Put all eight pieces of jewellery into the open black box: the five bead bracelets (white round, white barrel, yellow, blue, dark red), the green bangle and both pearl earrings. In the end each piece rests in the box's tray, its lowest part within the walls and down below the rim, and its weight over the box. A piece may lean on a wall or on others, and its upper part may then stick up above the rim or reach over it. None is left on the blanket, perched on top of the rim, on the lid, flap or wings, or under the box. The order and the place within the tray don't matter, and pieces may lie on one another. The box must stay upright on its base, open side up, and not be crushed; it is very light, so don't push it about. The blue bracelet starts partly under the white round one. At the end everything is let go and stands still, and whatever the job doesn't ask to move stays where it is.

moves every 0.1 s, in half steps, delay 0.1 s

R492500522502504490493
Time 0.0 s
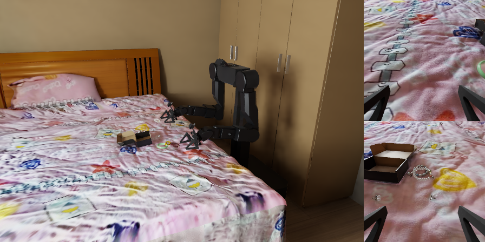C520 R460681743413538467464500593099e568678798 L500684635414539467465501594099e616678668

R482500547503508482493 L500496496
R470488563502512484487 L500496496
R461474571503514486492 L499496497
R461470564503512486488
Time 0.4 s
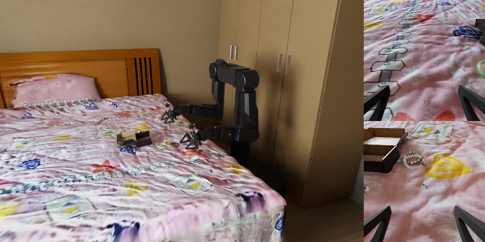C520 R459685753420554473470503595083e565678800 L500684635414539467465501594099e616678668

R463474563503512486493
R464476568503512486488
R465478566502512484492
R462480567504512482488
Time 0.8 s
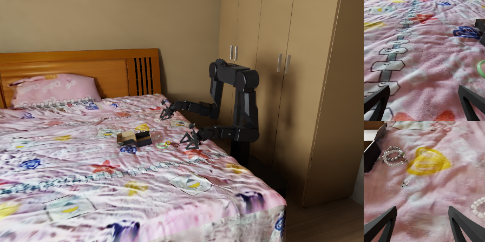C520 R455683764427565480477505597067e558676803 L500684635414539467465501594099e616678668

R462484567504512482492
R464490568503514482488
R466492568503514480492
R466490566503512480488
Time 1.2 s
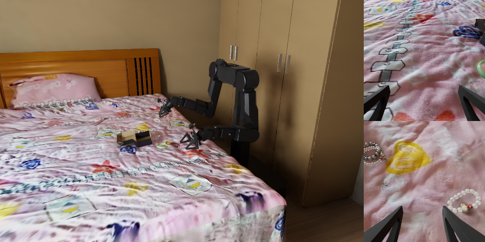C520 R451683775437577487485505599050e551674807 L500684635414539467465501594099e616678668

R463488569503512482492
R465490570503514482488
R466492568503514480492
R466490566503512480490e445460543
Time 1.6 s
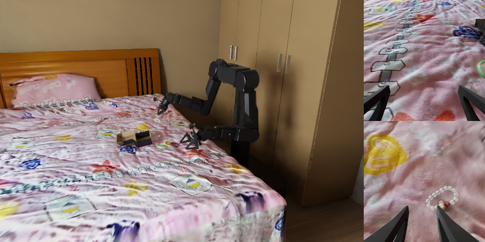C520 R447683786449586494493503600034e542669812 L500684635414539467465501594099e616678668

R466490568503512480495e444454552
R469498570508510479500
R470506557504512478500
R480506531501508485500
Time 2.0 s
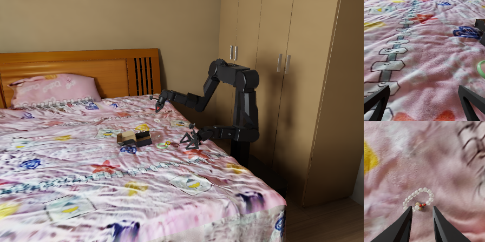C520 R442683799462593500502501600028e535663819 L500684635414539467465501594099e616678668

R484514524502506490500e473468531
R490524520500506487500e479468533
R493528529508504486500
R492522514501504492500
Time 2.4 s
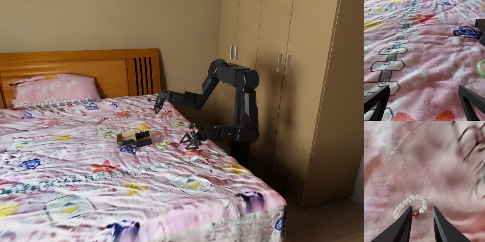C520 R441688803470595502506499600028e531659822 L500684635414539467465501594099e616678668

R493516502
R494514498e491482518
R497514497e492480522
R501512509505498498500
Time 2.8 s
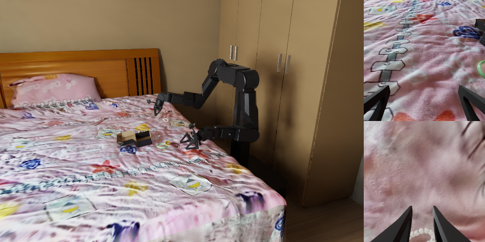C520 R441691801471596501505500600028e530658823 L500684635414539467465501594099e616678668

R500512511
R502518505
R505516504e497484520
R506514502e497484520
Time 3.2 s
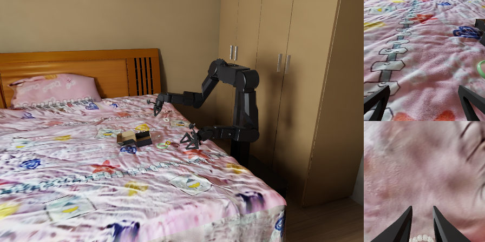C520 R440693801470595500506502600028e529656825 L500684635414539467465501594099e616678668

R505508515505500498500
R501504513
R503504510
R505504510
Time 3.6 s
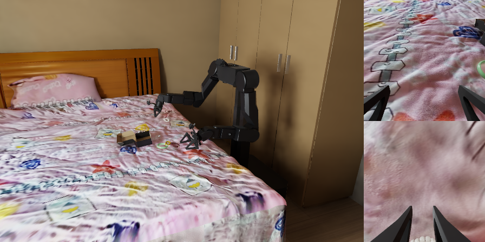C520 R440693802470595501506501600028e529655826 L500684635414539467465501594099e616678668

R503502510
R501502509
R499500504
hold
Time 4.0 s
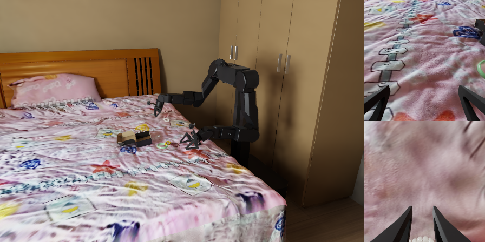C520 R441694803471596502506500600028e530655827 L500684635414539467465501594099e616678668

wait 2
R521494506500504500500
R545490511500510500500
R560484512501510503500
R555476508500508504500e540488541
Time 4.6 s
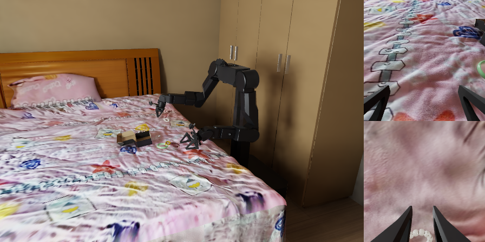C520 R449695806474596504513499599028e534655830 L500684635414539467465501594099e616678668

R528474500500502506500e516476538
R526480504505498504500
R531488492499502504500
R540498491499502502500
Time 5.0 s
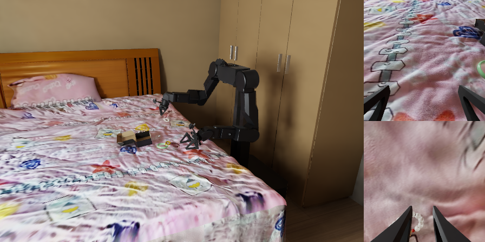C520 R455692808472596507518499598028e538652836 L500684635414539467465501594099e616678668

R524496494e507478526
R511498489e496472528
R511500493504494501500
R514508490
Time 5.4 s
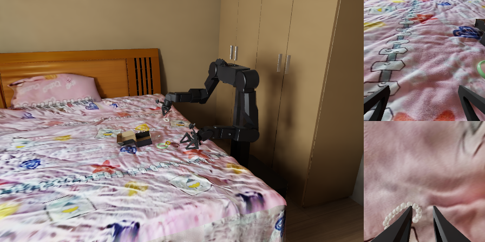C520 R458692810472596508521498598028e540650839 L500684635414539467465501594099e616678668

R517516483
R515514482e500486513
R514514480e496482516
R514508490502494501500
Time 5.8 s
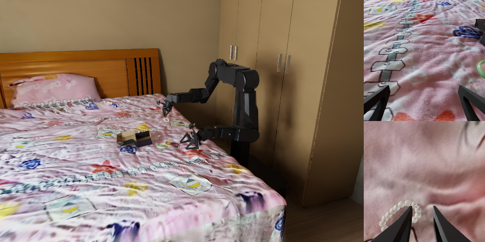C520 R461696808473596507521499598028e541649840 L500684635414539467465501594099e616678668

R507502492
R507500488
R503496486
R501496485
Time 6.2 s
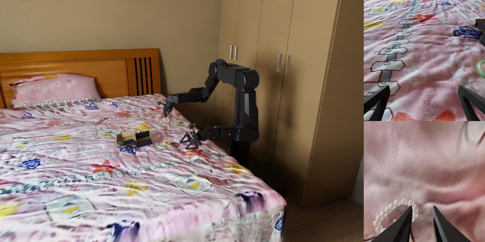C520 R462696809472596508521498598028e541648842 L500684635414539467465501594099e616678668

R503496486
R503496486
R502498490
R503502493
R501502496
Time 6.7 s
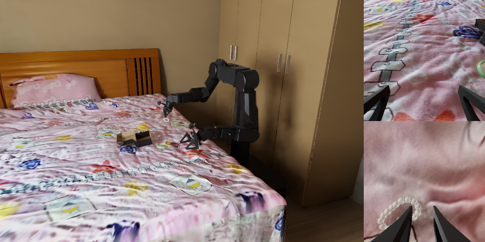C520 R462696808471596507520499598028e541648842 L500684635414539467465501594099e616678668

hold
R502502494
R504504489
R506506485
R507508481e490490505
R505512487e488488504
R500512496
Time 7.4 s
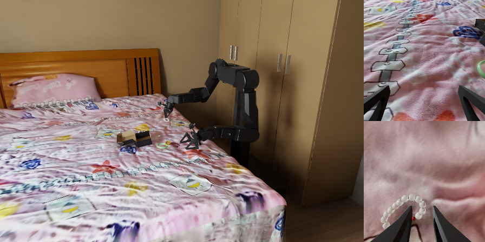C520 R464699804473596505519500598028e541648841 L500684635414539467465501594099e616678668

R490502509
R493506508
R493510506
R495514507e490492503
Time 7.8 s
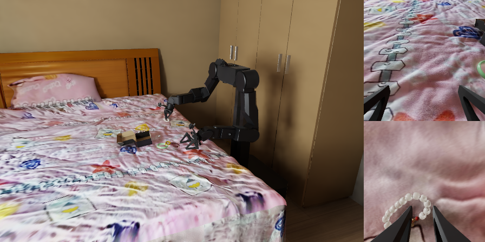C520 R463699804471595505519500598028e540647842 L500684635414539467465501594099e616678668

R497516507e490490505
R496514511
R495514513
R500500500500500500500
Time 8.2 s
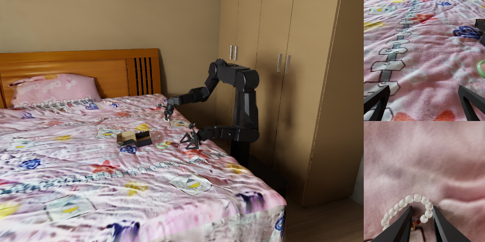C520 R463700803471595504518501598028e540647842 L500684635414539467465501594099e616678668

hold
hold
hold
R499506502500500500486
R499510502500500500486
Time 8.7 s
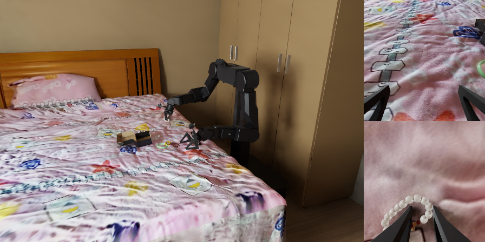C520 R463700803470595504518502598022e540647842 L500684635414539467465501594099e616678668

R501514503501500498479
R503514503501500498487
R502514505501502498492
R504514506501502496493
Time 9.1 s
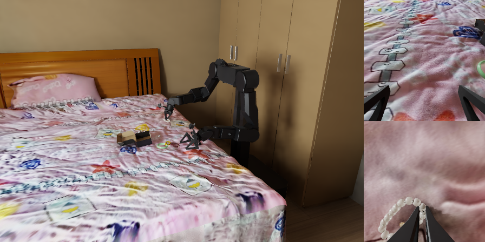C520 R463700803469595503517502598008e540647842 L500684635414539467465501594099e616678668

R504500506501502496493
R504484506501502498493
R500460500
R493438495
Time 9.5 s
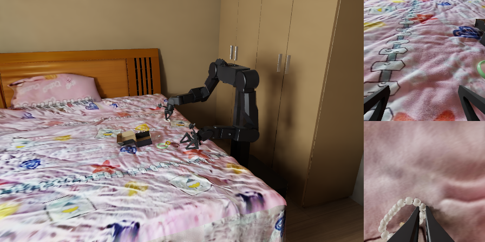C520 R465699803473596503519502598008e539645842 L500684635414539467465501594099e616678668

R482414480502498505493
R472402468503498508493e438448511
R468426471500496511493e450458507
R478460490501494509493
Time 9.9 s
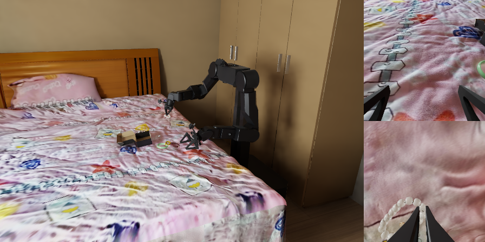C520 R463686799471596505519501598008e534641844 L500684635414539467465501594099e616678668

R493490497
R496494499
R494494498
R494494498
R496494499
R496496499
R496496499
R497496501
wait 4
R491498478502496501493
R483498455501490503493
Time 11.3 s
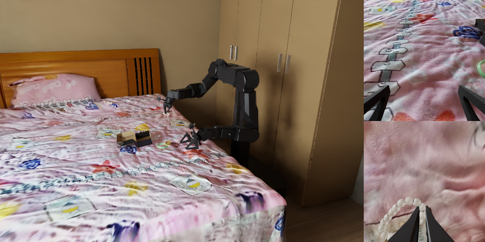C520 R462684799471595505518500598008e531639844 L500684635414539467465501594099e616678668

R474500433499486504493
R478506434497488501493e451498471
R479508437500488500493e449490472
R477506447504488501493
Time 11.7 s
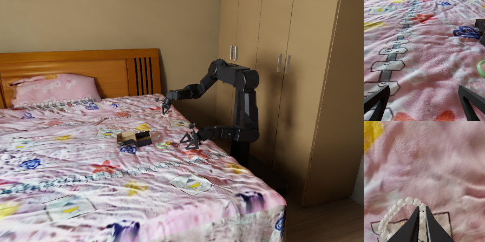C520 R458684785469595499507503600008e524640839 L500684635414539467465501594099e616678668

R472504451503490503493
R477510442500490500493
R477510438500490500493e454496463
R475506441502490501493e453490465
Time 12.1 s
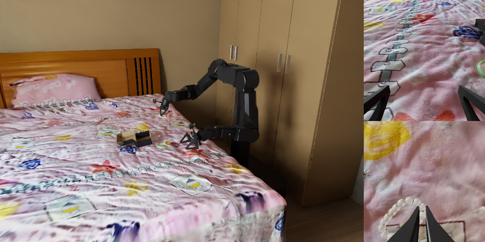C520 R454683774466594497500503600008e517640833 L500684635414539467465501594099e616678668

R476504446504488501493
R474506443501488503493
R478510438500488500493
R475506441501490503493e461494457
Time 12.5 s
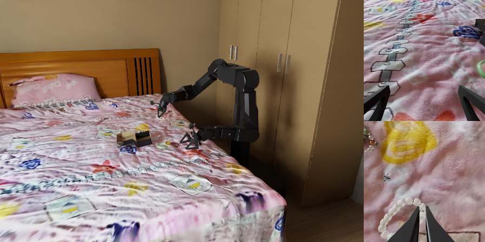C520 R450683763465594494491503600008e510639826 L500684635414539467465501594099e616678668

R473504443503490503493e460490459
R476506444502488501493
R476508440502490501493
R477508442502490501493
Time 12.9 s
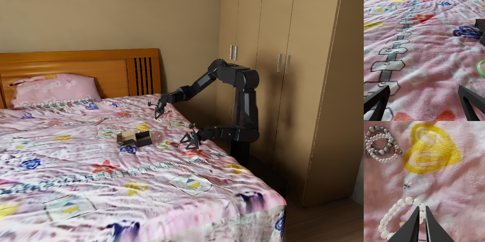C520 R446683752463593491483503598008e504639819 L500684635414539467465501594099e616678668

R473504441501490503493
R474504445501490503493
R474506443503490503493e468488454
R473506443503490503493e467486451
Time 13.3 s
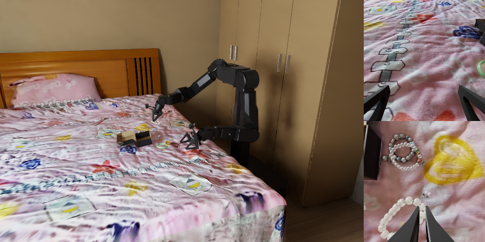C520 R441683741462591487475503597008e500639810 L500684635414539467465501594099e616678668

R475504441502488501493
R475506441502490501493
R477508442502490501493
R475506441502490501493
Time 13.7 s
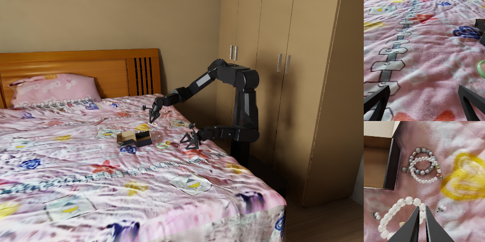C520 R437683729461591484466502594008e495638802 L500684635414539467465501594099e616678668

R474504443502490501493
R474504443502490501493
R476506444502490501493
R476506444504492501493
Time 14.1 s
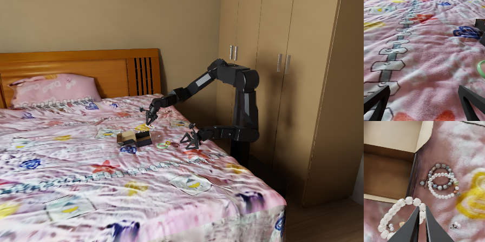C520 R433682718461590480458502591008e492636792 L500684635414539467465501594099e616678668

R476506444504492501493
R475504441502490501493
R474504443502490501493
R473504447504490501493
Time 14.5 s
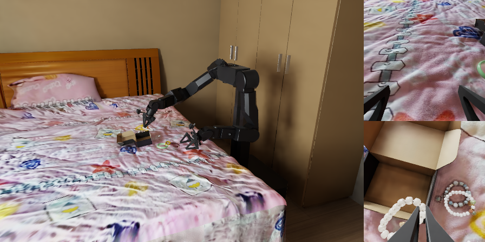C520 R429682706461589476450501587008e489634782 L500684635414539467465501594099e616678668

R473506447504490501493
R474506445504492501493
R477514448504492501493
R479522447502492501493
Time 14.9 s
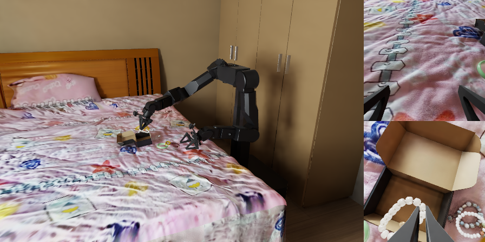C520 R425682694461588473443500582008e487631771 L500684635414539467465501594099e616678668

R486540465503496499493
R490552481504498500493
R495542496
R500538506505502498493
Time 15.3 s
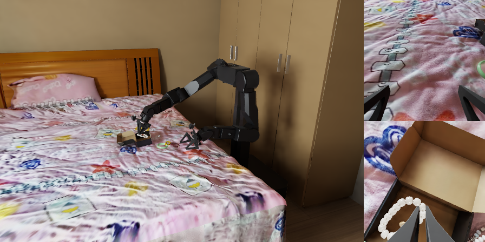C520 R423689688462588471440500580008e488629762 L500684635414539467465501594099e616678668

R502534505
R507538505
R510538502
R512536502
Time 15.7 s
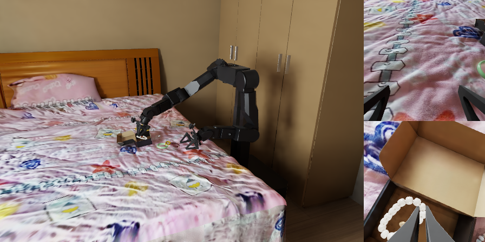C520 R422691688460587471440500580008e488630761 L500684635414539467465501594099e616678668

R514538503
R513538505
R515540506
R516540504
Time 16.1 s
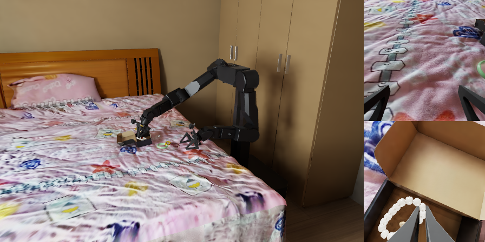C520 R422694688461587471440500580008e488630760 L500684635414539467465501594099e616678668

R516536504
R514528503505500498514
R511522504505500498512
R510520502503500497510
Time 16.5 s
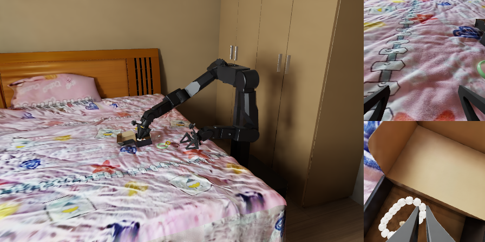C520 R423696688461587471440500580018e489631759 L500684635414539467465501594099e616678668

R510520502
R509520504
R507516503
R506512502
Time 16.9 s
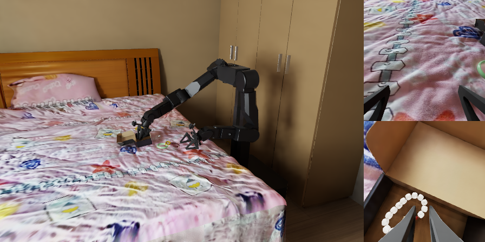C520 R424698688462588472440499580018e489631759 L500684635414539467465501594099e616678668

R502506501
hold
hold
hold
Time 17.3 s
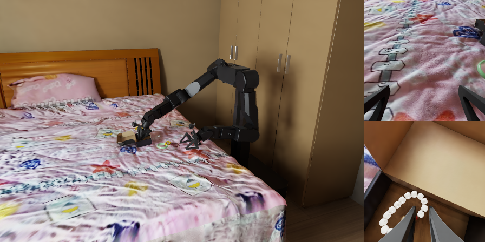C520 R424699689462588472440499580018e489631759 L500684635414539467465501594099e616678668

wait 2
R499478502
R497456501
R494434500499502502500
R487424512499508502500
R485432533500516500500
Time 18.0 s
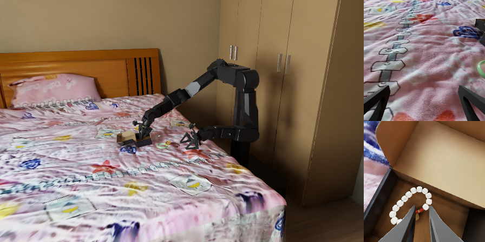C520 R427694689465591476443499582018e489631761 L500684635414539467465501594099e616678668

R487436546499520497500
R490450554499520497505
R496466561500520496505
R503480561500520494505
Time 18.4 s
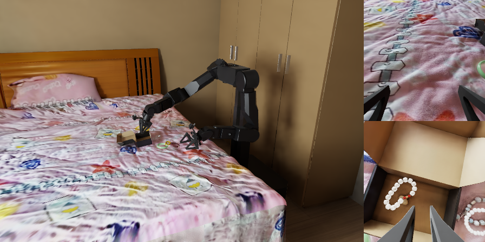C520 R426687699466593484456499590023e488631768 L500684635414539467465501594099e616678668

R508490565500522494500
R507492567502522494500
R505486566502522494500
R503482565502522494500
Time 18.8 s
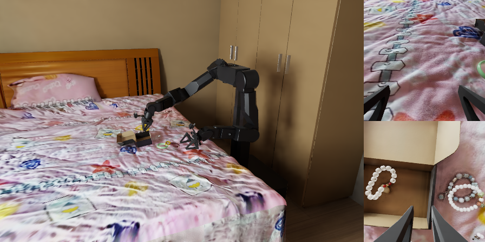C520 R430688710471596492471500596025e488633775 L500684635414539467465501594099e616678668

R503482565502522494500
R504486570502522494506
R504488570502522494506
R504488570504522495505
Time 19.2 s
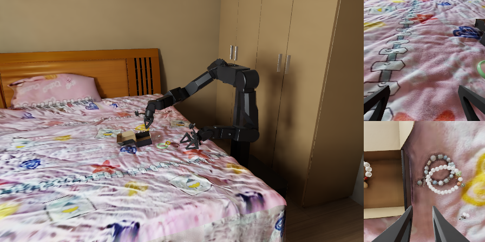C520 R433687722478598498486498599030e488633782 L500684635414539467465501594099e616678668

R502486569504522495500
R504486568504522495500
R504488570504522495500e492472548
R506496569504520495500e491470546
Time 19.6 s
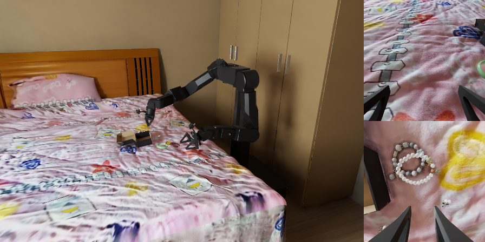C520 R436688733487599503503497600031e489632788 L500684635414539467465501594099e616678668

R500494573508520497500
R489478541501512503500
R492494521500510500500
R499508515501512498500e490480503
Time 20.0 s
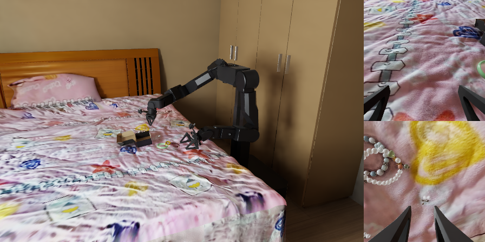C520 R437690743490599509513493599031e488630793 L500684635414539467465501594099e616678668

R499516519501512496500e489480500
R487508523507506503500
R479498516502506505500
R485500507
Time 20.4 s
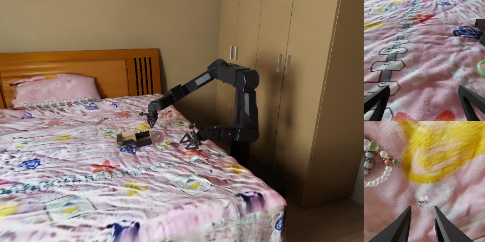C520 R439695744493599511518491598031e488630792 L500684635414539467465501594099e616678668

R490504505
R494504500e496490500
R499508497e496492499
R493504502
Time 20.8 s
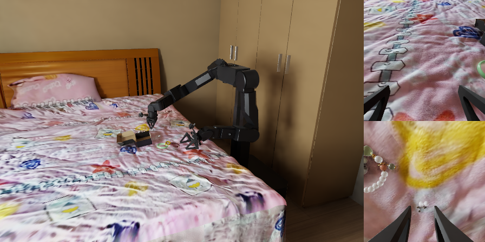C520 R440698745494599510518491598031e488630792 L500684635414539467465501594099e616678668

R489496502
R492494499
R491490496
R491490496
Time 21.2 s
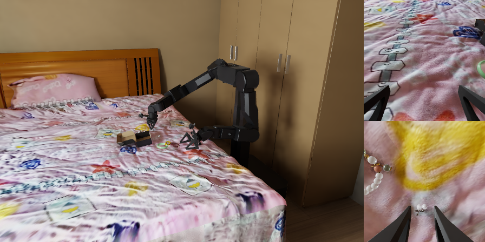C520 R439699745493599510519491598031e488630792 L500684635414539467465501594099e616678668

R493490497
R493490497
R494492498
R494494498
R494494498
R496494499
R496494499
R494494498
R496494499
R496494499
R498496499
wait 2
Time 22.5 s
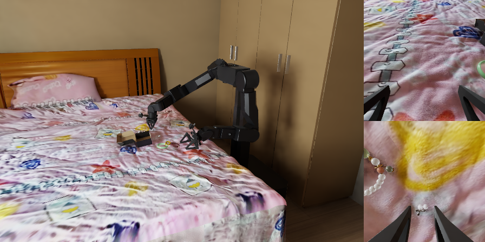C520 R438698745493599510519491598031e488630792 L500684635414539467465501594099e616678668

hold
R502504501
R507510498
R509512499
R511520500
R510524497
R513526499
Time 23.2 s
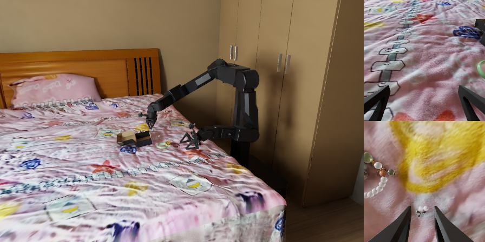C520 R437698744490599509519493598031e488630791 L500684635414539467465501594099e616678668

R516532502
R516536508
R516536508
R517534506
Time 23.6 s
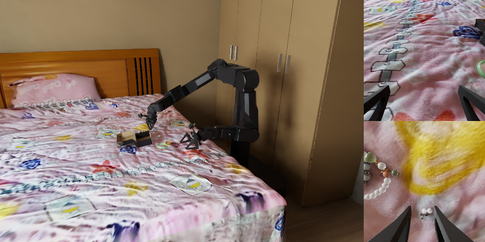C520 R437700744490599509518493598031e488631790 L500684635414539467465501594099e616678668

R517534506
R517534506
R517534506
R517534506
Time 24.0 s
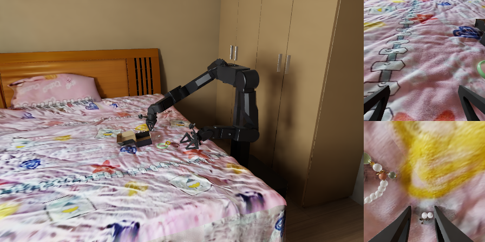C520 R437702744490599510518492598031e489632790 L500684635414539467465501594099e616678668

R500500500500500500500
R500500500
hold
R502504501
R502506501500500500489
R502510501500500500489
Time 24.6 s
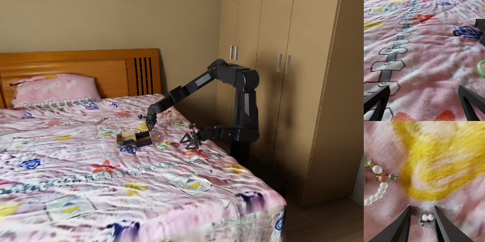C520 R437702744489599509518493598026e489632790 L500684635414539467465501594099e616678668

R504512501501500498474
R506514502501500498481
R506514500501500498494
R506510502
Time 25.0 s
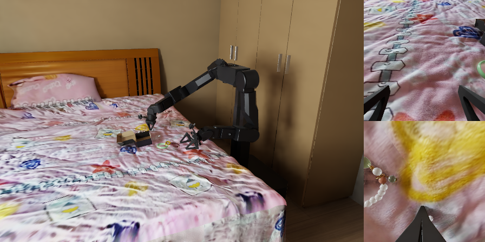C520 R436702744489599509518493598000e489632790 L500684635414539467465501594099e616678668

R510496502
R508482501
R503460497
R493438495
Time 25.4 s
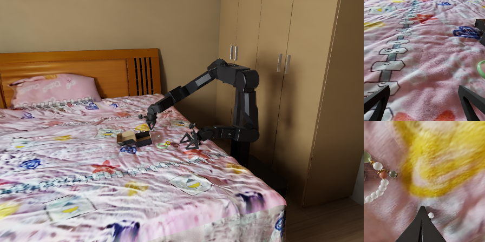C520 R438700742492599509519493598000e488630789 L500684635414539467465501594099e616678668

R485418488
R484414479
R491448484
R495482496
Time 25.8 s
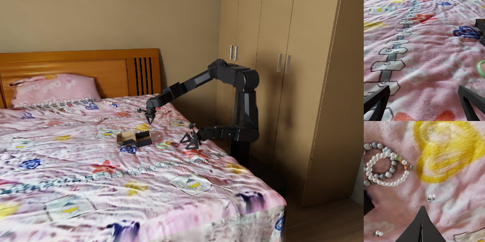C520 R435684738489599508519494598000e485624789 L500684635414539467465501594099e616678668

R506508507
R508512507
R508512507
R508512507
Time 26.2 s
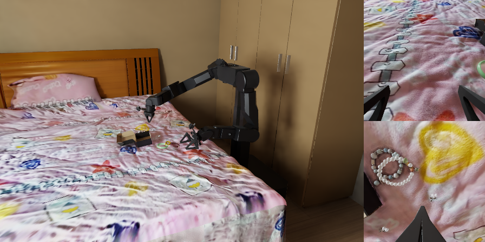C520 R435684738489599509519494598000e484622788 L500684635414539467465501594099e616678668

R509510505
R506510507
R503508508
R502504507
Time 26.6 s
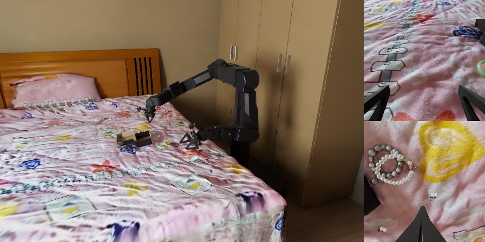C520 R436685738490599509518493598000e484622788 L500684635414539467465501594099e616678668

R500502506
R499500504
hold
hold
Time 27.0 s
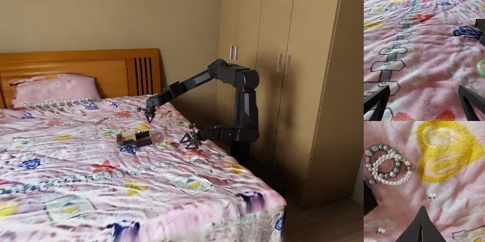C520 R436685739490599509518493598000e484623789 L500684635414539467465501594099e616678668

hold
R502516511499500497518
R507530522499502497518
R513544528500504496529
R510542523498504495516
R503522508497504497508
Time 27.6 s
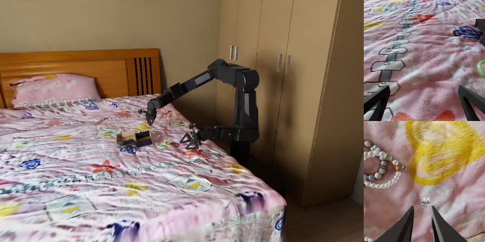C520 R438692743490599510517491598031e486626791 L500684635414539467465501594099e616678668

R501518503e500498500
R499518502e498496499
R498516510
R495512509
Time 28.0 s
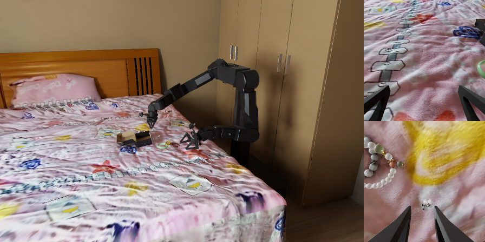C520 R439696743490599509518493598032e487627792 L500684635414539467465501594099e616678668

R500512506
R502516507
R503516503
R504518501
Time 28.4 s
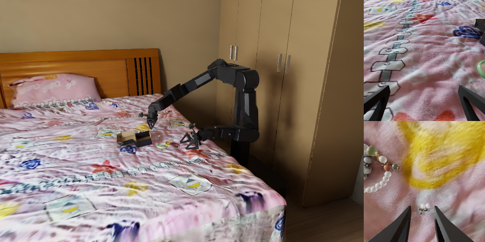C520 R439698744490599510518492598032e487628792 L500684635414539467465501594099e616678668

R504518500497502497500
R501512496497502497500
R500504496497504497500
R498500493497504497500
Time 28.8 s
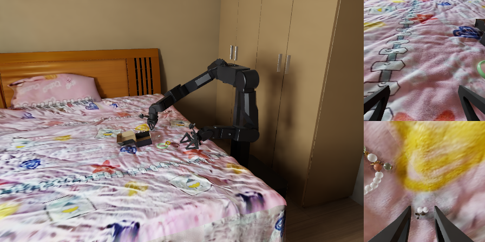C520 R439700745491599511517491598032e488630792 L500684635414539467465501594099e616678668

R498500495497504497500
R498498495
R498498493
R497496490
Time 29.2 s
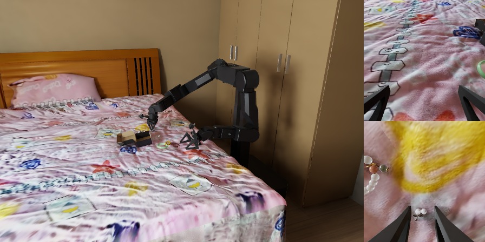C520 R439701746491599510518491598032e488630792 L500684635414539467465501594099e616678668

R499498491
R499496491
R500496494
R500498496
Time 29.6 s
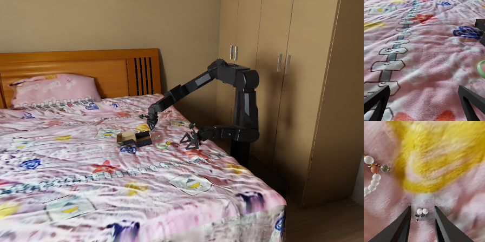C520 R439701745492599510519492598032e488630792 L500684635414539467465501594099e616678668

hold
hold
hold
hold
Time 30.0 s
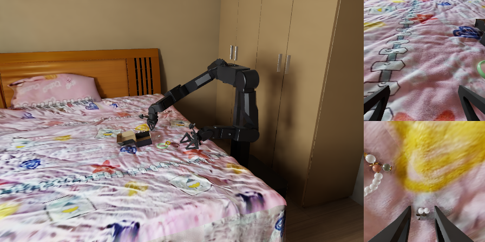C520 R439701745492599509519492598032e488630791 L500684635414539467465501594099e616678668

hold
R499504502
R502508501
R506512502
R507516503
R511520504
R517524506
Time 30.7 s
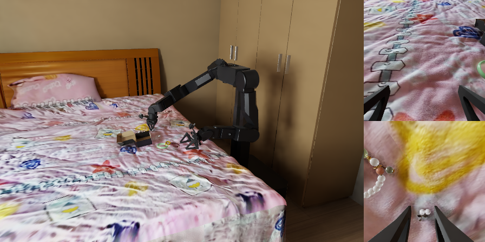C520 R438701744491599509519493598032e488630791 L500684635414539467465501594099e616678668

R519528505
R518526504
R518528504
R500500500500500500500
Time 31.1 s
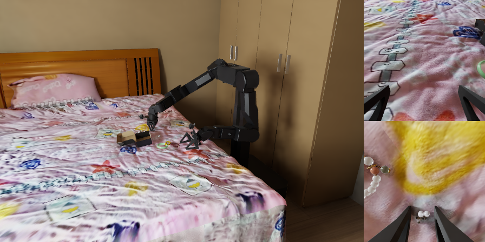C520 R439702745491599509520493598031e488631792 L500684635414539467465501594099e616678668

hold
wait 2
R502506501500500500489
R502510501500500500489
R504512501500500500474
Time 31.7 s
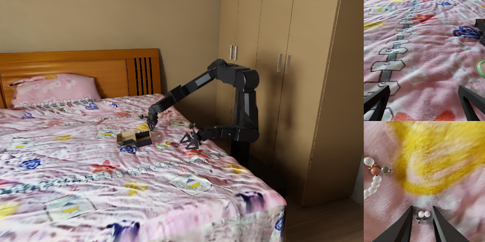C520 R439702744490599508520494598020e488631792 L500684635414539467465501594099e616678668

R504512501500500500481
R507512505501500498487
R507512505501502498487
R507500505501502498487
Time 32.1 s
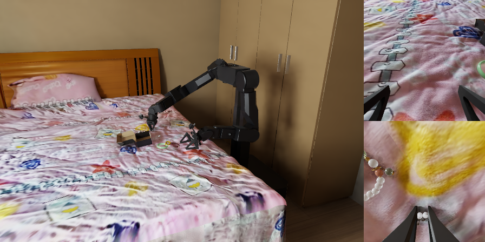C520 R438702744489599508519494598014e488631791 L500684635414539467465501594099e616678668

R505486504
R501460498
R494438493
R482412480500496506490
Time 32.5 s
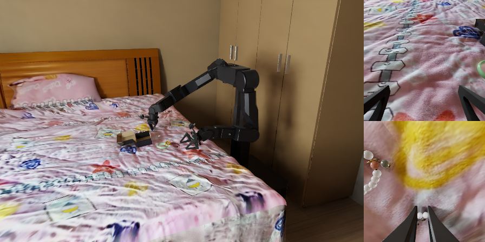C520 R441698742494599508521493598014e487628791 L500684635414539467465501594099e616678668

R476404478502496507490
R483438487502496507490
R489474500502496505490
R499500508
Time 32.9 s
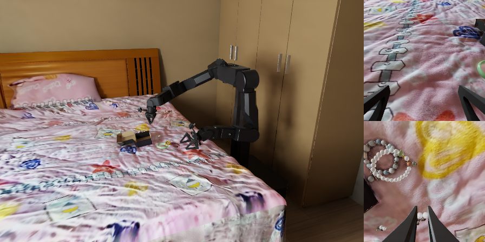C520 R438685738491599507520495598014e484621789 L500684635414539467465501594099e616678668

R500502511
R500502511
R500502511
R498500510
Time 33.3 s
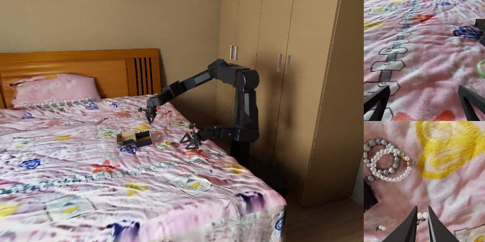C520 R438686738491599508520494598014e484621790 L500684635414539467465501594099e616678668

R499500508
R498500506
hold
hold
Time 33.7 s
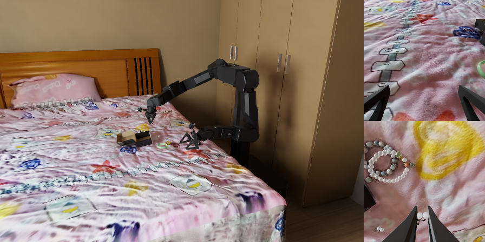C520 R437686739491599509520493598014e484621790 L500684635414539467465501594099e616678668

hold
R491500478498490506490
R483498455496482511490
R481498437495478513490
R484498423493476512490
R482498423493478512490
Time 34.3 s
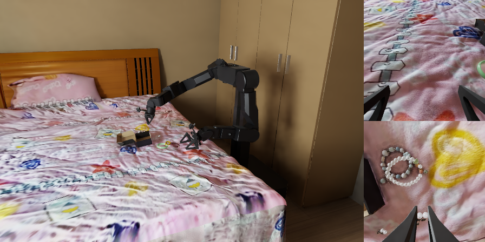C520 R434685731480598504503496600014e484622787 L500684635414539467465501594099e616678668

R478496434493480512490
R477496438494480511490
R475494435495480513490
R474492433495480513490
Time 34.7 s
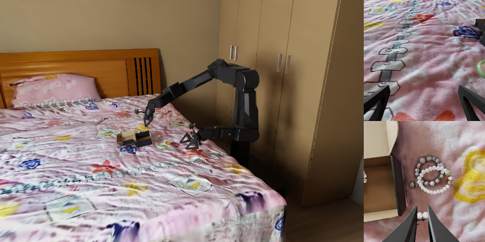C520 R430686720471596497486499599014e484623781 L500684635414539467465501594099e616678668

R475490431493480512490
R470486433494480515490
R471486436495480513490
R472492434495480513490
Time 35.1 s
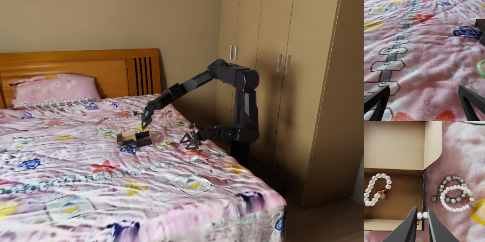C520 R426685707463592488469500595014e484623774 L500684635414539467465501594099e616678668

R473500434494480515490
R481520448498486512490
R487534461500490506490
R494530476
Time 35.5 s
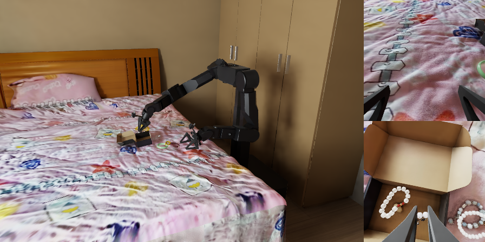C520 R421687696457588479456500590014e484623768 L500684635414539467465501594099e616678668

R501534492
R503534497
R510542497
R517544496
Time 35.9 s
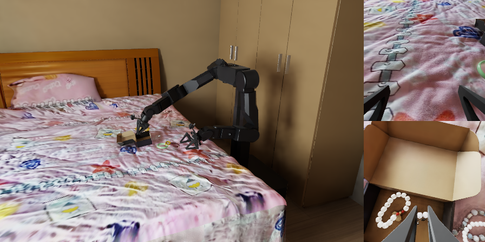C520 R420691696456587480457499590014e485624764 L500684635414539467465501594099e616678668

R515534493
R514528492
R512524492
R514530492
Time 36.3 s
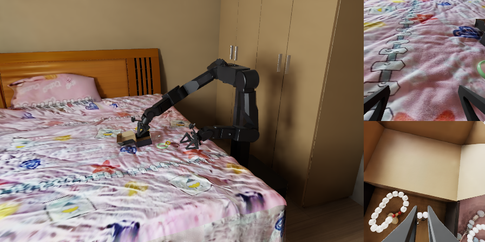C520 R421694696456587480457499590014e486626763 L500684635414539467465501594099e616678668

R515532493
R515530495
R514524492499500497514
R512516492499500497512
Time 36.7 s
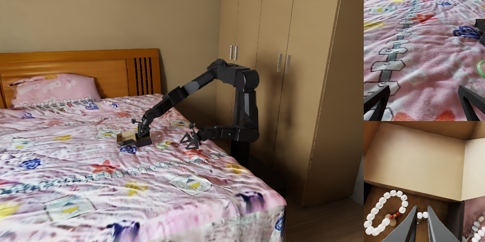C520 R421697697455587480457499590015e486627763 L500684635414539467465501594099e616678668

R512514492501500496510
R512512492
R510512491
R510512491
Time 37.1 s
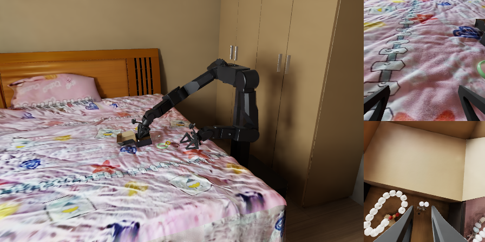C520 R421697696456587480457499590025e487627762 L500684635414539467465501594099e616678668

R509510493
R505508498
R501506503
hold
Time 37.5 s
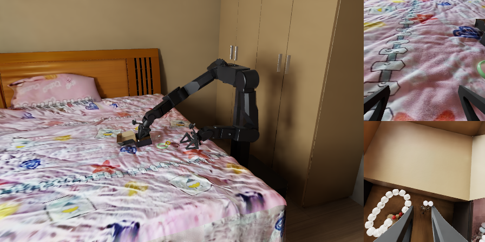C520 R422698696456588480457499590025e487628761 L500684635414539467465501594099e616678668

hold
hold
R501478498
R498458499
R495438496497492501500
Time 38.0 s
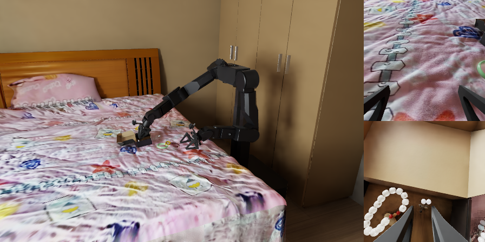C520 R424698695459589481457499590025e486627762 L500684635414539467465501594099e616678668

R487428501500486504500
R481426512504476506500
R487432512507468505500
R499448515507464503500
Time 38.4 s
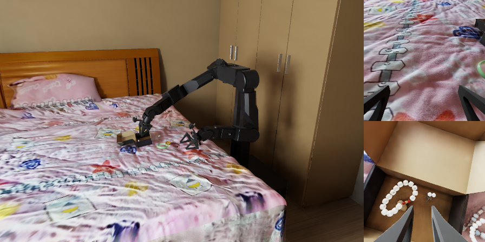C520 R426690695464591477443498582025e484623767 L500684635414539467465501594099e616678668

R506458517507464503500
R509466521507464503500
R511468521507464503500
R511470521509466504505
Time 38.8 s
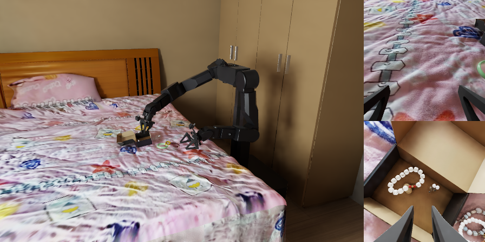C520 R432688697474593474423496564025e482620773 L500684635414539467465501594099e616678668

R512470519509464504505e494482534
R513472518507464503500e495482530
R515474516504468500500
R513474522506466500500
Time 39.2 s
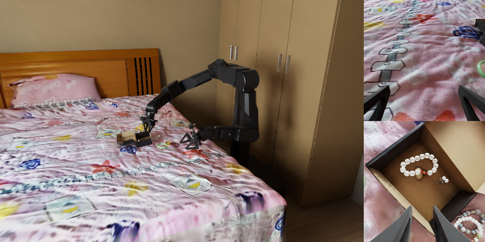C520 R438688699483595474409495541029e481617777 L500684635414539467465501594099e616678668

R511472521508466501500
R509472521507466503500
R512474519507466503500
R510478523510466502500
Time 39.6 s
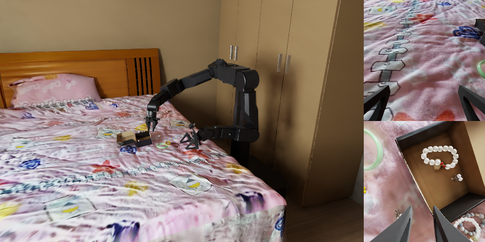C520 R444687702492597476401496515029e480614779 L500684635414539467465501594099e616678668

R511478521510466502500
R507478522507468503505
R509480522507466503505
R508486524510466502500
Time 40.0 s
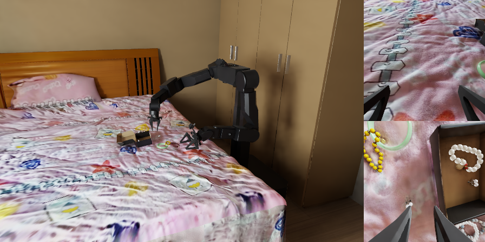C520 R452687704501598481401498487033e480611778 L500684635414539467465501594099e616678668

R504488523510468502500
R502494518509470504500e497490490
R504500512507468503500e498494482
R508508497505468498500
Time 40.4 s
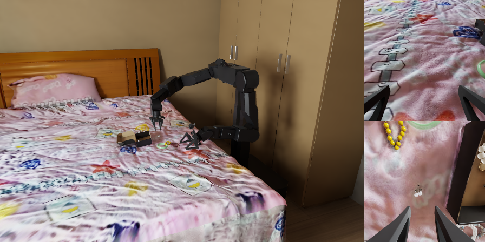C520 R456688710506599489407501463033e479610776 L500684635414539467465501594099e616678668

R502514494507470498500
R491506496506484502500
R484502498
R482502502
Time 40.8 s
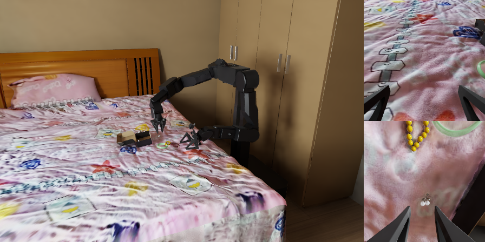C520 R458693708509599493414504450033e480610771 L500684635414539467465501594099e616678668

R487506501
R493506497
R496510499
R499514502
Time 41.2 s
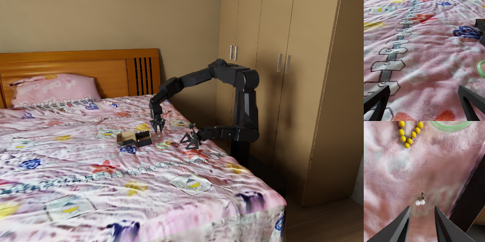C520 R456694708508599492413503450033e480611770 L500684635414539467465501594099e616678668

R501518503
R499512502
R497504501
hold
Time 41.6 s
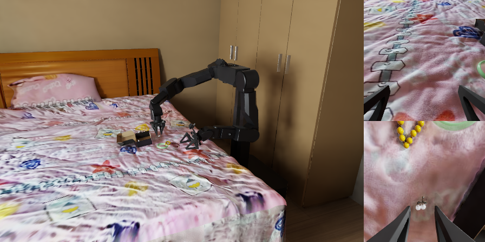C520 R457696708508599493413503450033e480612769 L500684635414539467465501594099e616678668

R497498503
R497498503
R497498501
R499502504
R499504508
R501506509
R502510511
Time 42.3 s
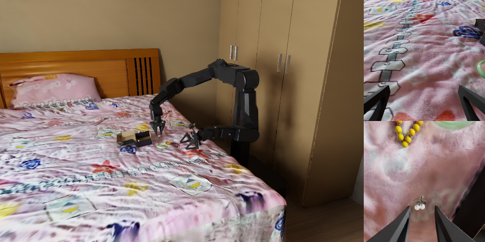C520 R456696708507599493413503450033e480612769 L500684635414539467465501594099e616678668

R503514510
R503518510
R501516509
R502516507
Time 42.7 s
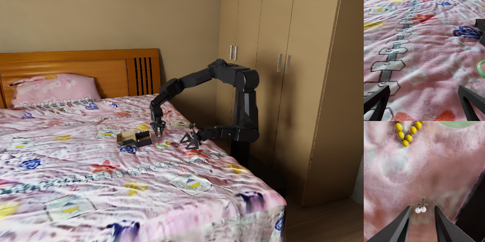C520 R457698709507599493414503449033e480613769 L500684635414539467465501594099e616678668

R499518508
R502514507
R505514504
R500500500
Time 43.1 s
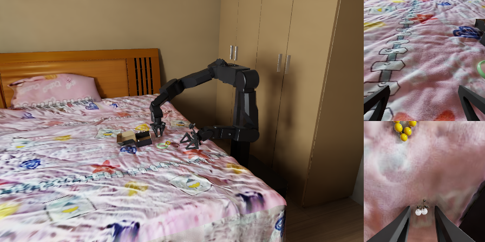C520 R456700710507599493413503450033e481614769 L500684635414539467465501594099e616678668

hold
R500498500
R500496500
hold
R501500498498500499487
R503504499498500499487
R502506501500500500473
R502510501500500500481
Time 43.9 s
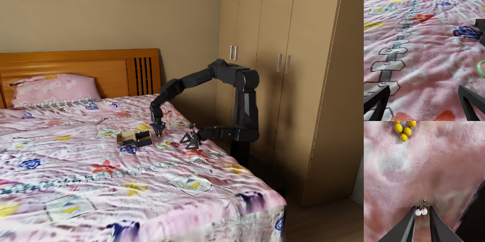C520 R457700710507599493414503450014e481613769 L500684635414539467465501594099e616678668

R502508501500500500487
R502508501500502500487
R502496501502502501487
R500482500
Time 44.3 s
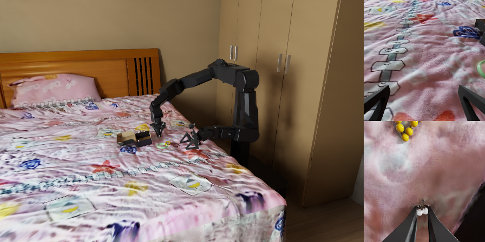C520 R456700710506600493413502450014e481613769 L500684635414539467465501594099e616678668

R503456499
R501434496
R492410499
R483396500494500504490
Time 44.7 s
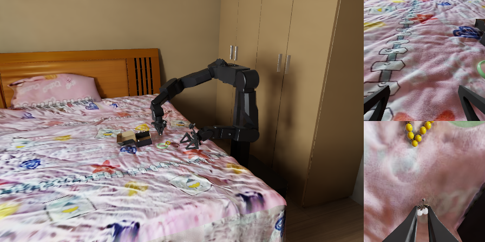C520 R459693710509600496413506450014e480611771 L500684635414539467465501594099e616678668

R484426496492500503490
R489462494493500502490
R497486497
R496488499
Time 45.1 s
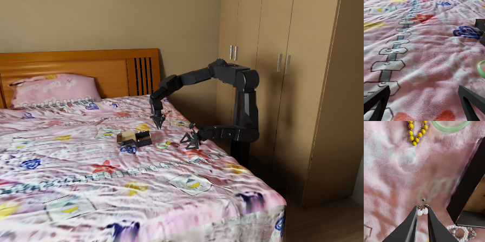C520 R457685710507600494413504450014e479606774 L500684635414539467465501594099e616678668

R496488499
R496488499
R498490499
R497492501
R497494501
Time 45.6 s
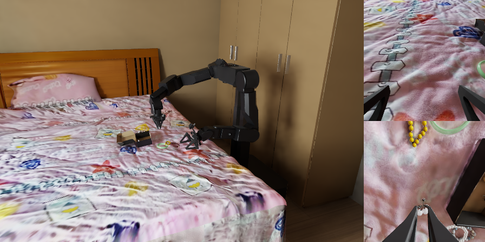C520 R457685710508599493413503450014e479606774 L500684635414539467465501594099e616678668

R498494499
R499494497
R498496499
R496496499
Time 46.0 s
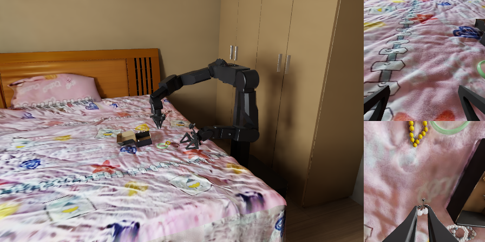C520 R457685710508599493413503450014e479606775 L500684635414539467465501594099e616678668

R498496499
hold
hold
hold
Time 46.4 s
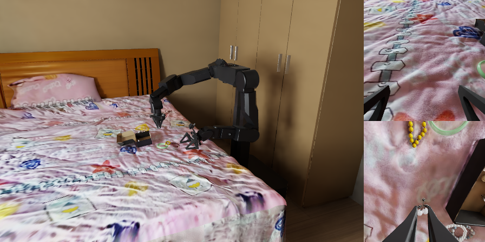C520 R457684710508599493413503450014e479606775 L500684635414539467465501594099e616678668

hold
R487500495497514501490
R475500488495530502490
R470504489495538502490
R473510492496538500490
R477516493496538499490
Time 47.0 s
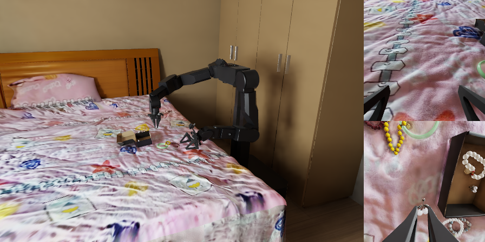C520 R450681705501599486404498472014e479606776 L500684635414539467465501594099e616678668

R479522494496538499490
R479526494497538497490
R479524492497538497490
R478522490496538499490
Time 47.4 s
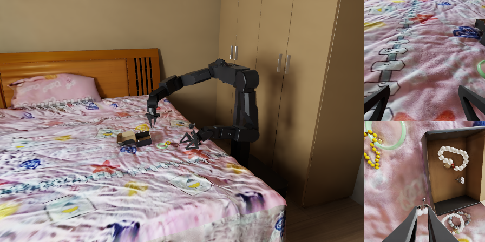C520 R443681703495598482400495500014e479608776 L500684635414539467465501594099e616678668

R484524485494536498490
R486524480495536496490
R490524477495536496490
R488522474494536498490e511538476
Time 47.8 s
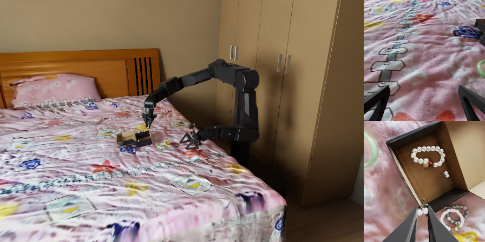C520 R436681701488597480404494528014e480611776 L500684635414539467465501594099e616678668

R490524475495534496490e511538476
R488528476495536496490
R485528477496536499490
R487528478496536499490
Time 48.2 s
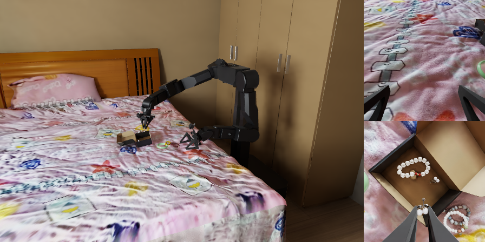C520 R431680698482596479415496553014e481615772 L500684635414539467465501594099e616678668

R486532480496536499490
R488540481496536499490
R490544481497536497490
R497556484498528495490
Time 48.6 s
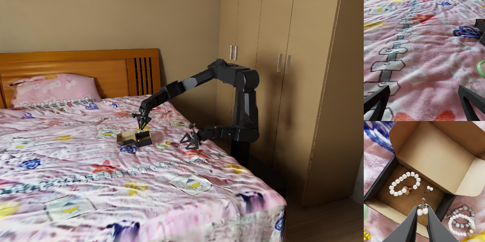C520 R425682695475595480432497574014e482617765 L500684635414539467465501594099e616678668

R501566485500520496490
R510572495502512494490
R516568502504506495490
R519560505504502495490
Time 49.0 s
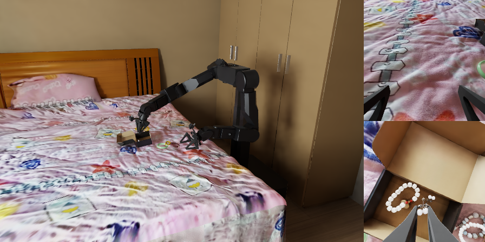C520 R423689693473594481439499579014e484619759 L500684635414539467465501594099e616678668

R520552503504500495490
R520542497
R521540495
R521542495
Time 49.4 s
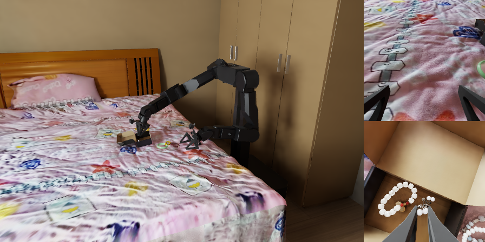C520 R423692694473594481440499580014e485621758 L500684635414539467465501594099e616678668

R522546498
R524548498504500495490
R522542498
R522536498503500497514
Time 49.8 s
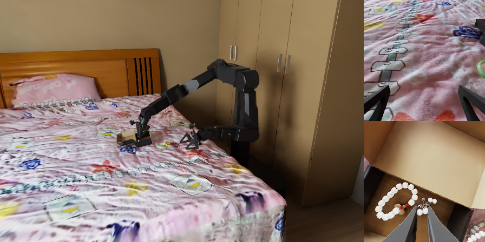C520 R423696694473594481440499580014e485622757 L500684635414539467465501594099e616678668

R520530497503498497512
R520528497503498497510
R518526498
R519526496
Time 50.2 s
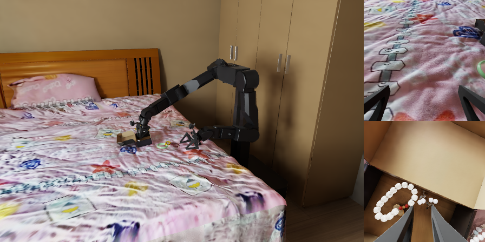C520 R424696694473594481440499580024e486622756 L500684635414539467465501594099e616678668

R517522496
R510512497
R501504503
R499500504
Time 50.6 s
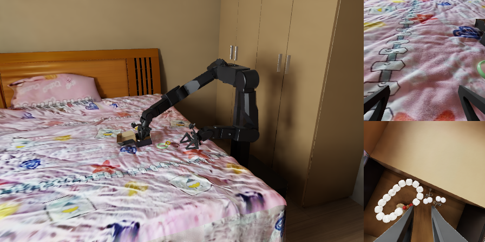C520 R426699693474595481439499580024e486624756 L500684635414539467465501594099e616678668

R499502504
hold
hold
hold
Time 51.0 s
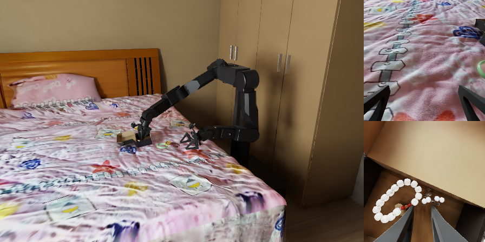C520 R426699693474595482440499580024e486624756 L500684635414539467465501594099e616678668

hold
R498478499
R497456501
R497432492
R491420496497494503500
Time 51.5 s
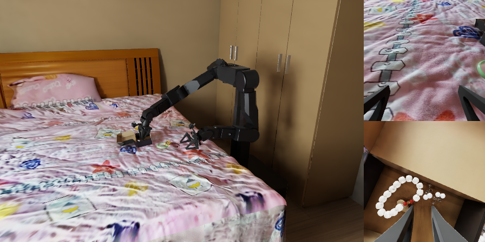C520 R428697693476596484440499580024e486623758 L500684635414539467465501594099e616678668

R500420489496492505500
R516426480496490505500
R542454473496486505500
R551470472496486505500
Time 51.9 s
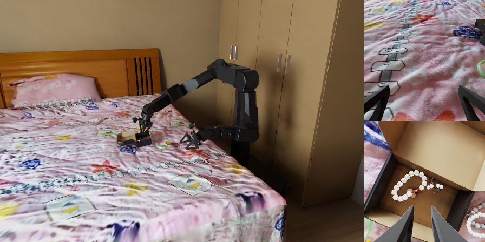C520 R431686691476595482437498578024e484622763 L500684635414539467465501594099e616678668

R559484475497486501500
R565500482498488499500
R566504484498488499500e510530519
R563500485500486500500
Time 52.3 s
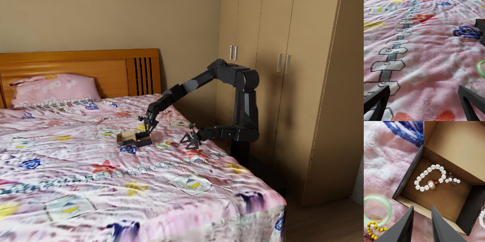C520 R442685687476595481431497573024e485624766 L500684635414539467465501594099e616678668

R563496481497490497505
R558488481496490499505
R558490481497488501500
R563498485500488500500
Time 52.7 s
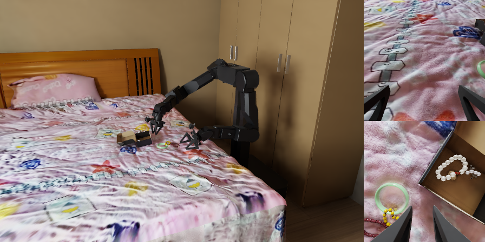C520 R454684683478595479427498568028e486627766 L500684635414539467465501594099e616678668

R565502486501488498500
R564498484498488499500
R565496480498486499500
R569496477498486499500
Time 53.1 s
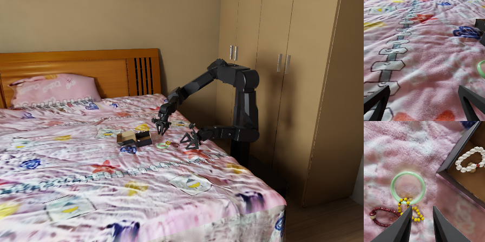C520 R464685681480596478423498564028e487630766 L500684635414539467465501594099e616678668

R569496477498488499500
R575496471498486499500
R577494467496484499500
R576496469497484497500
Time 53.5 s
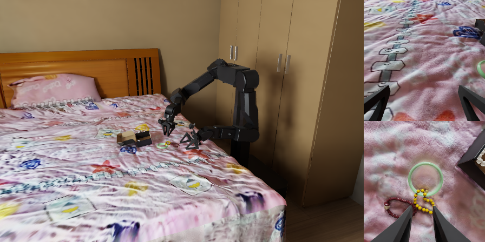C520 R475685677481596478419498559028e488632764 L500684635414539467465501594099e616678668

R572502474498486499500e504498478
R569508475498488499500e505498476
R549502482499488497500
R532504482496490499500
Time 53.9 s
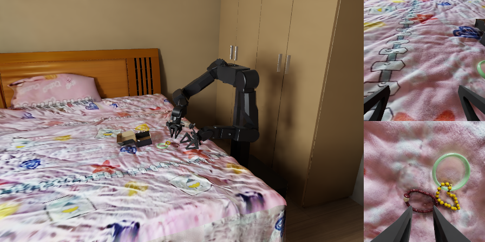C520 R486687674483596477416497554028e490633761 L500684635414539467465501594099e616678668

R526518488498492499500
R531528490501494498500
R527520491
R513518494
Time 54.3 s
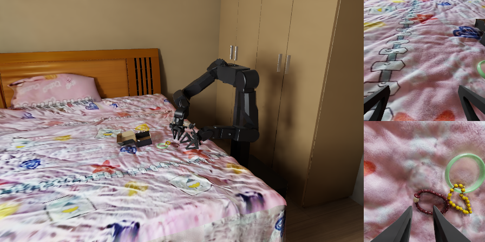C520 R491691672484596476413498550028e491634760 L500684635414539467465501594099e616678668

R501516496
R503522499
R507520498
R508516497
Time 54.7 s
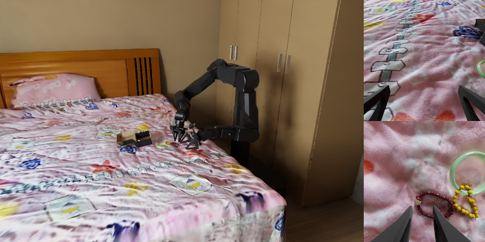C520 R490694672484596476414498551028e492636759 L500684635414539467465501594099e616678668

R506516496
R506518496
R505512498
R505506498
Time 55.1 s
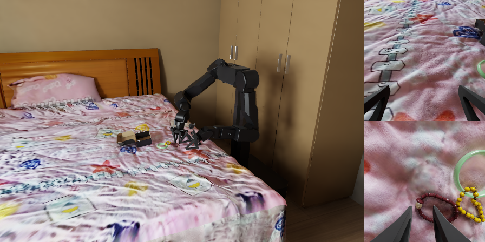C520 R491697672484596476414498551028e493637759 L500684635414539467465501594099e616678668

R503500497
R505500498
R503500497
R503500497
R503500497
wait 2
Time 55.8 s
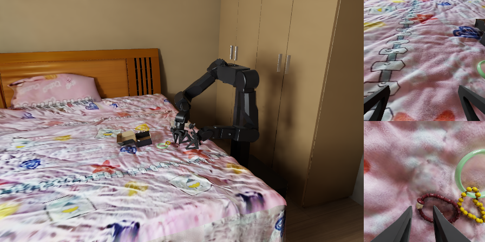C520 R491697672484596476414498550028e493637759 L500684635414539467465501594099e616678668

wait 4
R502506501
R504512501
R504510501
R502512501
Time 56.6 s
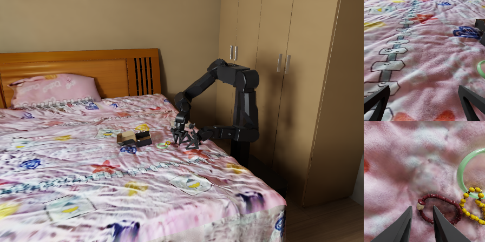C520 R492698672484596476414499550028e493638759 L500684635414539467465501594099e616678668

R500512500
R499512502
R501514503
R500516500
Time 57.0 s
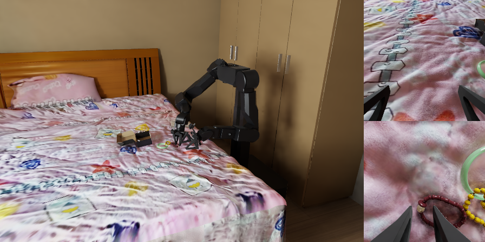C520 R491700672484596475414499550028e494639758 L500684635414539467465501594099e616678668

R500510500
R501510503
R499510502
R501512503
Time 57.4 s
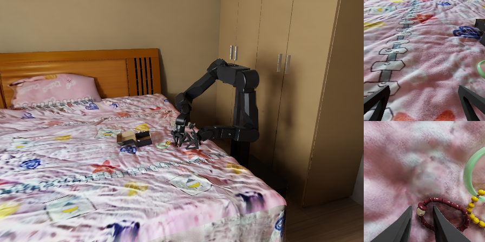C520 R492702672484596475414499550028e495640758 L500684635414539467465501594099e616678668

R503516503
R500500500
R500500500500500500500
hold
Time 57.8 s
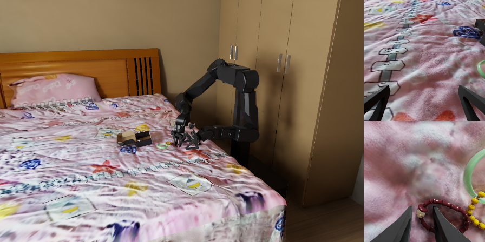C520 R491702671484595475414499550028e495640758 L500684635414539467465501594099e616678668

hold
R500504500500500500487
R502508501500500500487
R501510503500500500478
R499512502500500500486
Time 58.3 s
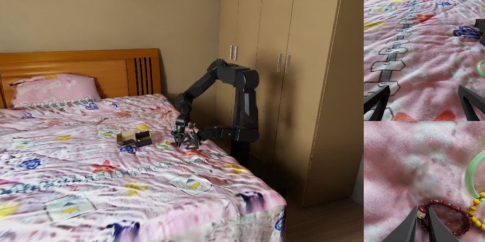C520 R492702671484595474413499550013e495640758 L500684635414539467465501594099e616678668

R500512504502500501488
R500512506503502499488
R497498507503502499488
R497484507
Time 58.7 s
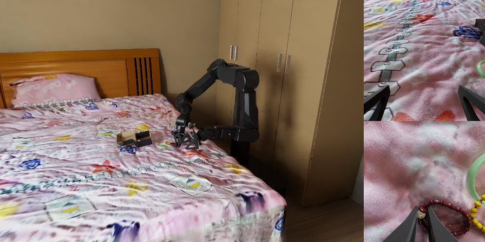C520 R492702670484595473413499549013e495640758 L500684635414539467465501594099e616678668

R493458508
R485434505
R467406502494498504490
R445394509494500504490
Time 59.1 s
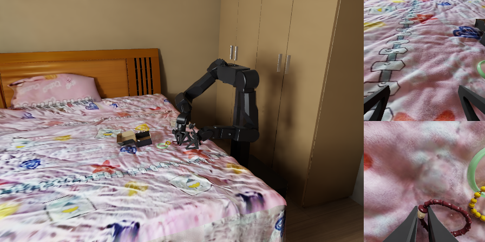C520 R493696671486596476413499549013e493638758 L500684635414539467465501594099e616678668

R452424509494504504490
R471458504496502505490
R493482502
R493486502
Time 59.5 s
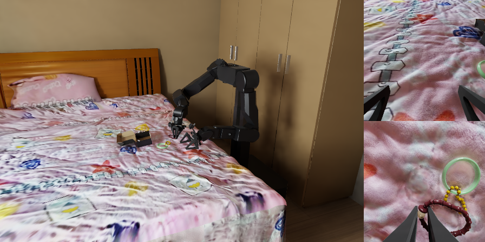C520 R488688672484596475414498550013e490633760 L500684635414539467465501594099e616678668

R493486502
R493486502
R492488503
R490490503
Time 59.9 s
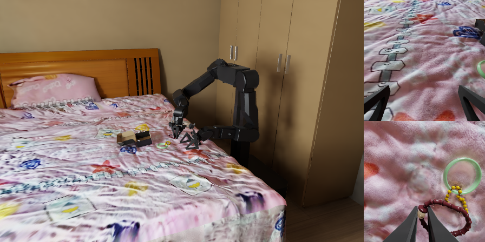C520 R488687672484595475413499549013e490632760 L500684635414539467465501594099e616678668

R490492503
R496494500
hold
hold
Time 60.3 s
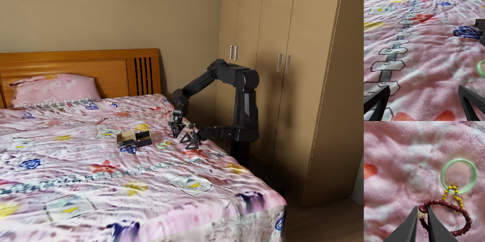C520 R487686673484595475413498549013e489632761 L500684635414539467465501594099e616678668

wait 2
R476498506498506499490
R453496512497510501490
R433496518499514504490
R428500522499514502490
R430502521500514500490
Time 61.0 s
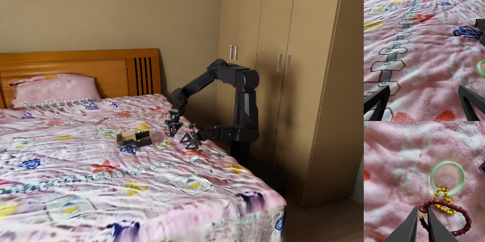C520 R479685674482595473416500554013e488630763 L500684635414539467465501594099e616678668

R429504523501516503490
R428502520501516503490
R432502521499514502490
R429500523499516502490
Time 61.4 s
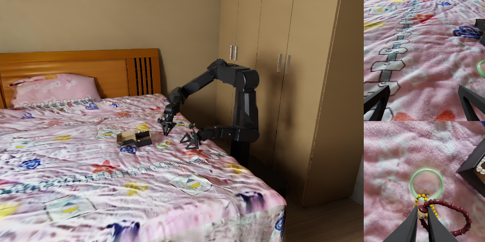C520 R468684677479594473420499560013e487628766 L500684635414539467465501594099e616678668

R428502526500516500490
R429502523499516502490
R429502524501516503490
R431504525502514501490
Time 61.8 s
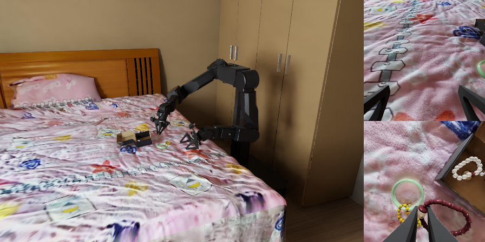C520 R456683680476594474425500566013e485626767 L500684635414539467465501594099e616678668

R429502524499516502490
R429502524499518502490
R433504526500516500490
R433504524500514500490
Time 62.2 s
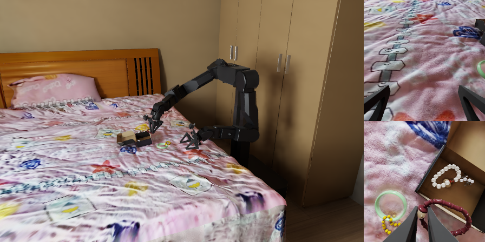C520 R444682684473593474431500572013e484624767 L500684635414539467465501594099e616678668

R434502522500514500490
R435508520500516500490
R438514517499516502490
R459534508500512500490
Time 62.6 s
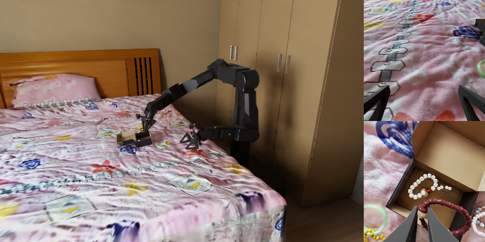C520 R430682689469592476438499578013e484622766 L500684635414539467465501594099e616678668

R476548502501506498490
R490540498
R504542501503504497490
R511544498e514528486
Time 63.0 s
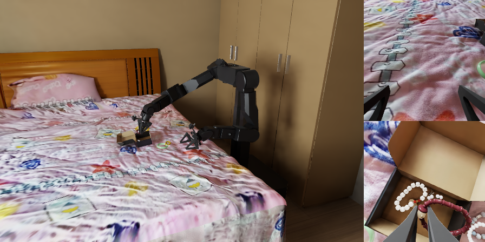C520 R425687690468592477440499580013e484622763 L500684635414539467465501594099e616678668

R517546494e515530484
R524554492500500494490
R523548496502500494490
R518540498
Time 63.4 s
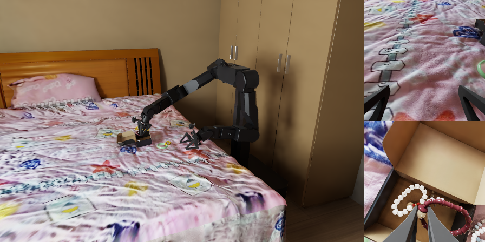C520 R426691690468592476440499580013e485624762 L500684635414539467465501594099e616678668

R519538496
R521542495
R523546496
R523542496
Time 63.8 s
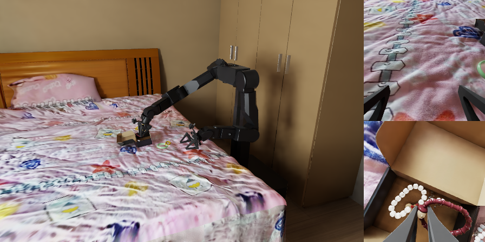C520 R426693690467591476440500580013e486625761 L500684635414539467465501594099e616678668

R520534497502500494514
R519528494501500496512
R517526496503500497511
R519526494
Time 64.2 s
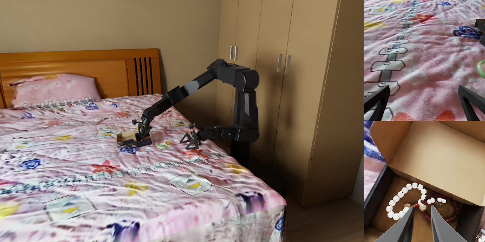C520 R426694690467592476440500580024e486626760 L500684635414539467465501594099e616678668

R519526494
R517522496
R506514500
R499504504
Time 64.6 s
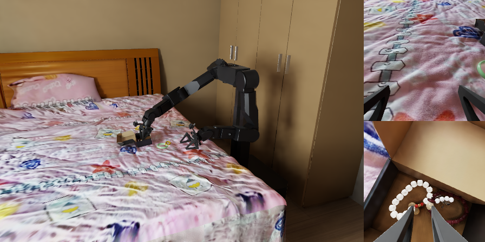C520 R428697689469592477440500580024e487627760 L500684635414539467465501594099e616678668

R499500502
hold
hold
R499478497
R498456499
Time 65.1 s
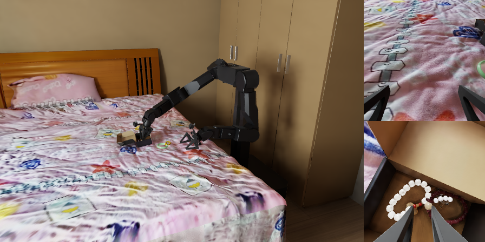C520 R428697690470593478441499581024e487627760 L500684635414539467465501594099e616678668

R498436495497490501500
R492426499499482504500
R498430506500474506500
R516442504500466506500
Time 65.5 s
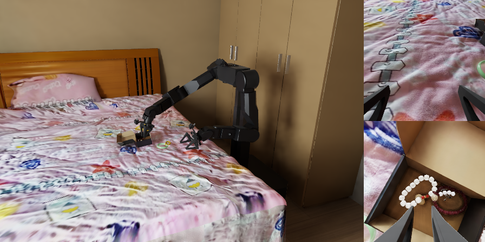C520 R431688689474593475432500574024e485625764 L500684635414539467465501594099e616678668

R537468499500460504500
R543482499501460503500
R544488502504462501500
R545490504504464501500
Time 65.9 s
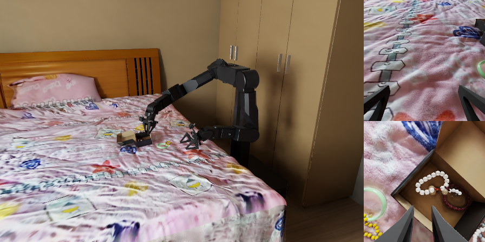C520 R441686687481593469414500552024e484623770 L500684635414539467465501594099e616678668

R544492504503464503500e498502527
R545492504501462503500e499502525
R549496501501464498500
R549500506503464499500
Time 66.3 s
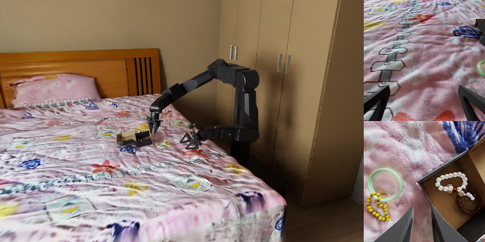C520 R450684686489594466404498527024e483623773 L500684635414539467465501594099e616678668

R550504508504464500500
R548500508504464501500
R545496506502464501500
R545494506504462501500
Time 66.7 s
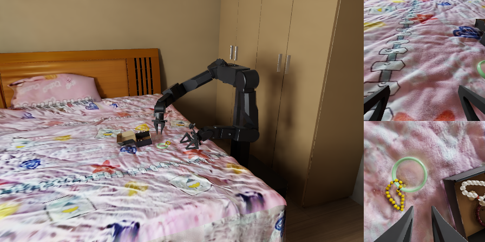C520 R462686685500594467400500500024e483622774 L500684635414539467465501594099e616678668

R539492504504464501500
R536490501503464503500
R536496496500464504500
R540504496501462503500
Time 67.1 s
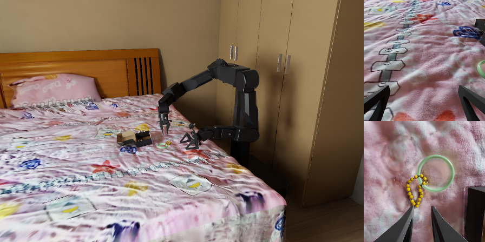C520 R471687687508595470403500474024e483621772 L500684635414539467465501594099e616678668

R535514492504464501500
R520518486503470503500e504502467
R502516490503482503500e504502474
R495516496
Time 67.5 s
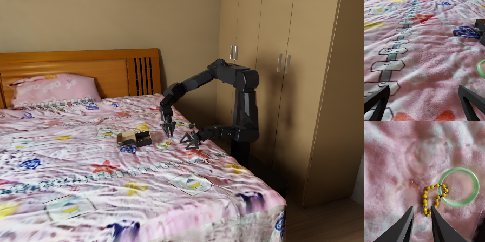C520 R478691685514596474412500453024e483621768 L500684635414539467465501594099e616678668

R493518502
R499520502
R504522500
R505520498
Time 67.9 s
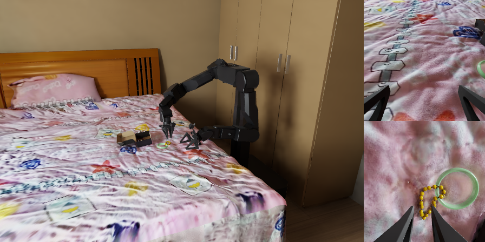C520 R477694685513596474412499453024e484622767 L500684635414539467465501594099e616678668

R504520500
R504520501
R505518504
R505512504
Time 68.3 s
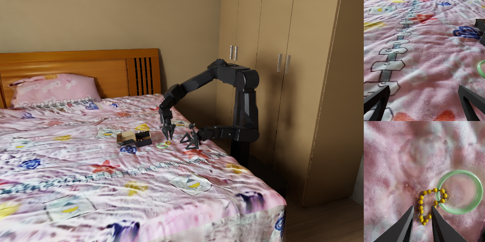C520 R477696684513595473412499453024e484623766 L500684635414539467465501594099e616678668

R503508503
R501506503
R501506503
R501506503
R502504501
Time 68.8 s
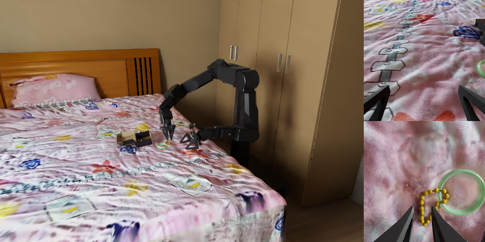C520 R477697684513596474412500453024e484623766 L500684635414539467465501594099e616678668

R502504501
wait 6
R504504501
R507510503
R509510504
R507510503
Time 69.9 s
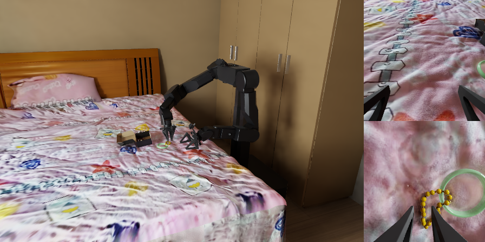C520 R478699685514596475412500453024e485624766 L500684635414539467465501594099e616678668

R502510501
R500510500
R502512501
R502514501
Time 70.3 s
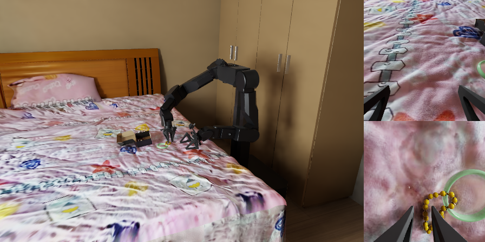C520 R479701685514596474412500453024e485625766 L500684635414539467465501594099e616678668

R500508500
R500500500
hold
R501498498
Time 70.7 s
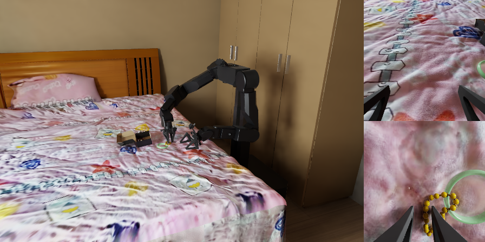C520 R479701685514596474412500453024e485625765 L500684635414539467465501594099e616678668

R501496498
hold
R500500500498500499488
R502504501498500499488
R498508499500502500481
R496512500499502502488
R500500500500500500504
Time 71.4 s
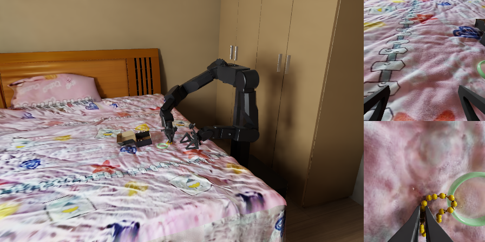C520 R480701685515595474414500450006e485625765 L500684635414539467465501594099e616678668

R500500500500500500500
R500498500
hold
hold
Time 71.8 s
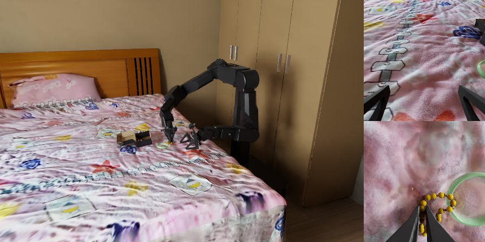C520 R480701685515595474413500450009e485626765 L500684635414539467465501594099e616678668

R502498501500504500491
R502500501500506500491
R502500501500504500495
R503500503501502498495
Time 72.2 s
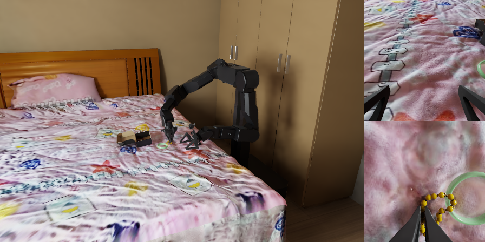C520 R480701685514596474412500452005e485626765 L500684635414539467465501594099e616678668

R501494503
R501486503
R495462502
R491436501
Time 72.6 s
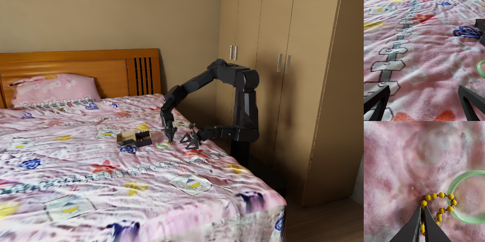C520 R481700686515596477412502452005e485625766 L500684635414539467465501594099e616678668

R470412501495500502496
R442392502492502505496
R447416499493504506496
R470454499496502505496
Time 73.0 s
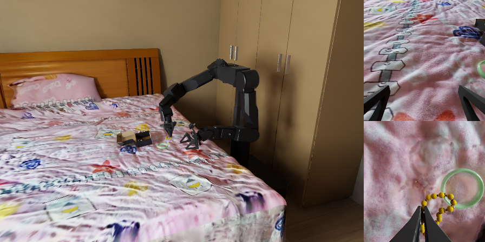C520 R476687686515596476412501452005e483620768 L500684635414539467465501594099e616678668

R492482499
R496486500
R494486500
R494486500
R496488500
R495490502
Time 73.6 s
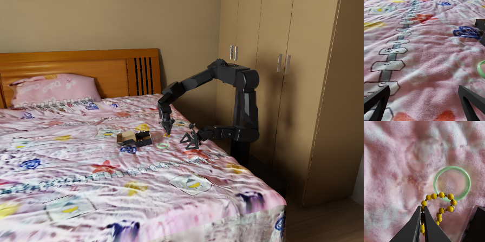C520 R476686686515596475412501452005e482618768 L500684635414539467465501594099e616678668

R493492502
R494492500
R496494499
R496494499
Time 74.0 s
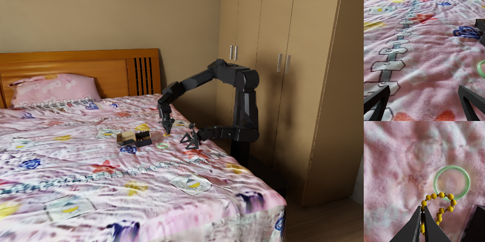C520 R476686686515596475412501452005e482618769 L500684635414539467465501594099e616678668

R496496499
hold
hold
hold
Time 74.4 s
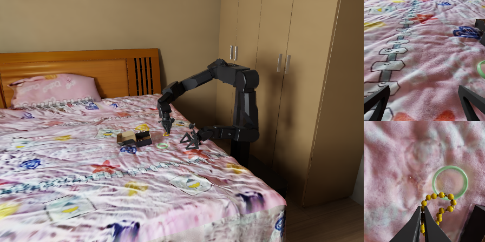C520 R475685686515596475412501452005e482618769 L500684635414539467465501594099e616678668

hold
R481500504500516500496
R463498507498532499496
R458500516498538499496
R463506520501536498496
R474510514500534496496
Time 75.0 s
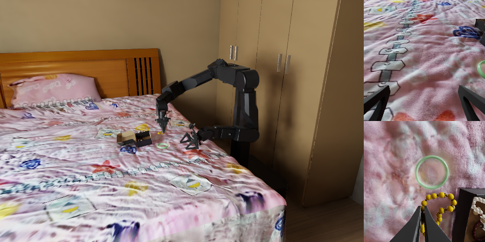C520 R464682687505596471403498476005e482618772 L500684635414539467465501594099e616678668

R477516510500534496496
R477518515500534496496
R475516516500536496496
R473514515500536496496
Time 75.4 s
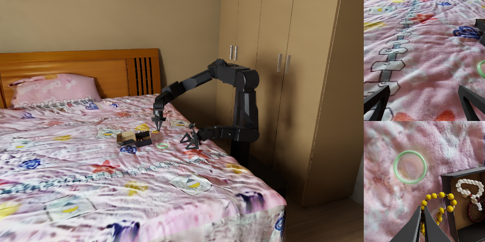C520 R456682689497595470400498503005e482619775 L500684635414539467465501594099e616678668

R474514514500534496496
R474516514500534496496
R471520515500536494496e510530502
R470522517502536494496e511530498
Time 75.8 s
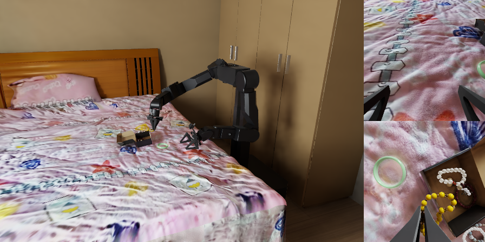C520 R448680691490595470404498528005e483621777 L500684635414539467465501594099e616678668

R467524513501538496496
R472522506501536496496
R474520501501534496496
R476522502501534496496
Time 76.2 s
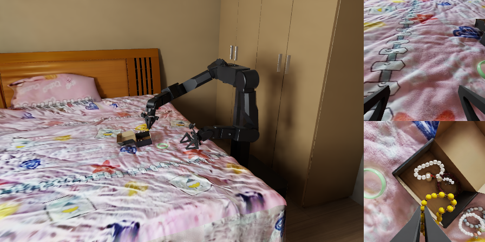C520 R438680694482595473416499554005e484623776 L500684635414539467465501594099e616678668

R473522505501536496496
R470528506501536496496
R471532504501536496496
R477544504501528496496
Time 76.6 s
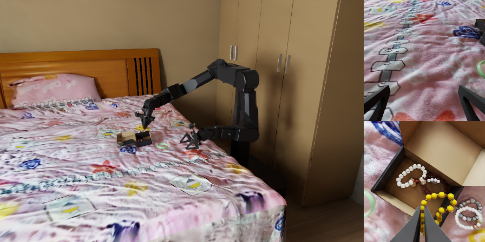C520 R430681697476595479433499574005e484624772 L500684635414539467465501594099e616678668

R482552502501518496496
R494546504503510497496
R507546503504506495496
R516548497
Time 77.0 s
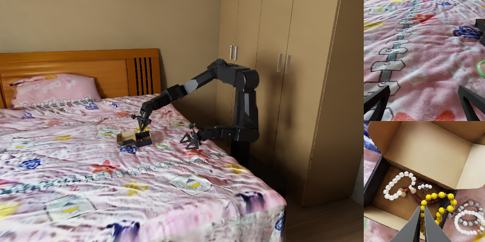C520 R425685698474595481440500580005e485625768 L500684635414539467465501594099e616678668

R521554495
R523554496
R520544497
R520538497
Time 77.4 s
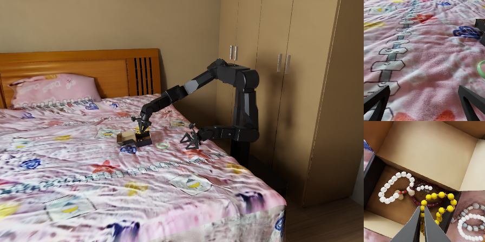C520 R426690698474595481441500580005e485626767 L500684635414539467465501594099e616678668

R521540495
R523544496
R523546496
R520540497
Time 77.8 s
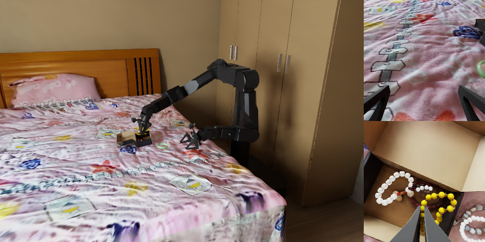C520 R426692698474595480441500580005e486627767 L500684635414539467465501594099e616678668

R520534497503498497514
R520530497503498497512
R521528495503498497510
R521528495
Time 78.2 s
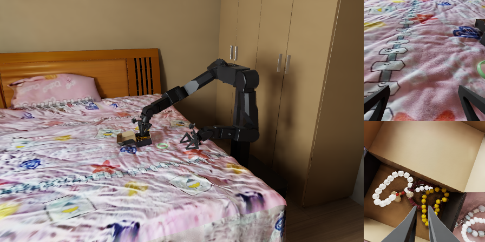C520 R426693698474595481441500580015e486628766 L500684635414539467465501594099e616678668

R521528495
R517522494
R508510497
hold
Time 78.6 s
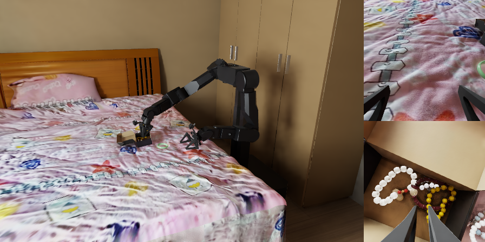C520 R429696697476595481440501580015e487629766 L500684635414539467465501594099e616678668

hold
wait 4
R497478501
R497456501
R498434493499492502500
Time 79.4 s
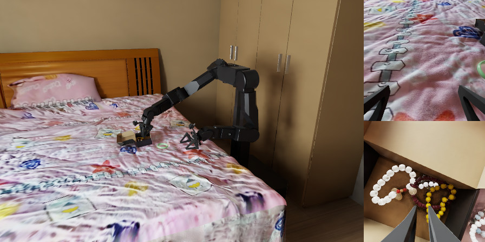C520 R430696698477596483441500581015e487628766 L500684635414539467465501594099e616678668

R498420489496486505500
R508428479495482507500
R525448469496478505500
R543470461499476502506
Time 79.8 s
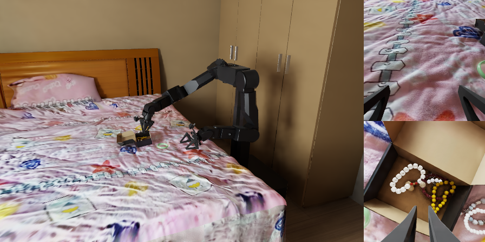C520 R433687694479596480432500574015e485627769 L500684635414539467465501594099e616678668

R547480460499476502506
R548484458497476503505
R550486459497476501500
R555490457500476500500
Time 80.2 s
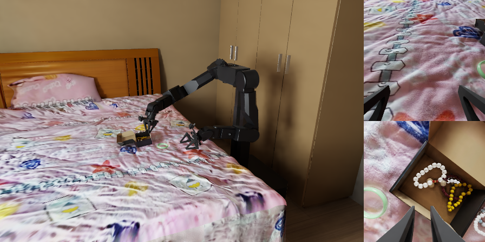C520 R441684688481596477422500563022e485627768 L500684635414539467465501594099e616678668

R560494454500476500500
R565500447498474499500
R563508451498474499500
R543510471498484499500
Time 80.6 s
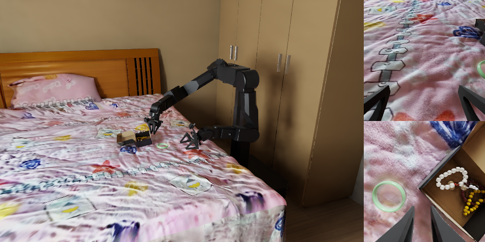C520 R450684680485596476414499551022e486627766 L500684635414539467465501594099e616678668

R533520480499486497500
R525526484498484499500
R525532484501486498500
R519526494503494497500
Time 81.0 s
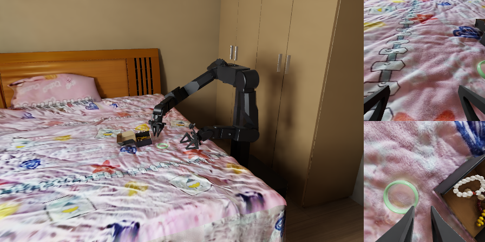C520 R456688677487595473409500541022e487628764 L500684635414539467465501594099e616678668

R509522499
R505520498
R507524498
R511524498
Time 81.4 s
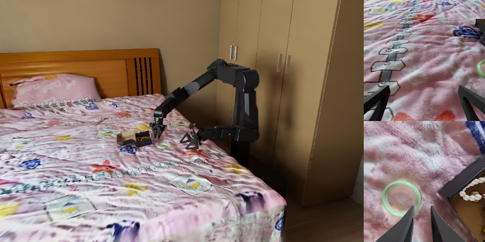C520 R456691677488596474409500541022e488629762 L500684635414539467465501594099e616678668

R509522499
R507520498
R508520497
R510516497
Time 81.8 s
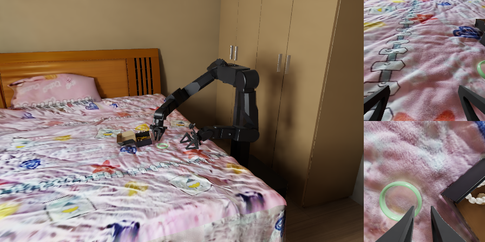C520 R456694676488596474409500541022e488630761 L500684635414539467465501594099e616678668

R507510498
R506506500
R504504500
R505504498
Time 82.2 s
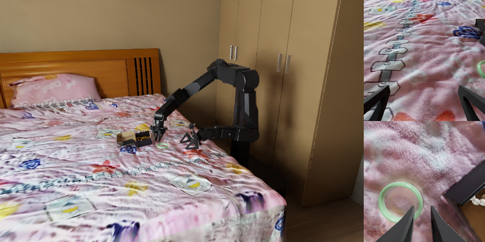C520 R457695676488596474409500541022e489631761 L500684635414539467465501594099e616678668

R505504498
R505504498
R504504500
hold
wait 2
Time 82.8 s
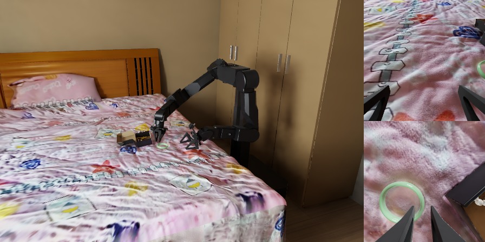C520 R457696676488596474409500541022e489631761 L500684635414539467465501594099e616678668

hold
R502504501
R504510501
R506510502
R504514501
R500514500
R499512502
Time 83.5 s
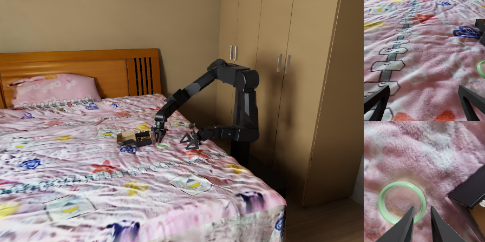C520 R458698676488596474409500541022e489632761 L500684635414539467465501594099e616678668

R502514501
R502516501
R502516501
R502514501
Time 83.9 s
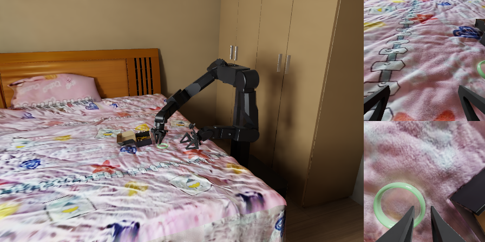C520 R458700676488596474409500541022e490633760 L500684635414539467465501594099e616678668

R502512501
R502512501
R504512501
R504514501
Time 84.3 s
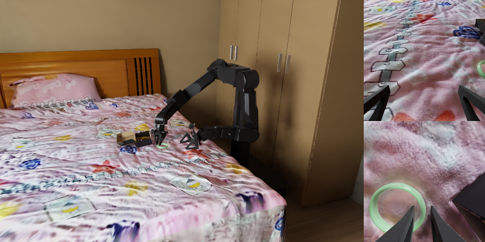C520 R458702677488596474409500541022e490633760 L500684635414539467465501594099e616678668

R504514500
R500500500
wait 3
R501504498500500500489
R501506498500500500489
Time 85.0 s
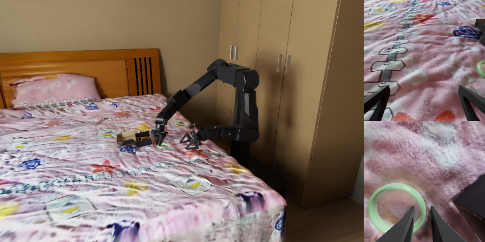C520 R458702677488596474409500541017e490634760 L500684635414539467465501594099e616678668

R503508499500500500483
R503508499500500500490
R504508501500500500493
R503508503501500498493
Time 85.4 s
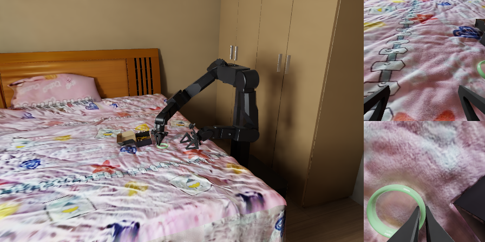C520 R458703676488595473409500541008e490634759 L500684635414539467465501594099e616678668

R503496503501500498493
R500484504
R499458502
R498434499
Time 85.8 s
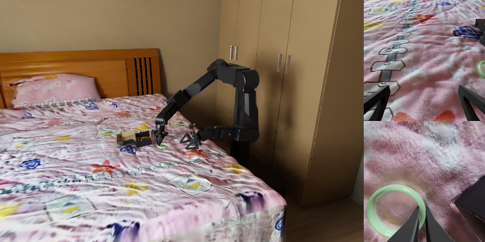C520 R459702677489596476409500541008e490633760 L500684635414539467465501594099e616678668

R493410497
R480390497494500504493
R474410495492500505493
R479444492492500505493
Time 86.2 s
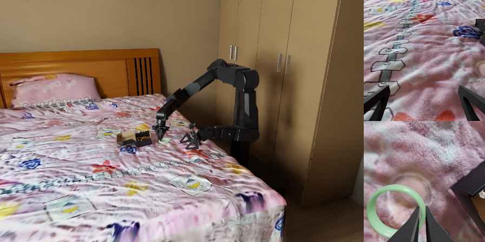C520 R460690676489596476408499540008e488631762 L500684635414539467465501594099e616678668

R489476502
R488482504
R490484503
R490484503
R490484503
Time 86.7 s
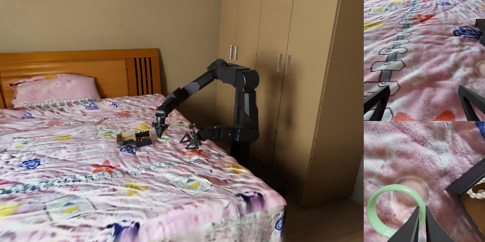C520 R460689676489596475408500540008e488629763 L500684635414539467465501594099e616678668

R491486501
R492488499
R494490498
R498496499
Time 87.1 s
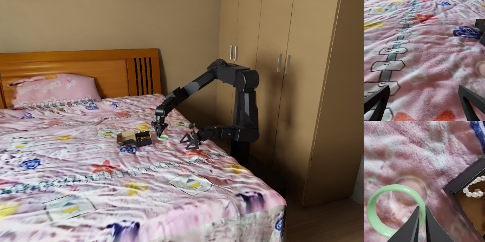C520 R458687676488596474409500540008e487629764 L500684635414539467465501594099e616678668

hold
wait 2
R479496511497506501493
R458492521494512504493
R442488529494516504493
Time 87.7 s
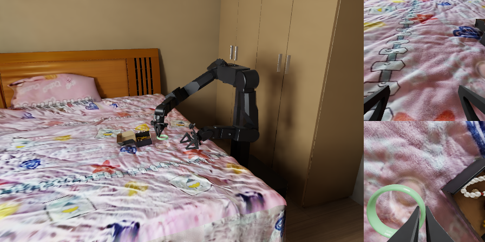C520 R456686677486595472410500543008e487628765 L500684635414539467465501594099e616678668

R439488531494516504493
R440490529494516504493
R440496533494516504493
R440496535494516504493
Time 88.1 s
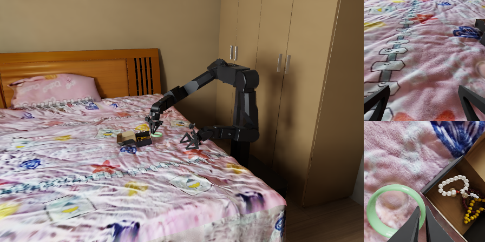C520 R445683681480592468414499551008e486627769 L500684635414539467465501594099e616678668

R440496535495516502493
R439494532494516504493
R439494532496518505493
R439502537497518503493
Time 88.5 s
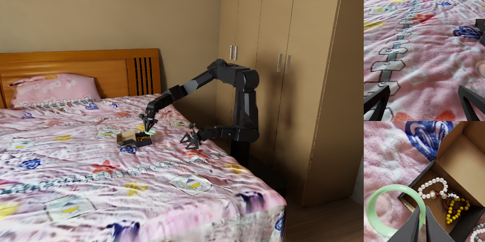C520 R435680686474590465419500559008e485626771 L500684635414539467465501594099e616678668

R439508537497516503493
R450528537497514503493
R465544532497512501493
R482542525503508499493
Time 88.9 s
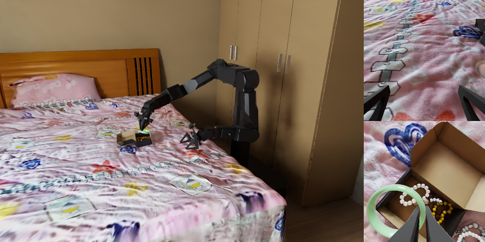C520 R425681690468587462424500565008e484625772 L500684635414539467465501594099e616678668

R498548516504504495493
R511550506
R512556509504502495493
R518556503
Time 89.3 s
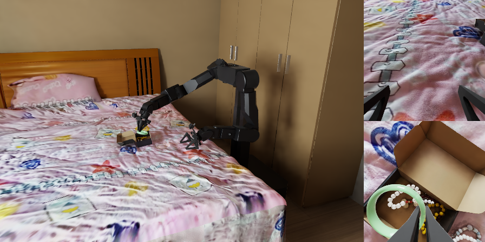C520 R423685693467587463425500567008e485626772 L500684635414539467465501594099e616678668

R522550498504500495493e513528488
R522542493e513526488
R523542490
R520542493
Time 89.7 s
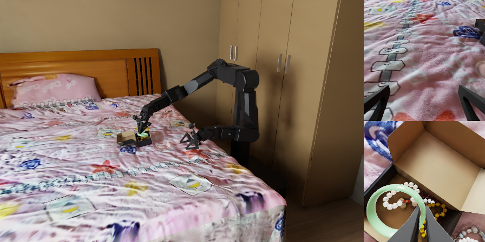C520 R423689694467587464426500567008e486628771 L500684635414539467465501594099e616678668

R519544496
R520540497
R520536497503498497514
R519530494503498497512
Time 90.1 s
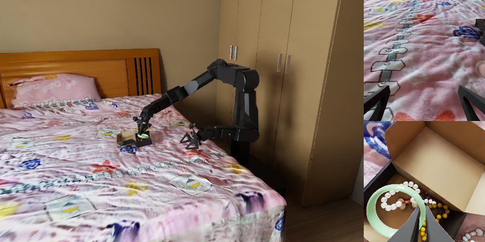C520 R424691694467587463426500567009e486629771 L500684635414539467465501594099e616678668

R517528494503498497510
R517528496
R517528496
R517524496
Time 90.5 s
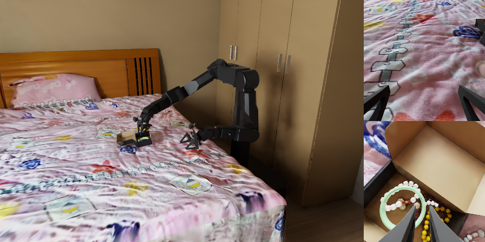C520 R425692693468587464425500566018e486629770 L500684635414539467465501594099e616678668

R509516499
R502506501
hold
hold
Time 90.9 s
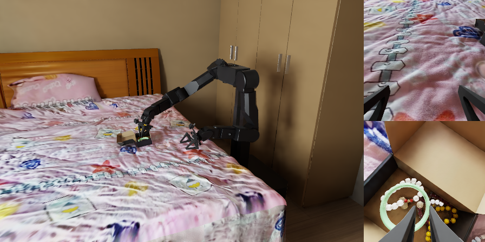C520 R426694693469588464425500566018e487630770 L500684635414539467465501594099e616678668

hold
R500478500
R497458501
R494440504498512499500
R487434517498526499500
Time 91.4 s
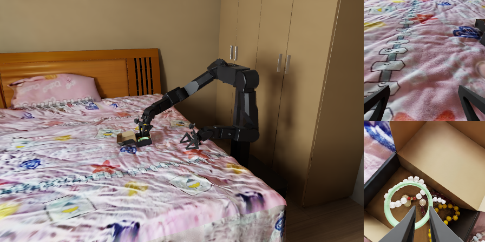C520 R427692693469590468428500569018e487630770 L500684635414539467465501594099e616678668

R479442533496532499500
R483456540496534499500
R484472547497536497500
R488484549497534497500
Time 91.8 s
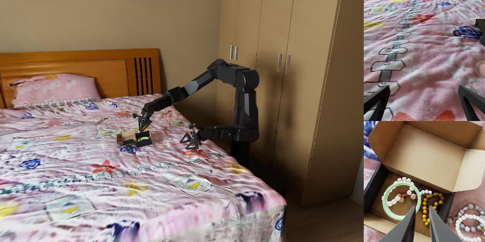C520 R424684700464590476448502585018e487630773 L500684635414539467465501594099e616678668

R490498554500536496505
R491500557500536494505
R488496555500536494505
R485492556500536496500
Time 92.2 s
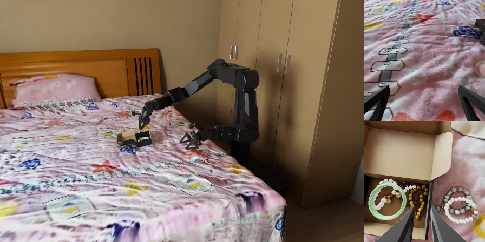C520 R423684709463592487472502596024e488632775 L500684635414539467465501594099e616678668

R487494557500536496500e507512511
R486496559500538496500e505510508
R491502552497538492500
R492502550500536494500
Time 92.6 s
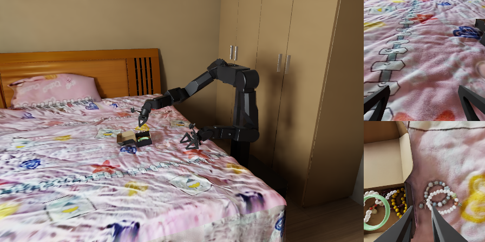C520 R420683719464593497498502600025e488633775 L500684635414539467465501594099e616678668

R491504552500538494500
R491502548500538494500
R493508542498538493500
R494512538498538493500
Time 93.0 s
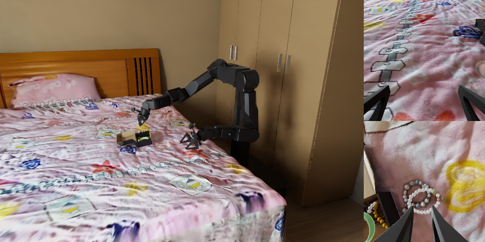C520 R420687730469595508525500597025e488633774 L500684635414539467465501594099e616678668

R500516528500536496500
R503518516499530497500
R504512501497520497500
R506514500497510497500
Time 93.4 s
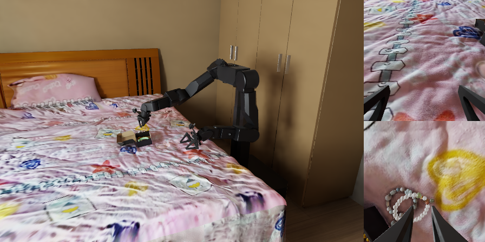C520 R421691734474595514544499590025e489634771 L500684635414539467465501594099e616678668

R505514504
R505512504
R509518504
R512520502
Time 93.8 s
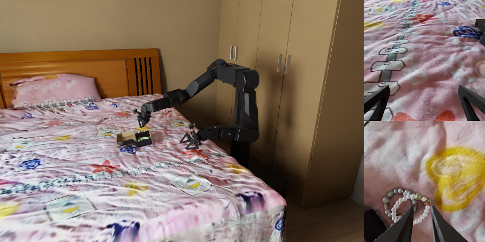C520 R421693735473595515545499589025e490635770 L500684635414539467465501594099e616678668

R511518500
R509518499
R508512497
R508508497
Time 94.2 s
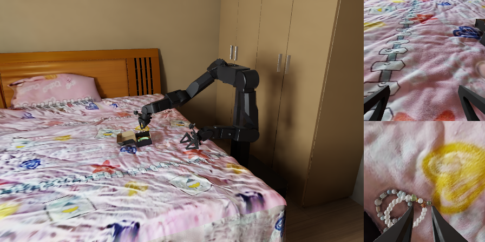C520 R422696736473595515546498589025e491637770 L500684635414539467465501594099e616678668

R506502496
R504502495
R504502495
R504502495
R503502497
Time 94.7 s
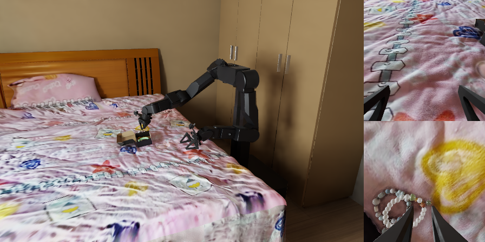C520 R423696736474595515546499589025e491637770 L500684635414539467465501594099e616678668

hold
hold
hold
R499496497
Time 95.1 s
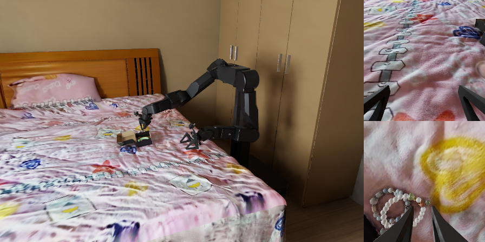C520 R423697736474596515546499589025e491638770 L500684635414539467465501594099e616678668

R499496497
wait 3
R500502500
R503504499
R507508498
R510512497
R511516498
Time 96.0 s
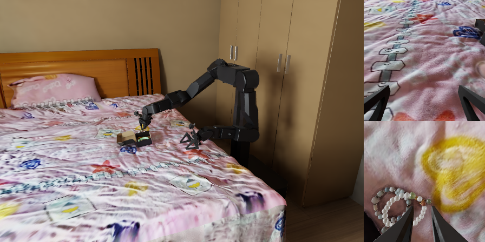C520 R424697735474596514546499589025e491638771 L500684635414539467465501594099e616678668

R511516500
R509516499
R509516499
R509516499
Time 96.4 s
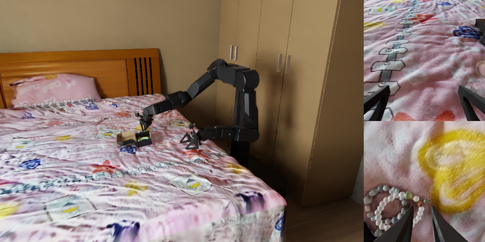C520 R425699736474596515546499589025e492640771 L500684635414539467465501594099e616678668

R507514498
R507512498
R507514498
R509516499
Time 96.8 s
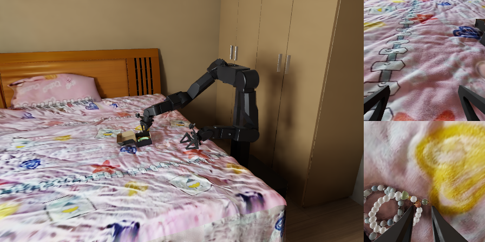C520 R425701736474595514546499589025e493641771 L500684635414539467465501594099e616678668

R511518500
R511520500
R515524501
R500500500500500500500
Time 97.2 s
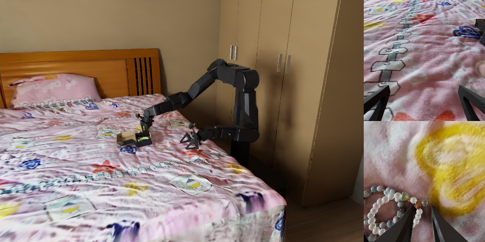C520 R425702736473595514546500589025e494642771 L500684635414539467465501594099e616678668

hold
hold
hold
R499504502500500500487
R501508503500500500487
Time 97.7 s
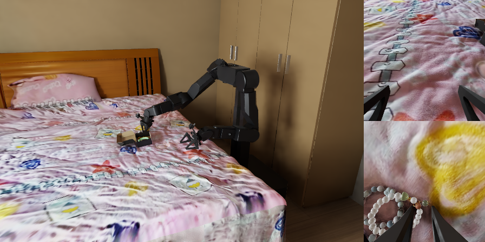C520 R425701736472595514546501589019e494642771 L500684635414539467465501594099e616678668

R503512503500500500482
R506514502501500498490
R507514503501502498493
R508512501501502498493
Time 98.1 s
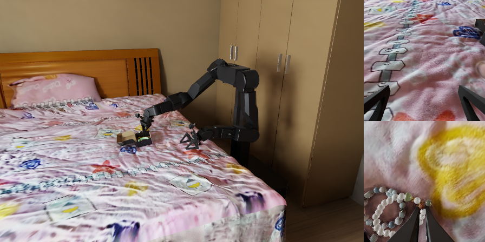C520 R424701736471595513546501589008e494642771 L500684635414539467465501594099e616678668

R508500501501500496493
R506486502
R500460500
R492436499
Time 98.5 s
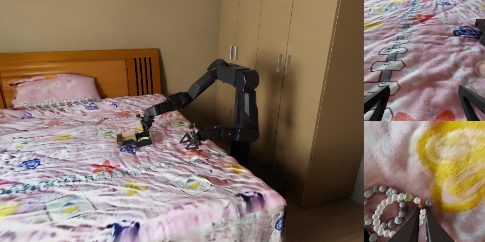C520 R428701734476596513547500588008e493641771 L500684635414539467465501594099e616678668

R479410494503498508493
R471392487502500511493
R472420489502498511493
R479460499501498509493
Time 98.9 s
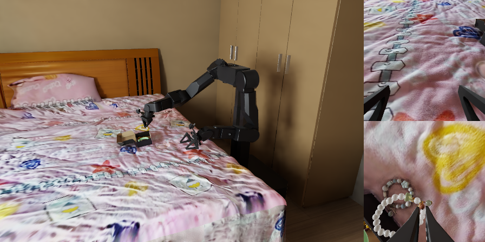C520 R427687730474596512546501589008e490636772 L500684635414539467465501594099e616678668

R488490515
R491494518
R492496516
R489494517
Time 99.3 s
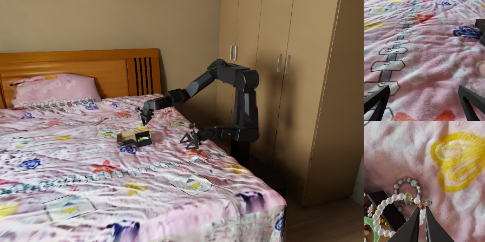C520 R427686730474596512546502589008e489635771 L500684635414539467465501594099e616678668

R492496514
R495496509
R497498503
hold
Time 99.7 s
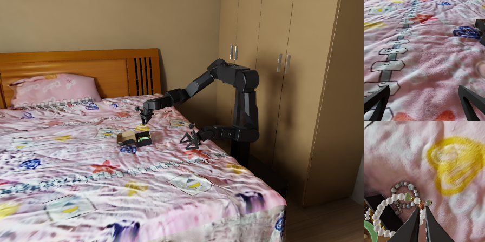C520 R426686731473596513547501588008e489634773 L500684635414539467465501594099e616678668

hold
R498498489502484501493
R496498477501468503493
R495494474500462504493
R497494473499462504493
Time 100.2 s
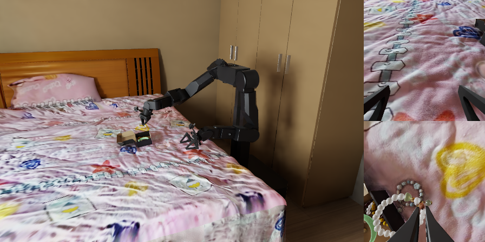C520 R424684728469595509529501596008e489634774 L500684635414539467465501594099e616678668

R501502475499464502493
R506506472498464499493
R508508473499462497493
R505508476500464500493
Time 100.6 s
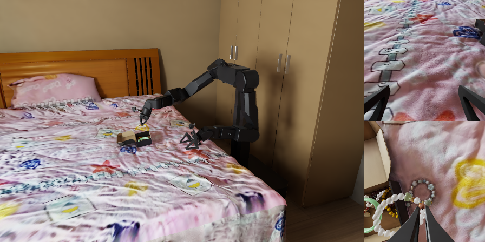C520 R423683722466594499502501600008e488633777 L500684635414539467465501594099e616678668

R501506479500464500493
R503506475500464500493
R500500477499464502493
R499498474499464502493
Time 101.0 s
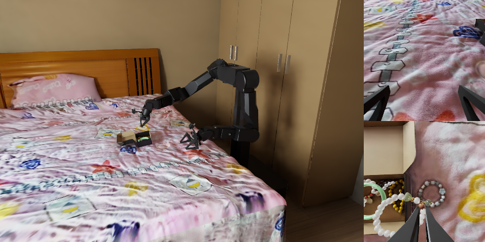C520 R424685716467594491474501597008e488632779 L500684635414539467465501594099e616678668

R497494475499466502493
R492490476499466502493
R485488477499466504493
R482492485499468502493
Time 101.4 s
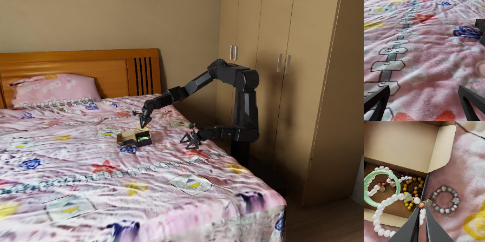C520 R425684709469593480447500585008e487630780 L500684635414539467465501594099e616678668

R485500488502470501493
R486500486501470503493
R489504479499472502493
R489510472500476500493
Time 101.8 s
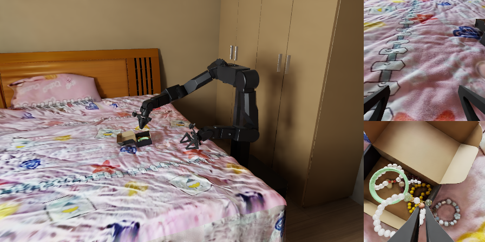C520 R424685706473592473428498569008e485627778 L500684635414539467465501594099e616678668

R492520476501490498493
R500524472
R507524475
R506522483
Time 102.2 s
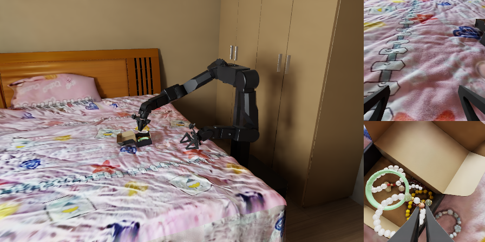C520 R422689703474593473425498566008e484625775 L500684635414539467465501594099e616678668

R507518488
R507518488
R509518488
R511522489
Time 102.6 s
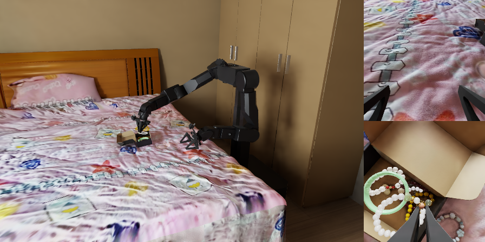C520 R422690703474592472425498566008e485626773 L500684635414539467465501594099e616678668

R512526490
R514528490
R516524491500500496514
R514518490499500497512
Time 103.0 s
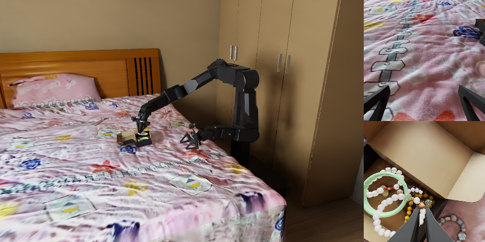C520 R422692703473592472425498566009e485626772 L500684635414539467465501594099e616678668

R512514490499500497510
R512514490
R512512490
R510512491
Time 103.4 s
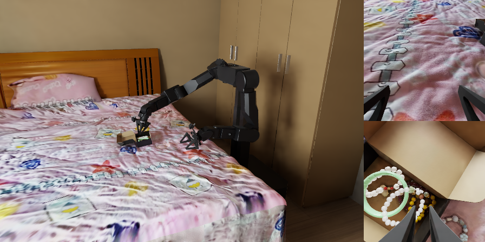C520 R423693702474592472425499566018e485627772 L500684635414539467465501594099e616678668

R506508496
hold
hold
hold
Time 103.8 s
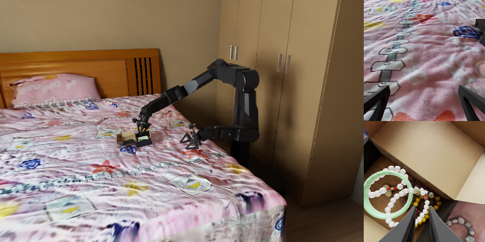C520 R423694701474592472425499566018e485627772 L500684635414539467465501594099e616678668

R499480502
R499460502
R492440505499504502500
R480428514497510501500
R468440535497516501505
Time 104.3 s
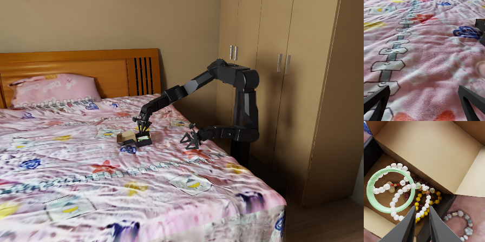C520 R425690703476594476427499569018e485627774 L500684635414539467465501594099e616678668

R458446544497518503505
R458460550499518502505
R459468553500518500500
R458472555500518500500
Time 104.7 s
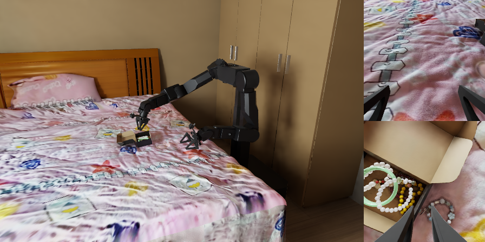C520 R420687711475595480435499576024e484625777 L500684635414539467465501594099e616678668

R454474560500520500500
R457486567500522500505
R462494567500522500505
R478508552501520498500
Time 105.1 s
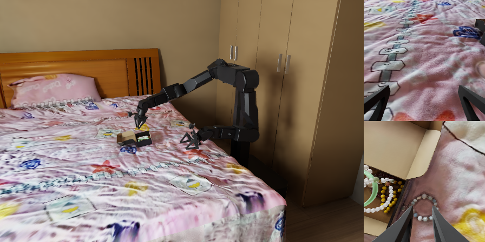C520 R415687721474595485445499583029e484625780 L500684635414539467465501594099e616678668

R492518538501518498500
R500520523501512498500
R504518517499506497500
R502514511e508516507
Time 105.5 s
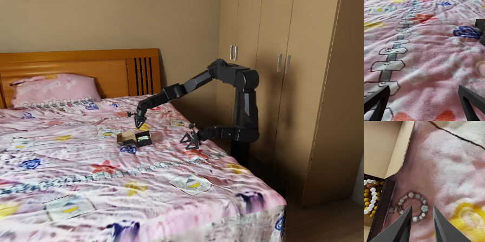C520 R415691725474596488452498588029e485626781 L500684635414539467465501594099e616678668

R500510511
R503512508
R505514508
R503510508
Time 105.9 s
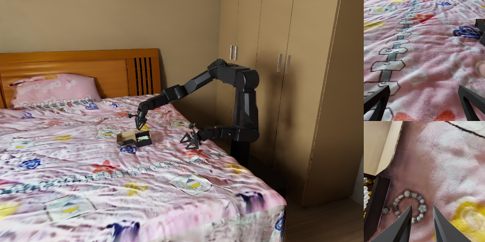C520 R416694726474596488453499588029e486628782 L500684635414539467465501594099e616678668

R502508505
R503508503
hold
hold
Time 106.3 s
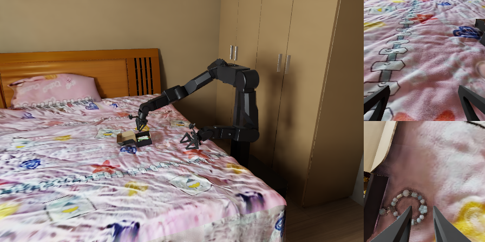C520 R417696727475596488453499588029e487630782 L500684635414539467465501594099e616678668

R497494501
R497492501
R497494503
R497496503
R497496503
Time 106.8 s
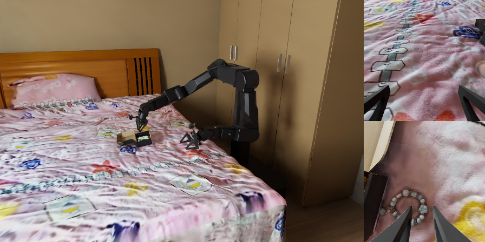C520 R417696727475596487453499588029e487630782 L500684635414539467465501594099e616678668

R497496503
R499496504
R500498500
R498498499
hold
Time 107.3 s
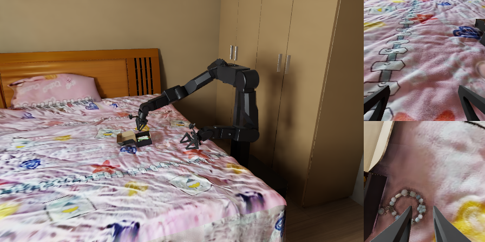C520 R417696727474596487453499588029e487630783 L500684635414539467465501594099e616678668

hold
R502506501
R505510504
R505512504
R509518505
R508518507
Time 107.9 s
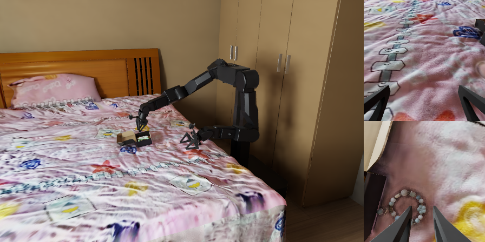C520 R417697727474596487453499588029e487630783 L500684635414539467465501594099e616678668

R508518507
R509518505
R506518507
R506514507
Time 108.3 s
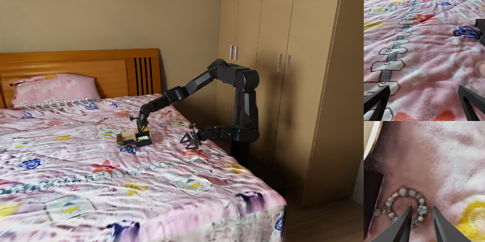C520 R418699728474596487453499588029e488632783 L500684635414539467465501594099e616678668

R506514507
R506516507
R508518507
R510520508
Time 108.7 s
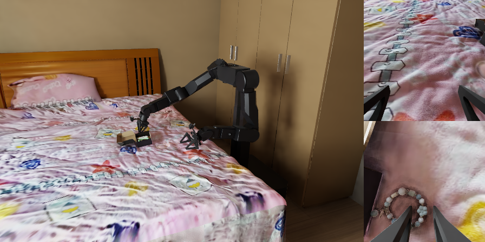C520 R419701728474596487453500588029e488632783 L500684635414539467465501594099e616678668

R508520507
R500500500500500500500
hold
hold
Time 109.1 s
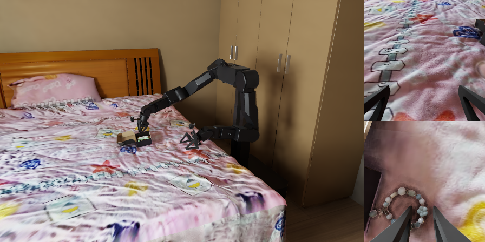C520 R419701728474596486453500588029e488633783 L500684635414539467465501594099e616678668

hold
R500504500500500500490
R500508500500500500490
R502510501500500500476
R504512500500500500482
R506512502501500498490
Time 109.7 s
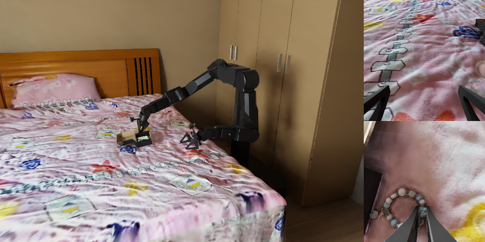C520 R418701727473595486453500588011e488633783 L500684635414539467465501594099e616678668

R506512502501500498490
R504498501501500498490
R504486501
R501460503
R497438503
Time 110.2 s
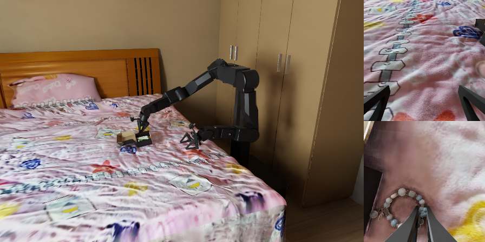C520 R419699728475596487454500589011e488632785 L500684635414539467465501594099e616678668

R490416505
R488406504
R482424496497498507490
R485452490495498507490
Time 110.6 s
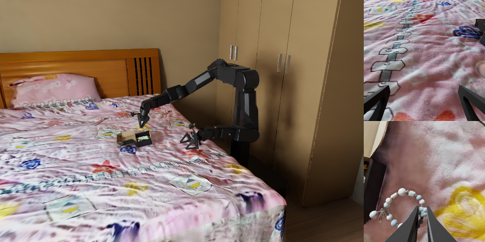C520 R419688731474596488454499589011e488630790 L500684635414539467465501594099e616678668

R495482490
R498490493
R498490493
R497490492
R498492495
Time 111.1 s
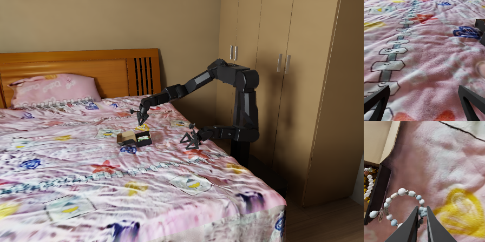C520 R419686730474596487453499588011e487629790 L500684635414539467465501594099e616678668

R497492497
R497492497
R497492497
R496494499
hold
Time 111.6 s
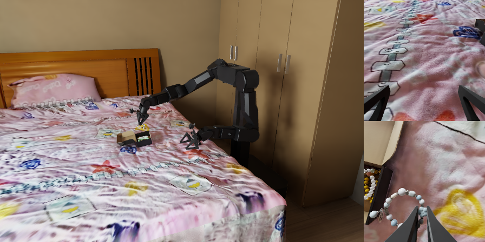C520 R418685730473595486453500588011e487628790 L500684635414539467465501594099e616678668

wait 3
R504498478500496500490
R511496455500494500490
R515496437502492501490
R521498422500488500490
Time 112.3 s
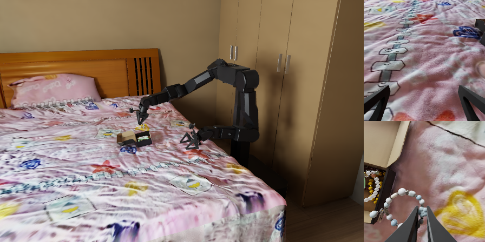C520 R419683725473595485452501587011e486628787 L500684635414539467465501594099e616678668

R519504426502488501490
R516506440504492500490
R515506444506492500490
R516504440504490500490
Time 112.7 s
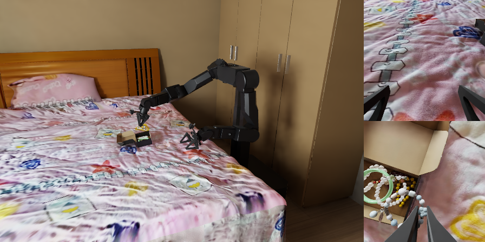C520 R422682712474595482446501584011e485627779 L500684635414539467465501594099e616678668

R517504438504490501490
R516506440504492501490
R518516441504492500490
R517522444504492500490
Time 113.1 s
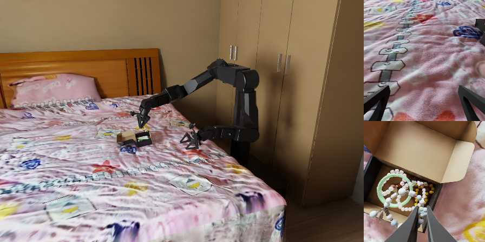C520 R425682700475595481441501581011e485626771 L500684635414539467465501594099e616678668

R513520464504496500490
R511526483
R508532490
R511538489
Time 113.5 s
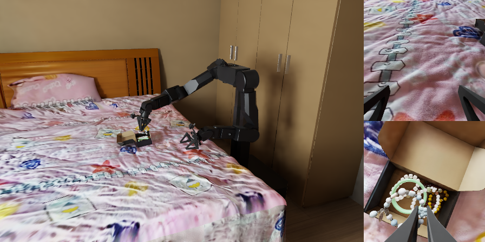C520 R426684695475595480440501580011e486626765 L500684635414539467465501594099e616678668

R516538487
R516534491
R513532499
R513536500
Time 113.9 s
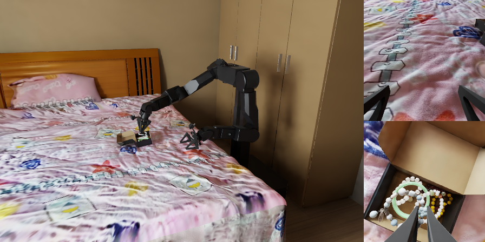C520 R426685693474595480441501580011e486627763 L500684635414539467465501594099e616678668

R515540499
R520544499505498498490
R522542500505498498490
R521540501506498496514
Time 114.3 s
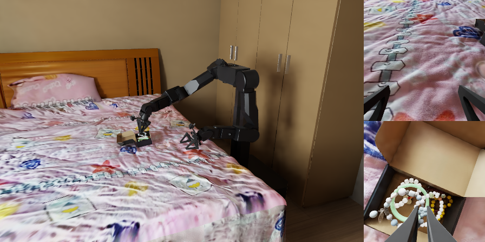C520 R426687693474594480441501580011e486627763 L500684635414539467465501594099e616678668

R518534503506498496512
R517530500505498498510
R517528500
R518528498505498498500
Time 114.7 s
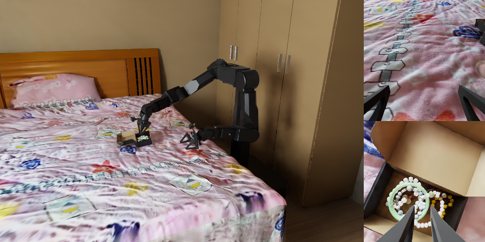C520 R426689693474595481440500580022e487628762 L500684635414539467465501594099e616678668

R515524499
R509514499
R501504503
hold
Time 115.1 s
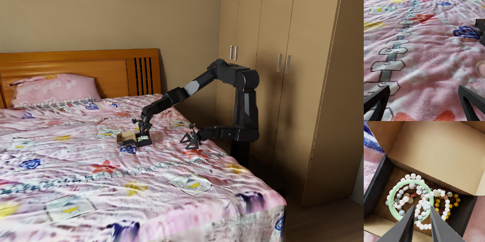C520 R428691693475595482440500580022e487629762 L500684635414539467465501594099e616678668

hold
R499480502
R499458504
R500436506499498504505
R501424515496498505505
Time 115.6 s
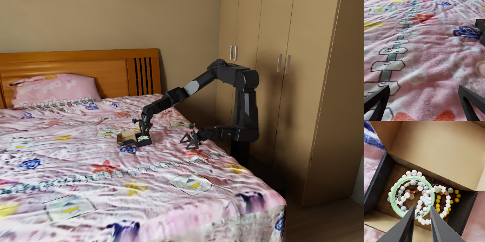C520 R430688693478596484440500580023e487628764 L500684635414539467465501594099e616678668

R506436534496498505508
R518448543496498505506
R530464545496498505508
R538476546497498503505
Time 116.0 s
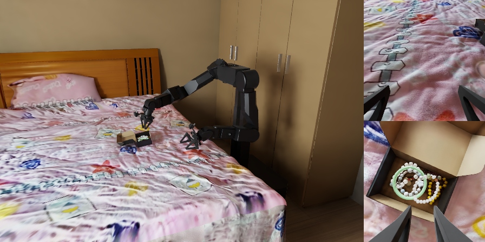C520 R433680701476596484441498580033e486629774 L500684635414539467465501594099e616678668

R535476543495496502507
R525470535494496504505
R518472530e498486551
R510480519e492478531
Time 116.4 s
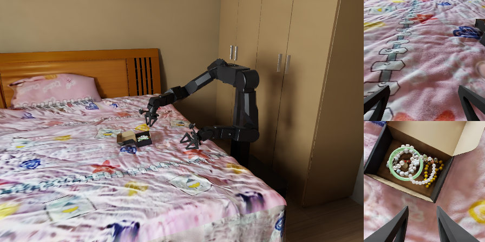C520 R440678708476595482441500581039e488631784 L500684635414539467465501594099e616678668

R510482519
R505472515
R503470514
R504478517
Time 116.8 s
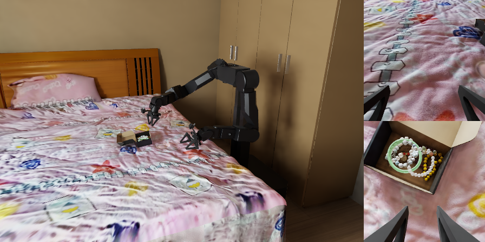C520 R442677710476595483440499580039e487630789 L500684635414539467465501594099e616678668

R504480517e491472524
R507482515e489468524
R501478520
R495468509
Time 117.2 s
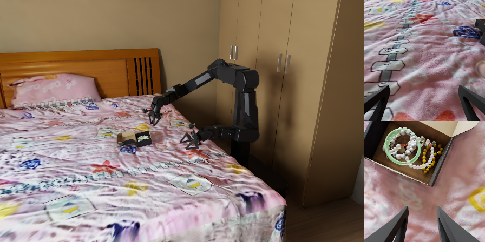C520 R445678714477596483440499580039e487628792 L500684635414539467465501594099e616678668

R495472502
R493476502
R492478503
R492478503
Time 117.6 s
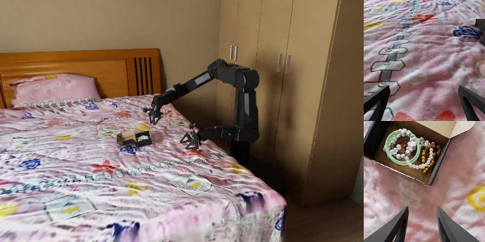C520 R445677714476596483439499580039e487627793 L500684635414539467465501594099e616678668

R492482503
R496490500
R500496500
hold
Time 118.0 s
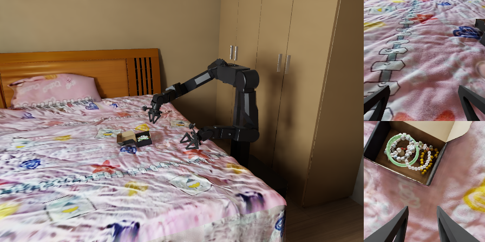C520 R444675714475595482439499580039e486626794 L500684635414539467465501594099e616678668

hold
hold
hold
hold
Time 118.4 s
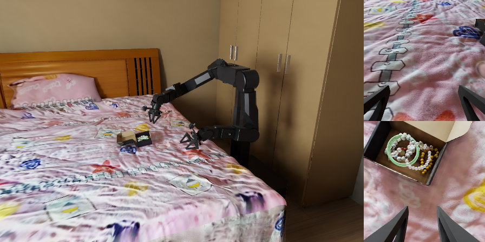C520 R444675714475595482439499580039e486626794 L500684635414539467465501594099e616678668

hold
hold
hold
hold
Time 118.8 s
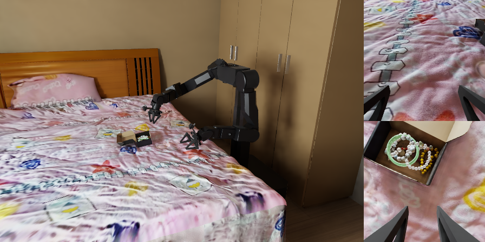C520 R444675714475595482439499580039e486626794 L500684635414539467465501594099e616678668

hold
hold
hold
hold
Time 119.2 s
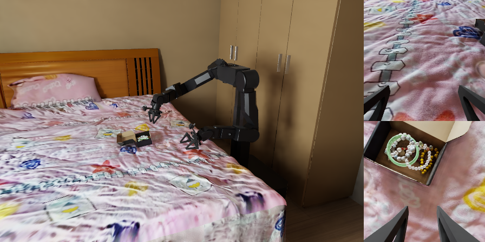C520 R444675714475595482439499580039e486626794 L500684635414539467465501594099e616678668

done
